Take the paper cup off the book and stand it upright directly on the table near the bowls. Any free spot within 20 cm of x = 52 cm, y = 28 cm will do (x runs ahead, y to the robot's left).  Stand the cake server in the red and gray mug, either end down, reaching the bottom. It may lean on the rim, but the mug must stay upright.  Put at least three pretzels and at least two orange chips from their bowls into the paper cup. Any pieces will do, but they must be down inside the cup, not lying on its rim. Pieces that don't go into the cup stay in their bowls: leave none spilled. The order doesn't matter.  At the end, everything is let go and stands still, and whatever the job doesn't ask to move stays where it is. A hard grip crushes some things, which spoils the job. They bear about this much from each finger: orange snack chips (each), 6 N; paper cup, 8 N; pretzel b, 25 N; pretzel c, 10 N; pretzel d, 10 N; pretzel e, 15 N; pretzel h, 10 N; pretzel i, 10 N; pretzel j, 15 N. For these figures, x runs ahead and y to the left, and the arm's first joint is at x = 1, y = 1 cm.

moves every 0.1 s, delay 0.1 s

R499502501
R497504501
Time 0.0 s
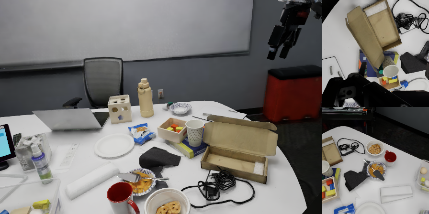C524 R596548424479597507423488438088e648473306

R490513504502501501500
R482522508504503501500
R470538513506504502500
R460549515508506502500
R451562518509507503500
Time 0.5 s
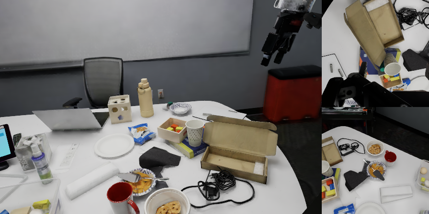C524 R590557427478597513421490440088e645471310

R445571520510508503500
R444575522510509503500
R444576523510509502500
R445576525510509502500
R444576526510509502500
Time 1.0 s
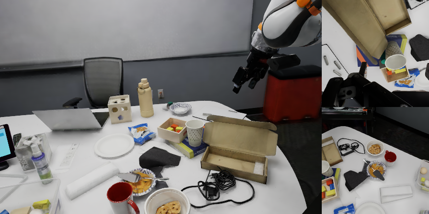C524 R569583434476592530416495447088e631467327

R443578528510509503500
R442581529510509503500
R445578531510508502500
R447573534511508501500e393550565
R453563533512507500500e402553549
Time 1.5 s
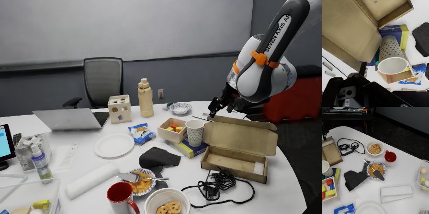C524 R552606439474588540411495454088e608470351

R462554531510505499500
R477537527507504499500
R487520523505503500500
R493506518504503501500
R496498512503502501500
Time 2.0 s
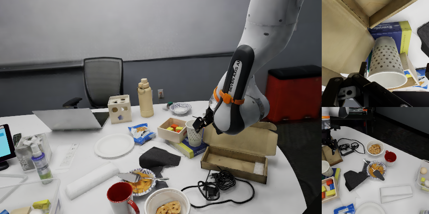C524 R540624445477584549409500458088e583484363

R498496508
R499496506
R499496505
R500496505
R499497505
R499497505
R499497505
R499497505
R500497505
R500497504
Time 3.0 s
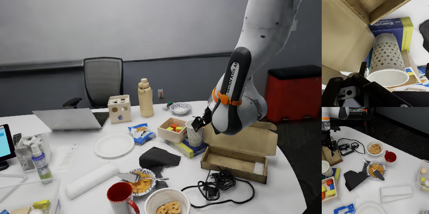C524 R540623447477583550409500459088e582485364

R500499502
hold
hold
R499502503501500500490
R499505506501500500490
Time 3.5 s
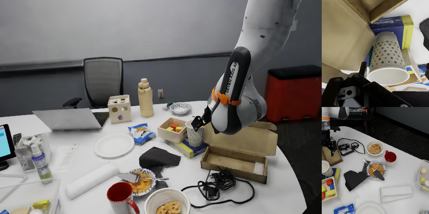C524 R540623447477583551409500459086e581486364

R495516513500500500492
R493525520
R490535527
R488540528
R489535523
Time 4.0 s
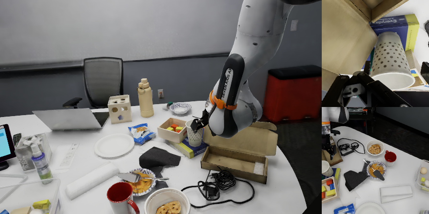C524 R538630453479583551408501460078e577491368

R488531521
R488526519
R488519516
R489511516
R489504515
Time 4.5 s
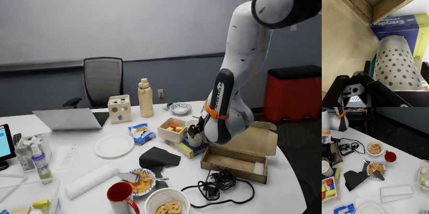C524 R536639459479583552408501460078e573500375

R490500512
R491497512
R492495512
R493496510
R495497507
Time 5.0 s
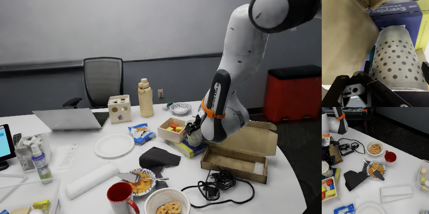C524 R533637464478582553408501460078e573501376

R497499503
hold
hold
hold
hold
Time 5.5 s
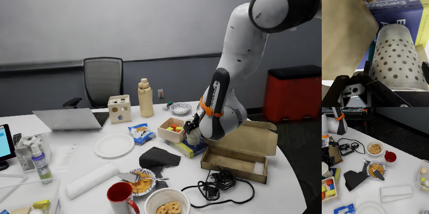C524 R532637465478582552408501460078e574501377

hold
R500499498
R500498497
R500498498
R500498498
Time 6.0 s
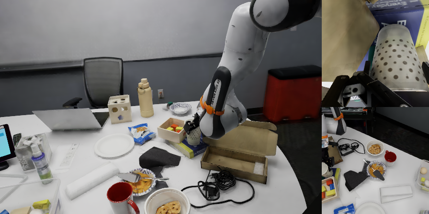C524 R532637466477583551409500459078e575501378

R500498498
R500498498
R500498498
R500498498
R500498498
R501498498
R501499498
R501500498
R501500498
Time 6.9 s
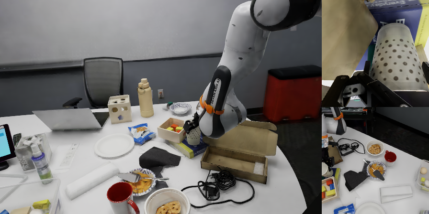C524 R532637465477583551409499459078e575501377

R501500498
R501500498
R501500498
R501500498
R501500498
R501500498
R501498499
R500496500
R500486500
R500478501
R500466500
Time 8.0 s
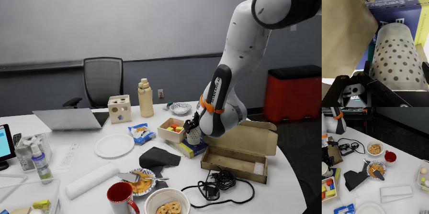C524 R532635465477583551409499460078e576498376

R502457499
R504462498
R505470497
R506483497
R505493499
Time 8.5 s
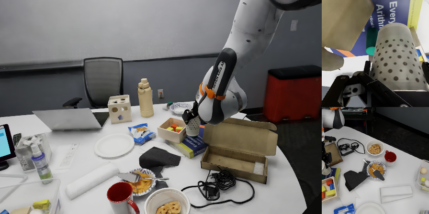C524 R531622465476583550408497460078e580491371

R505499500502500497500
R504501502502500497500
R503500503
R502500504
R502500505
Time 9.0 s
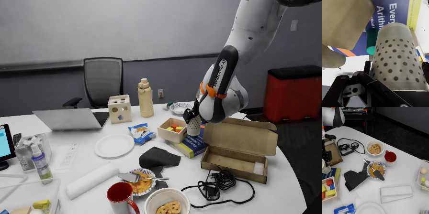C524 R532622464477583550408499460078e580490370

R503500505
R503500505
R502500505
R502500505
R502500505
R502500505
R502500505
R501501505
R500501504
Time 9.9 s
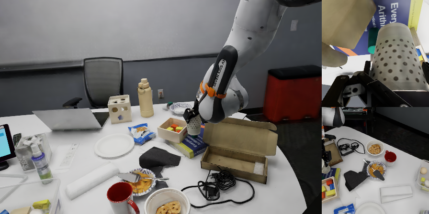C524 R532621464477583551408499460078e580490369

R500502503
R500502503
R500502503
R500502503
R500503503
R499503503
R499503503
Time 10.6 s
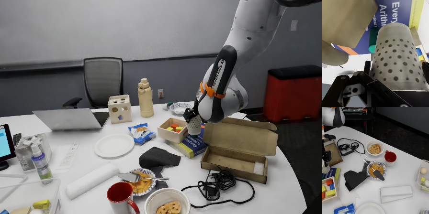C524 R532621464478583551408500460078e579490368

R499502503
R499502503
R498502501
R497503498
R492505489
R489507480
R485509468
R482510461
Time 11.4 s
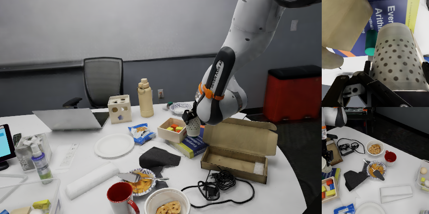C524 R530623459478584550408500460078e577490365

R485508466
R485507467
R485507467502501502500
R487506471503501502500
R486508468503501502500
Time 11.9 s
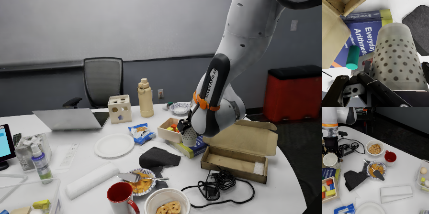C524 R523626444478584549409501459078e571490356

R485509467503501502500
R487508473503502502500
R488513476503502502500
R489519479503502502500
R493527487503502502500
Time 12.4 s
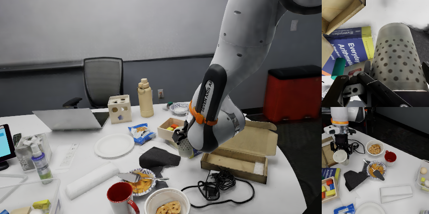C524 R517630431478584549409500459078e566493349

R496534494503502502500
R497537500503501502500
R495538504502501502500
R494528506502501503500
R492524507502501504500
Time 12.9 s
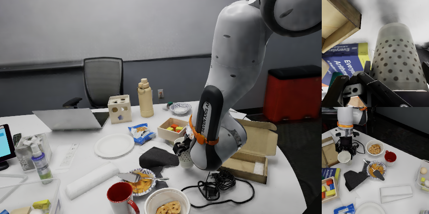C524 R519641428480584550409503459078e560500349

R492521506501501504500
R493520502501500504500
R494519499501500504500
R494514499501500504500
R494513497501500504500
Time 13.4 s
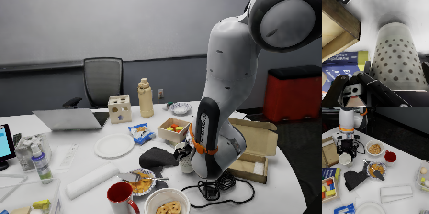C524 R519647428480584551409503460078e557505351

R494511497500500504500
R495510496500500504500
R495509497500500504500e495510502
R496509496500500504500e495510501
R498509496501500503500
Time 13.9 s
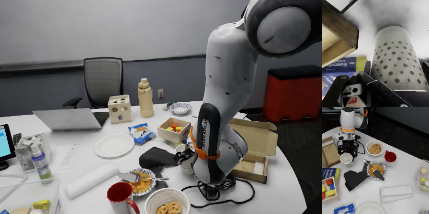C524 R518649426479584550409502460078e555507351

R500507496
R499505496501500503500
R498504496
R498504498
R498503499
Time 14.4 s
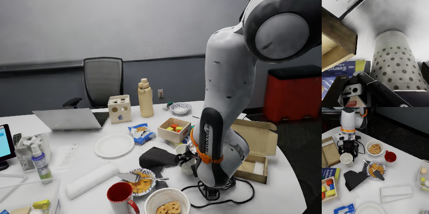C524 R519651426480584551408502460078e554508350

R498503499
R498503499
R498503499
R498503499
R500503499
R500503500
R500503500
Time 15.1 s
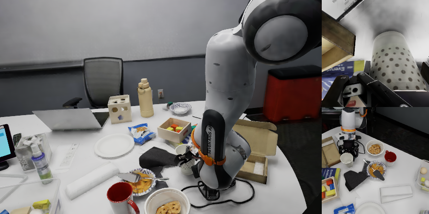C524 R519651425478583551408500460078e554509350

R499502501
R499502501
R499502501
R499502501
R499502501
R499502501
R499502501
R499502501
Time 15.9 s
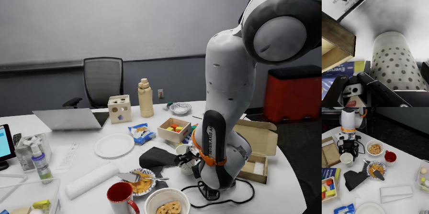C524 R519651425477583551408500460078e554509350

R499502500500500500510
R499502499500500500510
R500500496500500500508
R501499493
R503492487
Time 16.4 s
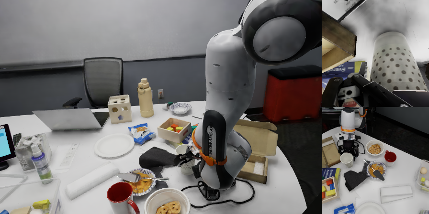C524 R519651425478583551408500460088e554509350

R506485482
R508473476
R510461472
R513451469
R515445468e529448460
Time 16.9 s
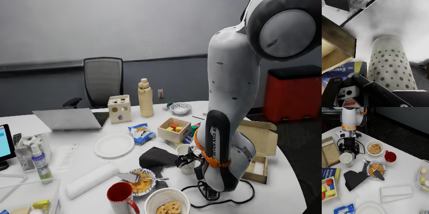C524 R520646420477582552409500459088e556505346

R515453472e528454465
R516463476
R514477483497502499500
R512485489497502498500
R510490493498502498500
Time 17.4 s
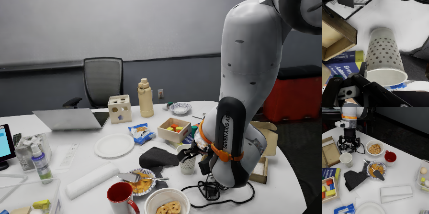C524 R522636414476582552409500458088e560496338

R508491494498502498500
R506492494
R506492493
R505492494
R505492494
R505492494
R505491494
R505491494
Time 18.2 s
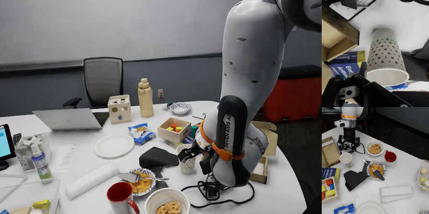C524 R523636414477582552409500459088e561495338

R504492494
R504493495
R505494496
R505494497
R504494497
R504494497
R503494497
R503494497
R503494497
R503494497
R503494497
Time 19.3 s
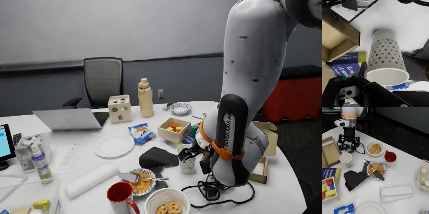C524 R523635413477582552408500460088e561495337

R503494497
R502495497
R502497498
R502498499
hold
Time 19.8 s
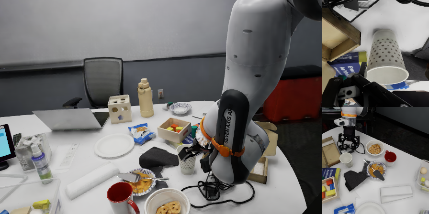C524 R524634413478583551408500460088e563493336

hold
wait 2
R500499499
R500497499
R498494497500497500500
R496491496500494500500
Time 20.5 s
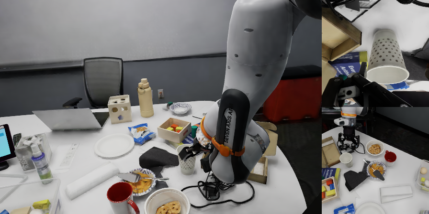C524 R524633412478583551409501459088e564492337

R489489494499486500460
R481489493499478500460
R473492495499469500460
R467496497499464501470
R463500498499460502480
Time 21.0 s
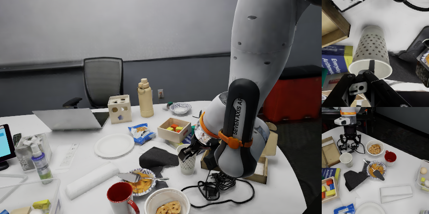C524 R518631409469584544421502439061e568489342

R459502499499459502489
R455506499499461502500
R451509498499463502500
R449515496498469501500
R448523495498475501500
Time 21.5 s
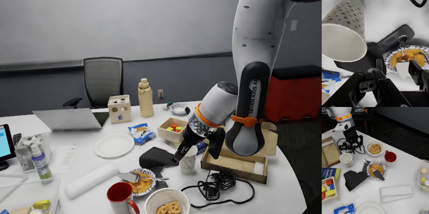C524 R503630408452585521464502407045e574490362

R453526495498484501500
R458529493497491502500
R468526492497495502500
R477523492496497502500
R486518495497499501500e495518516
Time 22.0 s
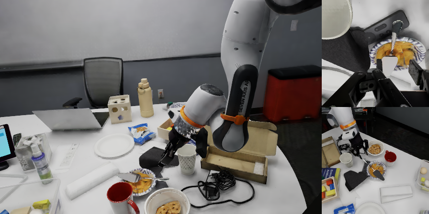C524 R492634408450585515477503403045e574494369

R491515496497499501500
R494512497497500502500
R495511497497500502500
R496512497497501502500
R495512496496501502500
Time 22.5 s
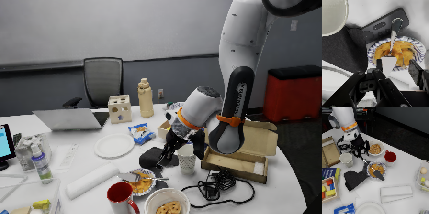C524 R490635408450585514478503402045e574496371

R495512495496501502500
R495512495496501502500
R495511495497501502500
R495511495497501501500
R495511495497501501500
R495511495497500501500
R495511495497500502500
R495511495497501502500
R495511495497501502500
R495511495497501502500
R495511495497501502500
R495511495497501502500
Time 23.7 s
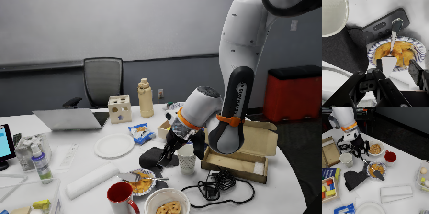C524 R490635408450585514478503403045e574496371

R494510496497501502500
R494507498497500502500
R496503500498501502500
R497500501e499503503
R498499500
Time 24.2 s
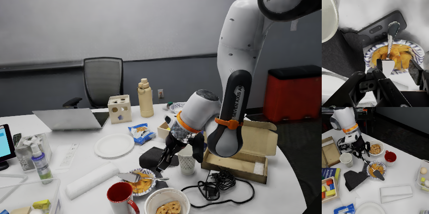C524 R489638407450586512478501403045e573498373

R498498500
R499499499
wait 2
R499502499
R499505499
R499517499
R498526500
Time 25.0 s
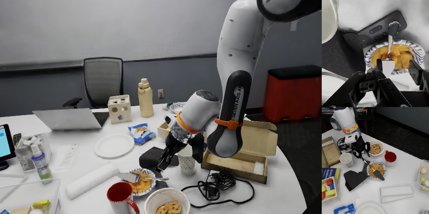C524 R489639406449585512477500403045e572500373

R498524500
R497525501
R496523502
R496520503
R496518503e491518504
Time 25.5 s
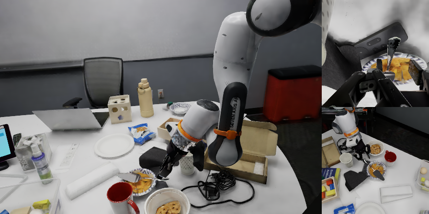C524 R490648406450586511477499403045e569506375

R496513503e494513504
R496510502
R496508500
R497508501
R498509501
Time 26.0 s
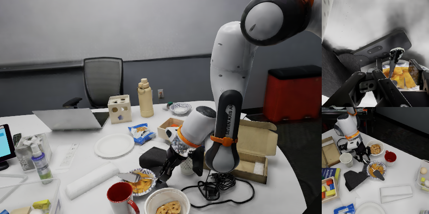C524 R489653406450586512477500403045e566510376

R498507501
R497506501
R497504501
R497502501
R498501501
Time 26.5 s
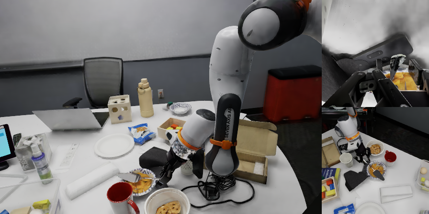C524 R489655406450586512477499403045e565512376

R498500500
R498499500
R498499500e502502503
R498499500e502502503
hold
hold
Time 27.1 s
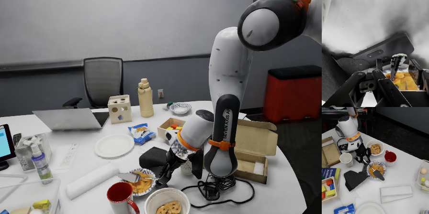C524 R488655406449585512477500403045e565513377

hold
R502500501
hold
hold
R500499498
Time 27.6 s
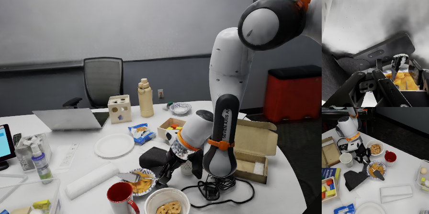C524 R489656407449585512477500403045e566513377

R500499498
R500499498
hold
hold
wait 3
R501499499500500500460
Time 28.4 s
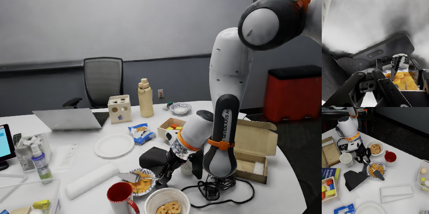C524 R489655407449585512477500403045e566513377

R501499500500500500460
R500499500500500500460
R500499500500500500468
R500499500500500500477
R500499500500500500483
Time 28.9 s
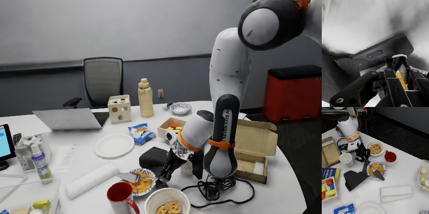C524 R489655406449585512477500403017e566512377

R500499500500500500484
R500499500500500500484
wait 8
R500498500
R500497500
R503488499499500497490
R506479498498500494490
R513461496496500483490
R520444494494500473490
R520433495493501467490
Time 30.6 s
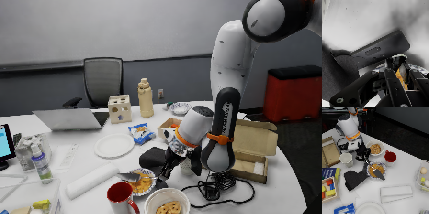C524 R489651405458591508478498403017e571505377

R521433497494501469490
R521436499494501467490
R517451498494501471490
R507456498493501469490
R501465499493501473490
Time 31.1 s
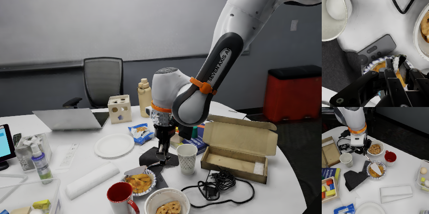C524 R496627403497600500477500403017e583490373

R494463502492501470490
R491469502493502474490
R486472502492502471490
R486484503493502478490
R485487505493502476490
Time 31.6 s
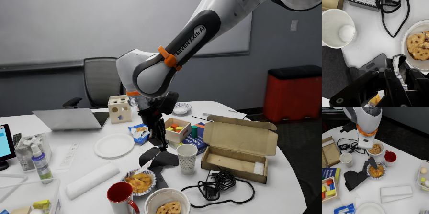C524 R496612401531595492477500403017e576494371

R488493507495503479490
R495496505496503480490
R502498502497503481490
R511502500498502486490
R516504500500502490490
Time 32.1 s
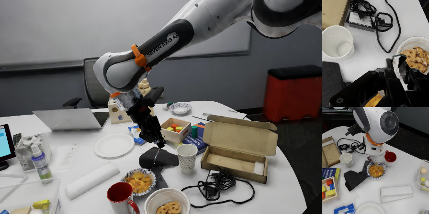C524 R497609399551585485476497403017e567506373

R515503502501502494490
R513500503502502496490
R511499503502502496490
R509497503502502497490
R508497503503502497490
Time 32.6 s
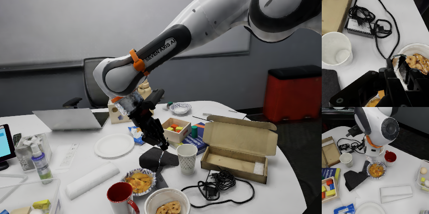C524 R499611398553583484476497403017e566508373

R508496504503502497490
R507496504503502497490
R507496504503502497490
R507496504503502497490
R507496504503502497490
R507496504503502497490
R506496503503502498490
R504496502502501498490
R502497499
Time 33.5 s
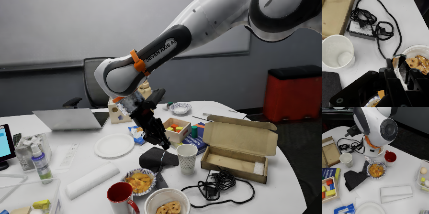C524 R500611400555582485475498403017e566508373

R501498498
R501499498
hold
hold
hold
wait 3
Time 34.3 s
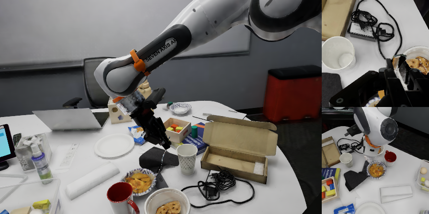C524 R501610399555582485475499403017e566507372

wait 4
R499501500
R499502500
R499506500
R498510500
R497514501
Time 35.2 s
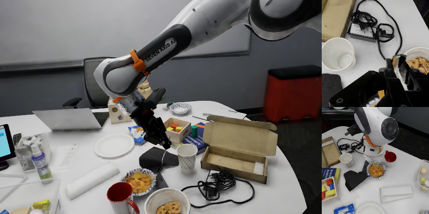C524 R501610399556582485475500403017e565507372

R495518501
R493522502501500502490
R491526502501500504490
R490527503501500505490
R490527503501500506490
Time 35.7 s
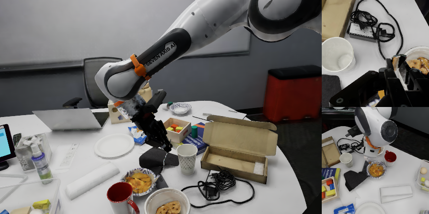C524 R501614399555582486475500403017e565508372

R491526504502500507490
R492525504502500509490
R496525504503500512490
R501523504503500514490
R507521503504500517490
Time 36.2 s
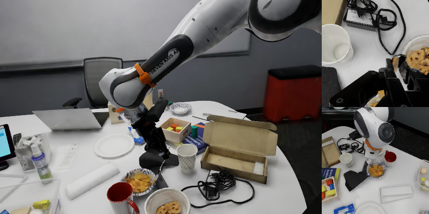C524 R499622399548587487474500403017e566507373

R510518501505499519490
R509513498504499515490
R509511496504499514490
R504509496504499513490
R501509496503498513490
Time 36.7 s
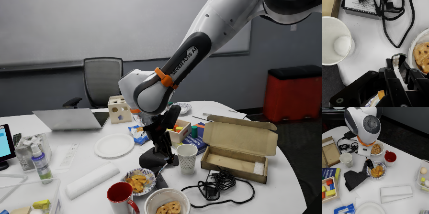C524 R502629401531595491473500404017e574498373

R500506497503498510490
R498505498503498509490
R496505499503498509490
R495506499503497510490
R495505500503497508490
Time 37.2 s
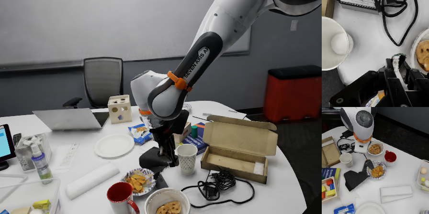C524 R504633401522597493472499404017e577494373

R495503500503497507490
R494502500502497507490
R493501500502497506490
R493500500502497505490
R492498500502497504490
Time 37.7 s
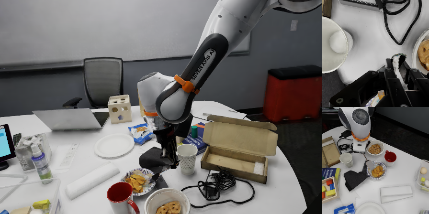C524 R505634401518598494472499404017e579493373

R491498500501497503490
R491497500501497503490
R491498500501497503490
R491498500501497503490
R491498500501497503490
R491498500501497503490
R491498500501497503490
R492498500501498503490
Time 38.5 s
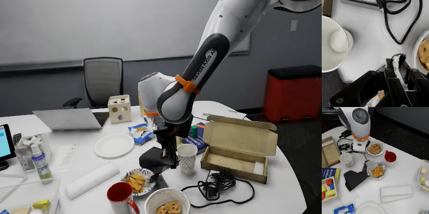C524 R504634401517598495474500403017e579493373

R495500500
R498501500
hold
hold
hold
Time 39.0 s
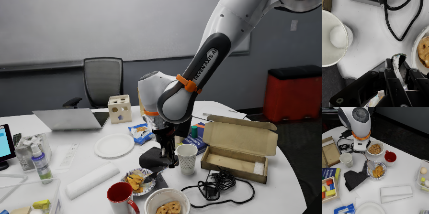C524 R503634401515599496475500403017e580493374

hold
hold
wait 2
R500502499500500501490
R500503499501500502490
R503509498502500506490
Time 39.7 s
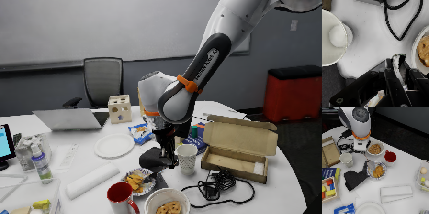C524 R503634401514599496475500403017e580493374

R505513496503500510490
R509517496504500514490
R511517496504500515490
R512512498504500512490
R510509499504500510490
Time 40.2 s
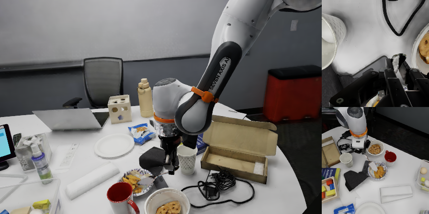C524 R503641399496600499475498403017e582493375

R507506501504501509490
R505505502504501509490
R504503504504500506490
R502504504504500506490
R499505504504500506490
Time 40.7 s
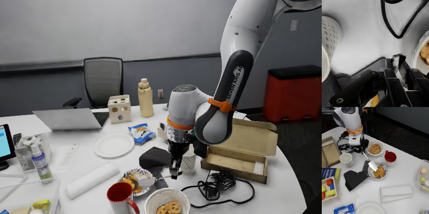C524 R504644398485599501475498403017e582493376

R498505504504500505490
R498505504503500503490
R498504505503500502490
R498504506
R499504506
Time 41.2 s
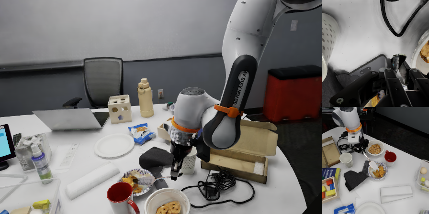C524 R503644397478598504475498403017e581493375

R500504506
R500504506
R500504506
R499503505
R498502504
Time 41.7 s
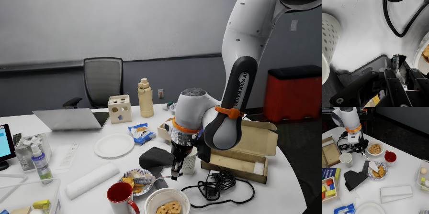C524 R504645398479598505475499403017e580493374

R497502503
R497501503
R497501503
R497501503
R497501503
R497501503
R497501502
R498502501
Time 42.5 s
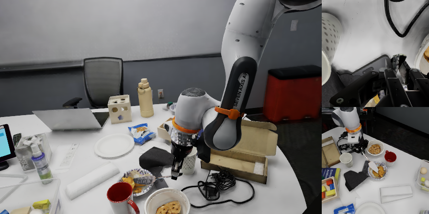C524 R504645399478598505475500403017e580493374

R498502501
R499502500
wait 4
R499501500
R498501499
R496503497500500501490
R493504495501500502490
R490508494501500505490
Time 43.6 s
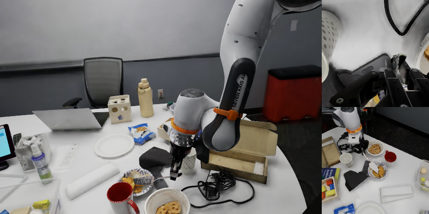C524 R503646398478597506475500403017e578494373

R487511494502500507490
R486513495502500508490
R486514498502500508490
R486512500502500507490
R486510503502500507490
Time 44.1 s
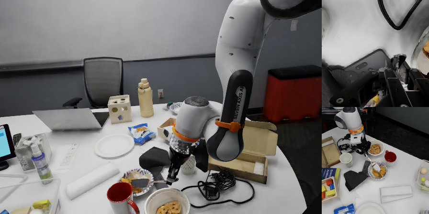C524 R498650396469595508475500403017e571498370

R490504504501501506490
R493500504501501505490
R500495503501501504490
R506492502
R511492499
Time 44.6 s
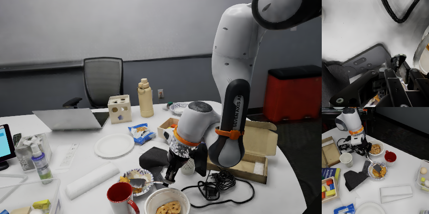C524 R495650397463592510476500403017e568501369

R514493497
R515492496
R515491497
R516489497
R515488497
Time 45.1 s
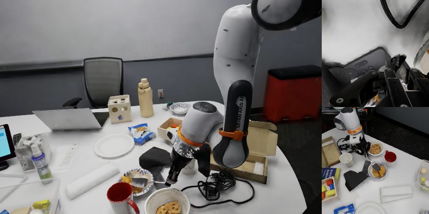C524 R498651397462592509475500403017e568501368

R514488497
R513489497
R510489497
R509490498
R507490498
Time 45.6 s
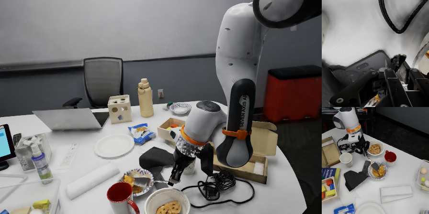C524 R500650396462592509475500403017e568500368

R507491499
R507491499
R507491499
R507491498
R507491498
R506492499
R505493499
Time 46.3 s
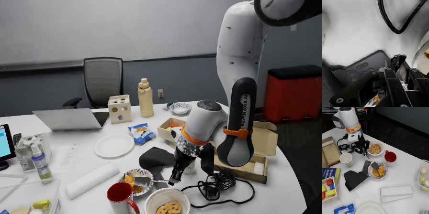C524 R501649396462592509475500403017e569499367

R505494500
R505495500
R505495500
R504495500
R504495500
R504495500
R503496500
R503497500
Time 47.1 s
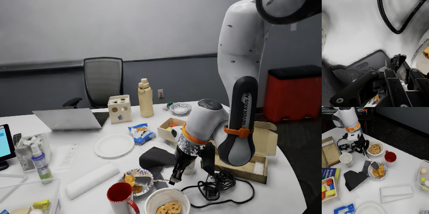C524 R501648396462592509475500403017e569498367

R503497500
R503497500
R503497501
R502497501
R502497501
R502497501
R502497501
R502497501
R503497500
R504496500
R504495500
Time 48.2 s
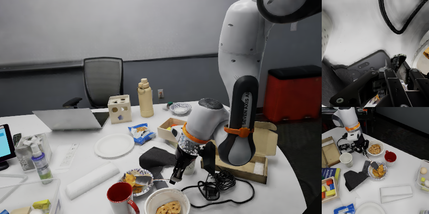C524 R502648396463592510475500403017e570497367

R506493501
R509490503499500500490
R513487505e520487509
R516484506498500500490
R519480506
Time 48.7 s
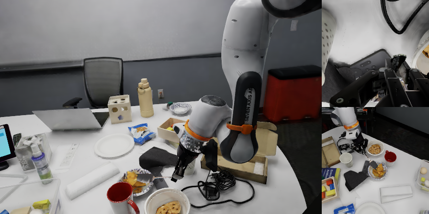C524 R504644398462592510475500403017e574494368

R522477506497501499490
R523475505497500499490
R524474505
R526474506498500498490
R527475506
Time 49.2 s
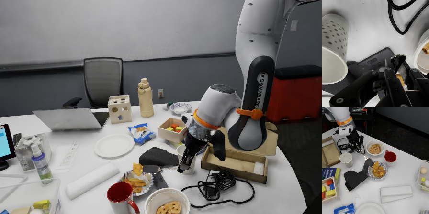C524 R512636400461592508474497404017e585488372

R529477507498501498490
R531478508
R534482510
R536484511499502499490
R538488512
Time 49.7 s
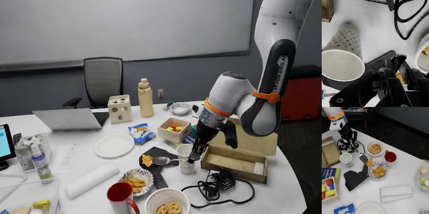C524 R523629404461592506472495404017e600483376

R540490512
R542493514500501499490
R544494515
R544495516501502499490
R543496516
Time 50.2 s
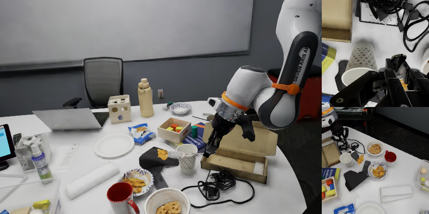C524 R539628408461592506470494405017e614480377

R541496516
R537495515501501500490
R527495513
R522495512
R517496510
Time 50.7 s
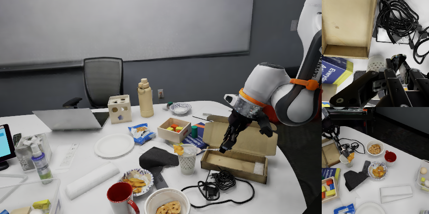C524 R553628412462592507468494406017e626480378

R514497510501500500490
R509497509
R507498509
R505497509
R506497509
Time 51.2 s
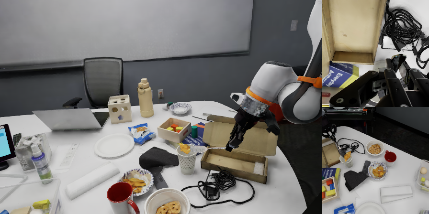C524 R558627413463593508467495406017e631479376

R506498509500500502490
R505498509
R504498509
R501498509
R499498509
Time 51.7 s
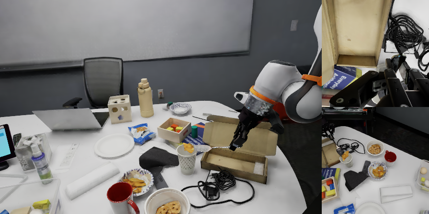C524 R562627414464593508467495406017e635479376

R497498508
R495497508
R495497508
R495497508
R496497508
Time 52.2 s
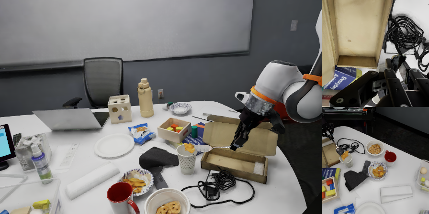C524 R562627414463593507467494406017e636480376

R496497508
R496497508
R496497508
R496497508
R496498508
R496498508
R496498508
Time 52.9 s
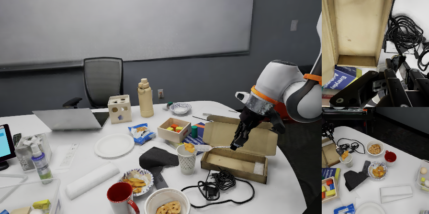C524 R562627414463593507467494406017e637480376

R496498508
R496498509
R496498508
R496498509
R496498509
R496498509
R496498509
R496498509
R496499508
R497500505
R498500502
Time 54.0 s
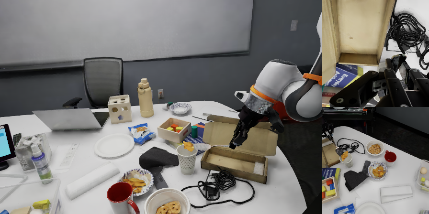C524 R562627416462592508468495406017e638481377

hold
hold
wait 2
R500499500501501498490e491495496
R499498500501501497490e488493494
R499494501503501492490
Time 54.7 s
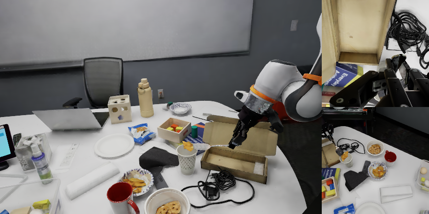C524 R561627416462592508468494405017e638480376

R499490501505500488490
R498484502507500483490
R498480502509500480490
R499478502510500477490
R502477503510500476490
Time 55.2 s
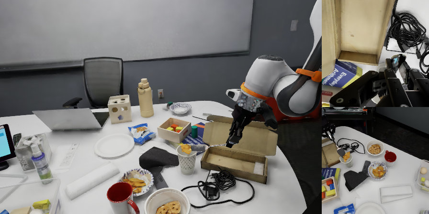C524 R558624415473596510471502404017e632477372

R503478504509500476490
R503478506508499477490
R501479506507498477490
R498479507506497477490
R494480507505497477490
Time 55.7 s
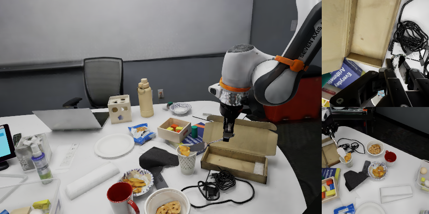C524 R556616416503598518476518405017e619470358

R488480506503497479490
R482482504499500481490
R478484504495502483490
R476490503490504485490
R475495503486505486490
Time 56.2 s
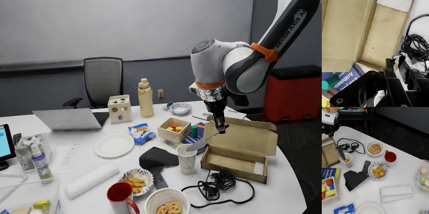C524 R551607418529593520484525405017e614472362

R474501502484507487490
R472505500483509488490
R472507499482510489490
R471508497482511489490
R472505496482512489490
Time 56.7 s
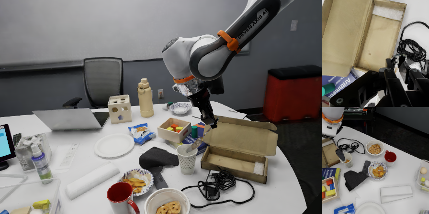C524 R545605421546589503479514403017e610484381

R472502496482513488490
R476496495485511490490
R480491494487509492490
R488484491491506495490
R495477489494504497490
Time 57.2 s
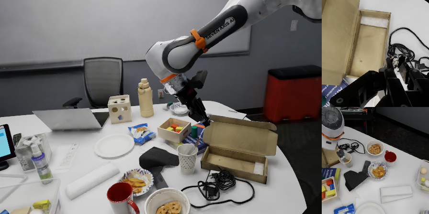C524 R540603423555582485469504405017e602495391

R500472488496502498490
R503468487497500499490e497479480
R504466486e499475476
R506464486
R506471488
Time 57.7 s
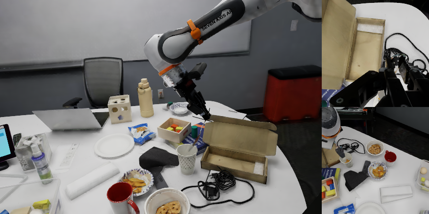C524 R540594422555581481465501406017e602494389

R506479488
R505487487
R504493487
R503496487497499500490
R502496487497499500490
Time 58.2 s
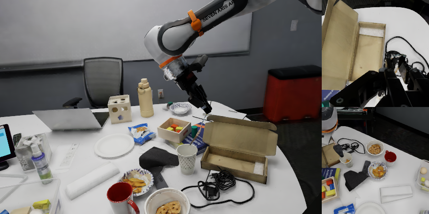C524 R541590422556581481466502406017e602491386

R502496487
R501496487
R501496487
R501496487
R501496487
R501496487
R501496490
R501496494
R501497498
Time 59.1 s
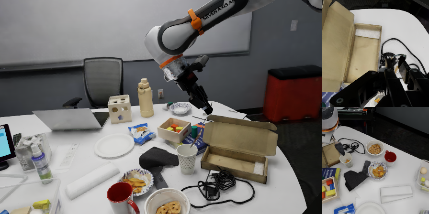C524 R542589419556581479466499406017e602490385

hold
hold
hold
hold
R499502501
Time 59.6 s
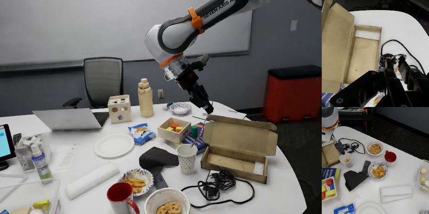C524 R542588419556580479466499406017e602489384

R498502500
R497501500
R497501500
R497501501
R498501501
R498501501
R498501501
R496501499501498500490
R495501498501497500490
R490500492501490498490
R486498487501483496490
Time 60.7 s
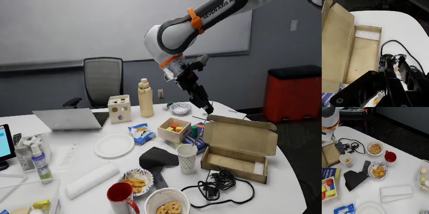C524 R541588417557580480469499405017e600489383

R477496478502472492490
R470493471503463488490
R462493463503457486490
R456495458503455486490
R458503459502462488490e458513483
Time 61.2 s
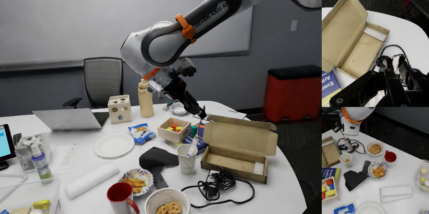C524 R530586405568573510513502401017e590489378

R462511462501469490490e462516487
R471522469500479493490
R478530475500487495490
R483536480500494496490
R485539482500498498490
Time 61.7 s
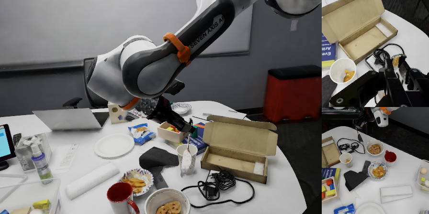C524 R520591389568567531541500409017e579492371

R486536484
R485532486
R485524491
R485518495
R486513498
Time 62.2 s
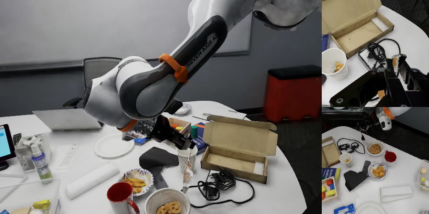C524 R519599383569565531542498409017e574497372

R487510500
R488509501
R489509501
R491509500
R494507499
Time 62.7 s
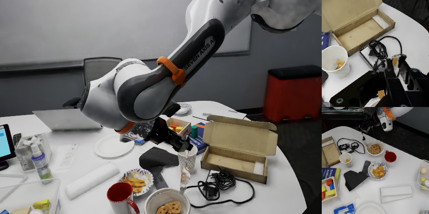C524 R517600383569566531542500409017e573498373

R496505500
R496503500
R497501499
R498501499
hold
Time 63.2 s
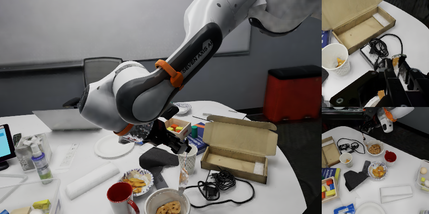C524 R516602384568566531541500409017e572500373

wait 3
R499502499
R500506499500500499490
R500509498
R501513498500500498490
R501515499
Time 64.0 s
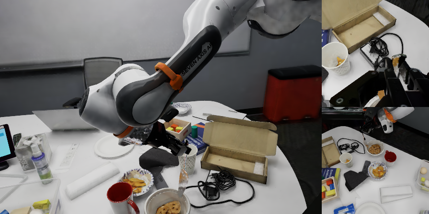C524 R516604383568566531541500409017e571502374

R501516500
R501516501
R501516502500500500490
R501517502500500502490
R500517502499500503490
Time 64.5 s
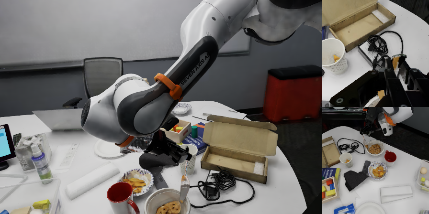C524 R516610383569565531541499409017e570505375

R500518502499500504490
R502517502498500505490
R504517502498500506490
R508516503496500509490
R511515505495499512490
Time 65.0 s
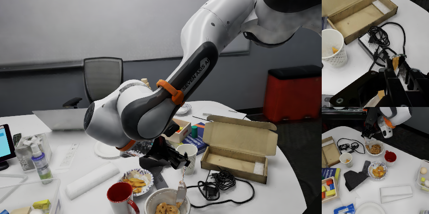C524 R515616383566570529541500409017e571505377

R515515506493499516490e539469511
R519515506492499519490e548463510
R521516505492499520490
R524516503491498520490
R524513502492498518490
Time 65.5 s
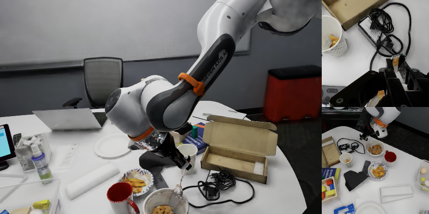C524 R517623386549585520539499408017e582500383

R522512502493497517490
R519511501494497515490
R516509500495497513490
R514506499497497510490
R512504499497497509490e520483493
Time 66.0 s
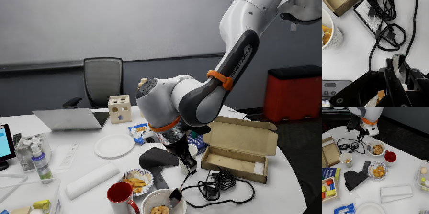C524 R520629387532594512539499408017e594495387

R511504498498497508490
R511504500498497508490
R511502501499497506490
R511502502499497505490
R511501502499497504490
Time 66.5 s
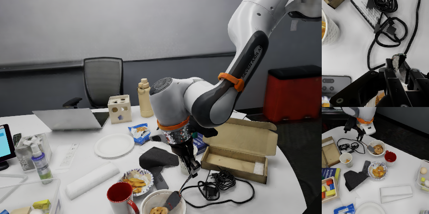C524 R520632386523597509539499408017e598494388

R510499502500497503490
R510498502500497502490
R509497502
R509497502
R509497502
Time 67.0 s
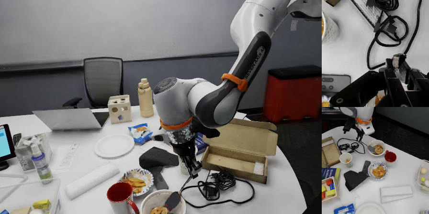C524 R521632386521597508540499408017e600493388

R509497502
R509497502
R509496502
R507497502
R504497502
R502498501
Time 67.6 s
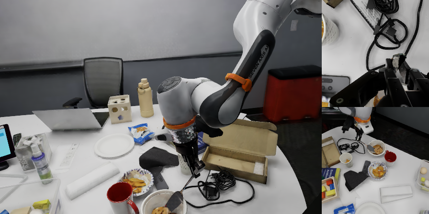C524 R523632386521597509542499409017e601492387

hold
hold
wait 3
R500500499500501501490
R499502498499501504490
R500505497497501506490
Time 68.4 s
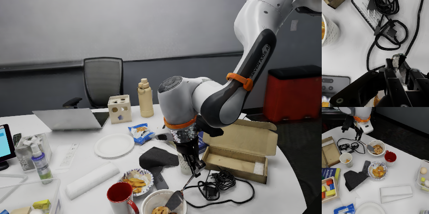C524 R523632386519598509542500409017e602491387

R501511498496501510490
R503516499495500512490
R503514500496500510490
R502514498495501509490
R499513496495501509490
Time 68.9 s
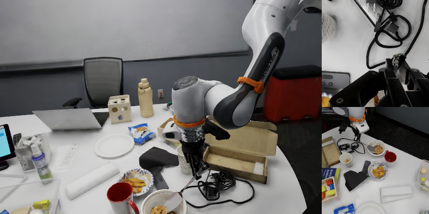C524 R524635387507600504542501409017e606491388

R497514495495501509490
R496514495495501508490
R495514494495501508490
R493515493494501508490
R493514493495502508490
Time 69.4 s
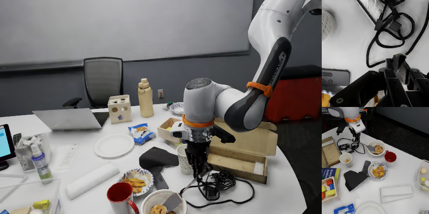C524 R524638387497600500543502410017e609493390

R493512493495502506490
R493510494496502505490
R493508494496502503490
R494507495497503502490
R494506495497503502490e499508507
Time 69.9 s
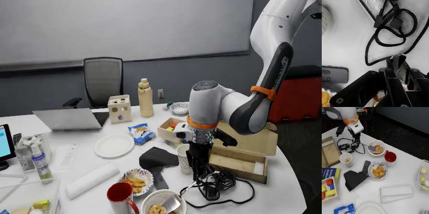C524 R524640386493600498543501410017e611494392

R494505496498502501490
R495505496498502501490
R495505495
R495505495
R495505495
R495505496
R495505496
R495505496
R495505496
R495505496
R495504497
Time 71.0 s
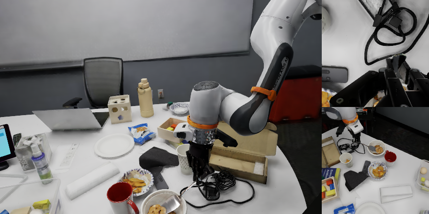C524 R524641385492600496542500409017e611495393

R495503499
R496502501
R497501502
R497500503
R497500503
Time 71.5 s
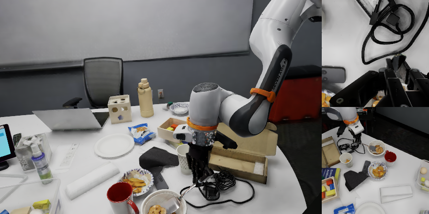C524 R523641384492600495542499409017e611496394

R497500503
R497500502
R498500502
R498500502
R498500503
R498500503
R497501502
R497502502501500502490
R495503502500500505490
R495505501499500508490
R496503500498500508490
R497501499498500507490
R498497498498500506490
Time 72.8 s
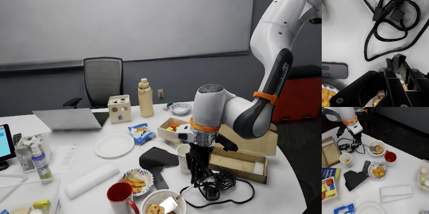C524 R521643385484598494542502409017e611497395

R499493499498500506490
R501489500499500505490
R504487502500500504490
R508484503
R510482503
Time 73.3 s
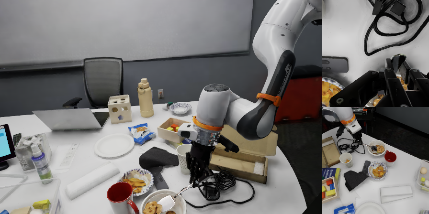C524 R520641384478597492541502409017e613498395

R514482504
R516483505502498500490
R516486505502498499490
R516487504
R515488503e507481485
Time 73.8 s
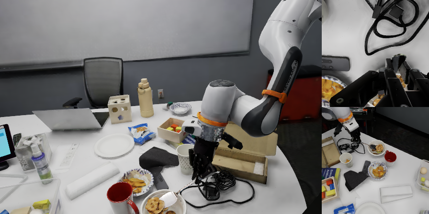C524 R523638385476597492541502409017e617496395

R515488503
R514488504
R513489504503499499490
R511490503
R509491502
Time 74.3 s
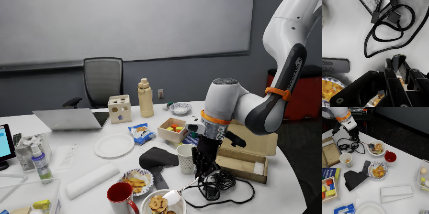C524 R525637386476597492541502409017e619494393

R508492503
R507493503
R506493503
R506493503
R506493503
R506493503
R506493503
R506493503
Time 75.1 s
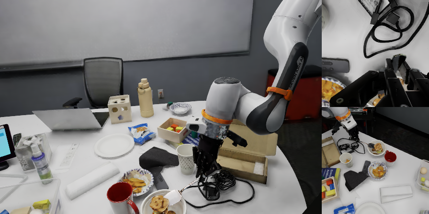C524 R526636386477597493541503409017e619493392

R504494502
R503496501
R501498500
hold
hold
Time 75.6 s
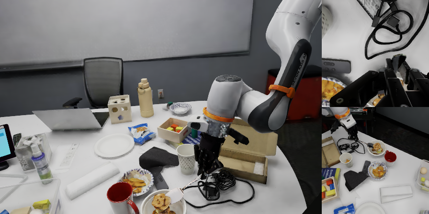C524 R527635386477597494542504409017e619491390

hold
hold
hold
R500498502
R502497503
R504495507
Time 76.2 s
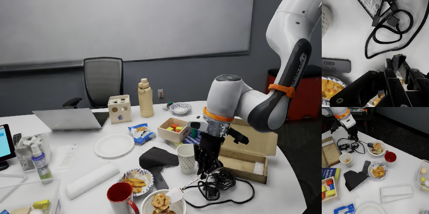C524 R527634387477597494542504409017e620490390

R505493509
R507490513
R509488515
R512486518
R514485520
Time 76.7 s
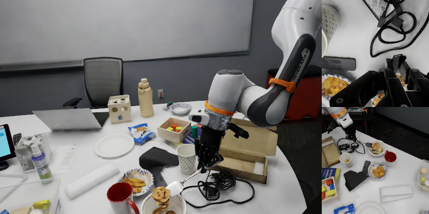C524 R528631391475597493542504409017e624489389

R515484523
R516484525
R517484527
R517485529
R517488531
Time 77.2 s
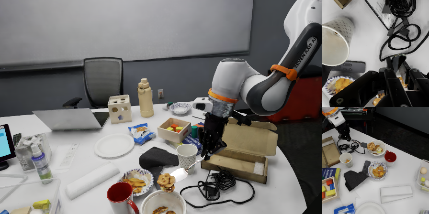C524 R534624401476597494541505409017e634487386

R516490533
R515492536499499499490
R514493539
R513495542e522515509
R513497544497499501490e522518512
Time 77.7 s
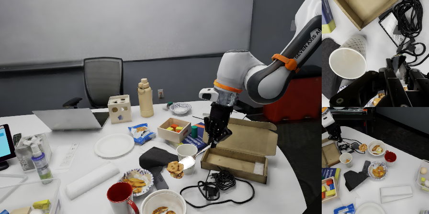C524 R542621414478597496542505409017e642487383

R507499532497499501490
R508501533497499501490
R510503535497499501490
R507504528497499501490
R509505531497500501490
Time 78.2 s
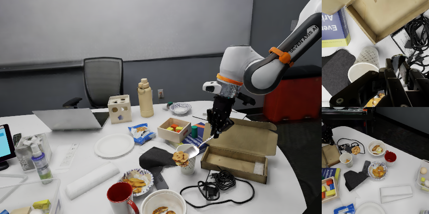C524 R548619427478598496543506410017e646489384

R509505531497500501490
R507505526497500501490
R506505526497500501490
R506506523497500501490
R506506522496500500490
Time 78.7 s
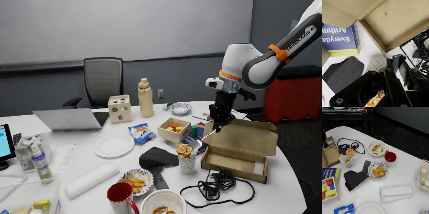C524 R551619435478597496543506410017e649492386

R504507516496500500490
R503507515497500500490
R502507513497500501490
R503507512497500500490
R503507512497500500490
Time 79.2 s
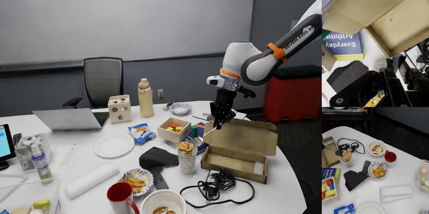C524 R553619440478597496544506410017e651494387

R502507510497500500490
R502507510497500500490
R503508510497500500490
R502508509497500500490
R502508507496500500490
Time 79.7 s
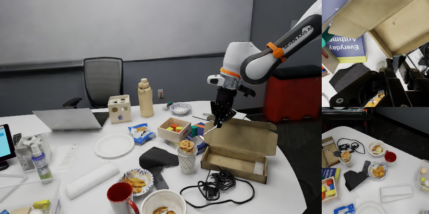C524 R554618443478597496544506410017e651494387

R500508505496500500490
R500508504497500500490
R499508504497500500490
R500507503497500500490
R500507504
R500507504497500500490
R500507503497501500490
R500508503497501500490
R500508503497501500490
R500508503497501500490
R500508503497501500490
R500508503497501500490
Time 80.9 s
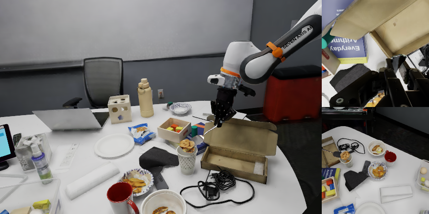C524 R555619443478597495544506410017e652495388

R499507503
R497505502
R496503502
R497501501
hold
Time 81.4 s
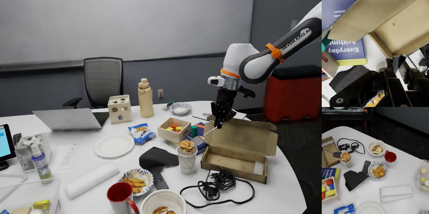C524 R554620444477597492543503410017e653498390

hold
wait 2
R501501501
R501501502
R501504503503499499490
R502507504504499498490
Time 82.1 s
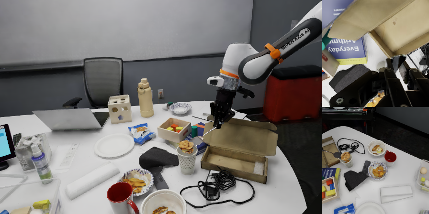C524 R554621444477597492543503410017e653498390

R500504503507498496490
R497500503509499494490
R494490501512500490490
R493482499516500486490
R492477497517500483490
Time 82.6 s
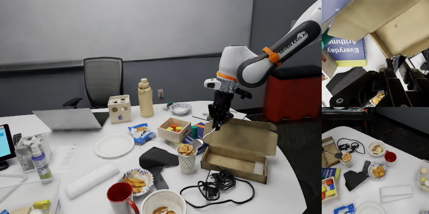C524 R551622444483599498547506412017e647496390

R494475495518500480490
R496476492516501478490
R497477492514502477490
R497478494513504476490
R495478497512505476490
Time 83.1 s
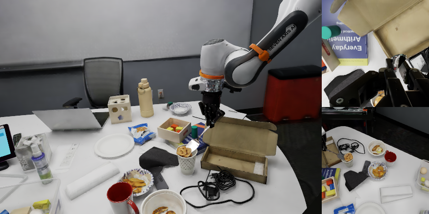C524 R545615439507599512550507414017e630487385

R495477500511505477490
R494476501509506478490
R495476501508506479490e458498493
R494477501507507480490e459502495
R498476501506507484490
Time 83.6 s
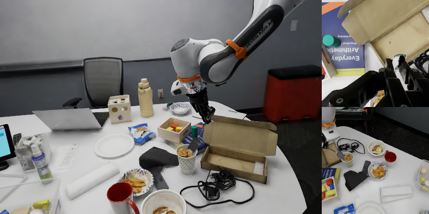C524 R542607437536591521548501412017e615485383

R500473501505506488490
R507471504503505493490
R513469506502504496490
R516468506502504498490
R517466505
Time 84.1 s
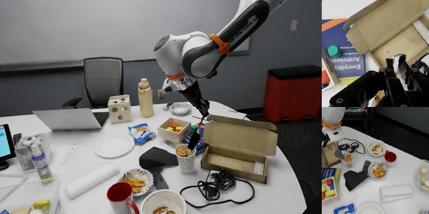C524 R541599439545586522544500410017e608484381

R515471502
R513477499
R511485497
R510492496
R509495496
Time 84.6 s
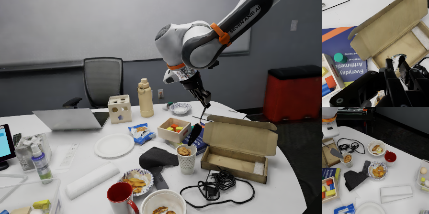C524 R543592440545586523544501410017e609481377

R509496496
R509497496
R509497496
R509497496
R509497496
R509497496
R509497496
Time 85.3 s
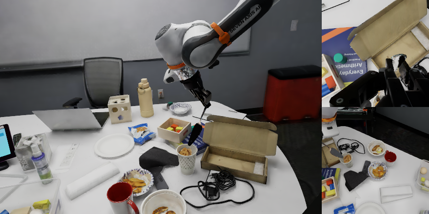C524 R543592440546586522543500410017e609481377

R507497497
R504497498
R502498498
R501499499
hold
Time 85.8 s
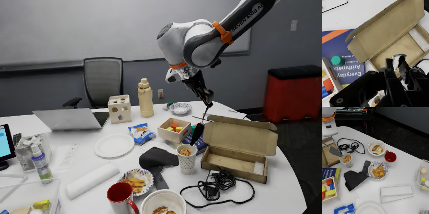C524 R545591439546586522543500410017e610480376

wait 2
R498499498500499500490
R496499497
R484498492501495499490
R473498487501492499490
R454498478502488497490
R440497472503484496490
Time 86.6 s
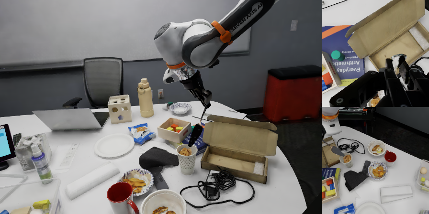C524 R540590435545586525548500412017e607480375

R426497469504481496490
R418499467504480496490e453522507
R413502466504480496490e447528507
R411504467504480495490
R414506468503481495490
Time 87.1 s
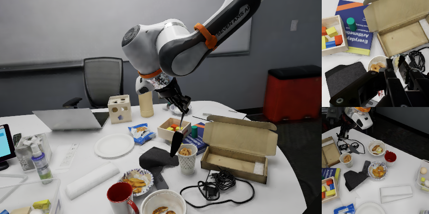C524 R512586419540582541570502428017e594484373

R416509470503483495490
R423512472502487496490
R429514474501490497490e443542493
R438516477500494497490e446541490
R445516479501497497490
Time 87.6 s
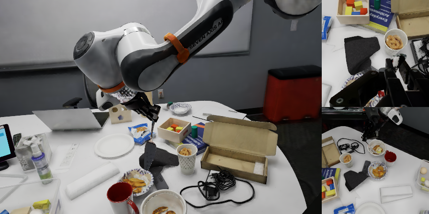C524 R486585403534580550582501443017e577493370

R450515481
R453516482
R459517485
R465517488
R474516495
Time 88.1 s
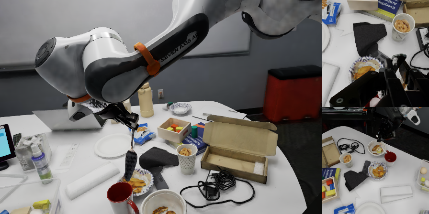C524 R472586394534579551583500445017e565501365

R482515499
R488514503
R492513505
R493513506503501499490
R494513505503500498490
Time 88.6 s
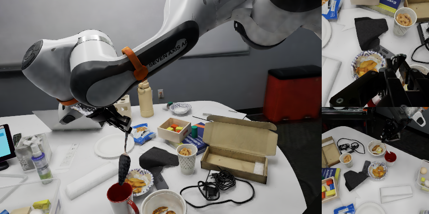C524 R469587393534580549583499444017e562506364

R494513504503500498490
R495513504503500498490
R495513504503500498490
R495513504503500498490
R495513504503500498490
R495513504503500498490
R495513504503500498490
R495512503
R496508502
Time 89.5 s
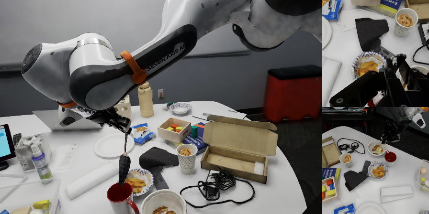C524 R468589393535579551583499444017e560507364

R497503501
R499499501
R500497501
R500498501
R500498501
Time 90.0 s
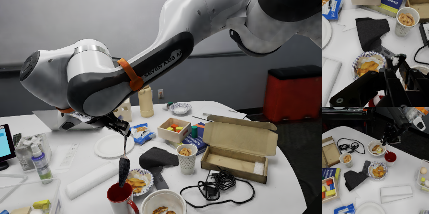C524 R467590393535578551583499444017e559510363

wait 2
R500501500
R500503500
R498511498
R497519497
R495530495
R493538493
R490544492500501503490
R488544492500501504490
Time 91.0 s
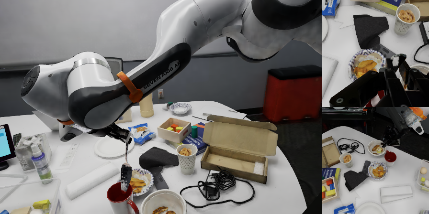C524 R467600392537577552583497445017e556514363

R489533494500502504490
R491528496500502504490
R491523497499501505490
R491521498499501505490
R493515499499501504490
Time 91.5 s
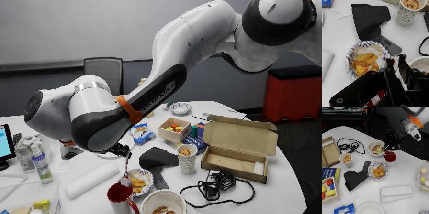C524 R466611390537578551583497445017e554519362

R494514500499501504490
R494513500499501505490
R495514500499501505490
R496512500499501505490
R497512501498501505490
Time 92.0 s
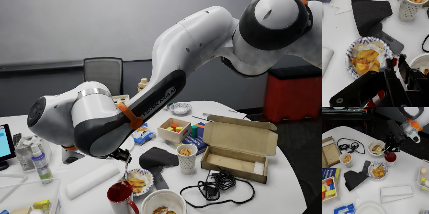C524 R465615390536579550583497444017e553521363

R497513501498501505490
R498512502498501505490e504495505
R499510501498501505490e504494504
R500508500498501504490
R501506497498501504490
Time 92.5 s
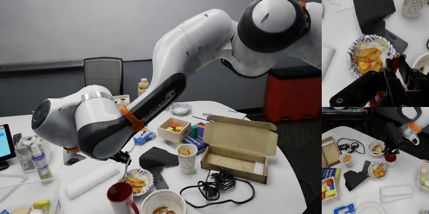C524 R464618392534580550583499445017e553522364

R502504495498502503490
R502503495498502503490
R502503495498502503490
R502503495498502503490
R502503495498502503490
R502503495498502503490
R502503495498502503490
R502501496499501502490
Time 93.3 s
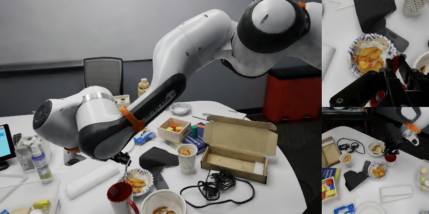C524 R464619391534581549583499444017e553522364

R503499498
R503497499
R503496500
R503496501
R502496501
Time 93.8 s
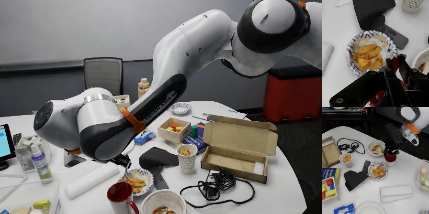C524 R464620390533581548583499444017e553522364

R502496501
R502496501
R502496501
R502496501
R502496501
R502497500
R502498500
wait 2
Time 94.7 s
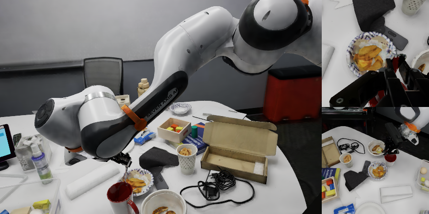C524 R465618390533581548583500444017e554521364

hold
R499501500499500501534
R499501500499500501534
R499500500500500500533
R500500499500500500524
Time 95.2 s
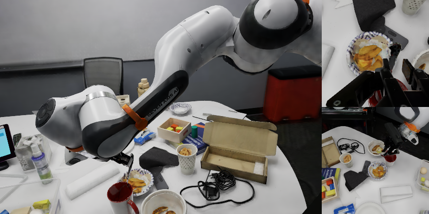C524 R465619391532582548583500444035e554520364

R500501499500500500515
R500501499500500500506
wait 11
R498498498
R498496497
R495489493
R492482489
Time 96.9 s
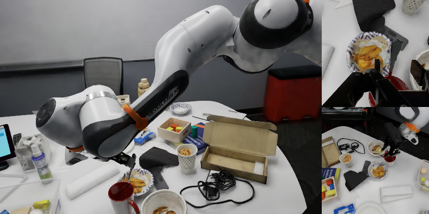C524 R465618390532582548583500444051e554520364

R489470484
R488460481
R489453480
R490451481500501497500
R493461486499500497500
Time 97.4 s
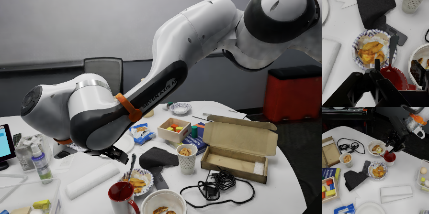C524 R460606384530582549583503444051e554517361

R496473490499500496500
R500486495498500496500
R502494498498501496500
R503497499498501496500
R503498499499500496500
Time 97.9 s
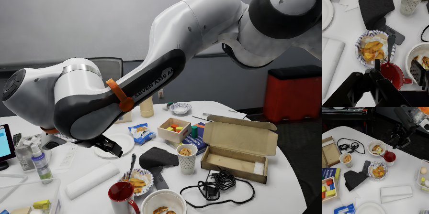C524 R458600382530582549583503444051e554515358

R502498499499500496500
R502499499499500496500
R502499499499500496500
R502499499499500496500
R502499499499500496500
R502499499499500496500
R501500498499500497500
R499501498
R499502499
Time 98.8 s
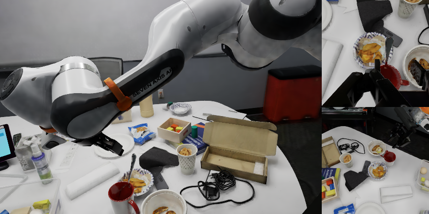C524 R459599382532581549583501444051e553516357

R499502500
R499502500
hold
hold
hold
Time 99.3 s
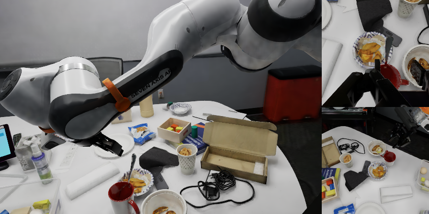C524 R459599382532581548583500444051e553516357

hold
hold
hold
hold
hold
hold
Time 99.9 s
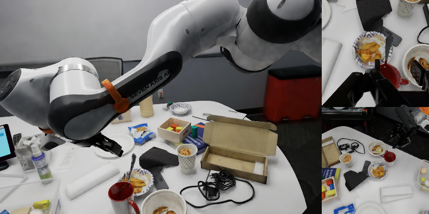C524 R459599382533581548583500444051e552517357

hold
hold
hold
hold
hold
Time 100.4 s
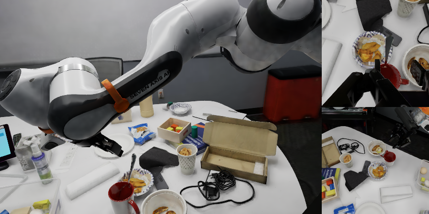C524 R459599382533581548583500444051e552517357

done
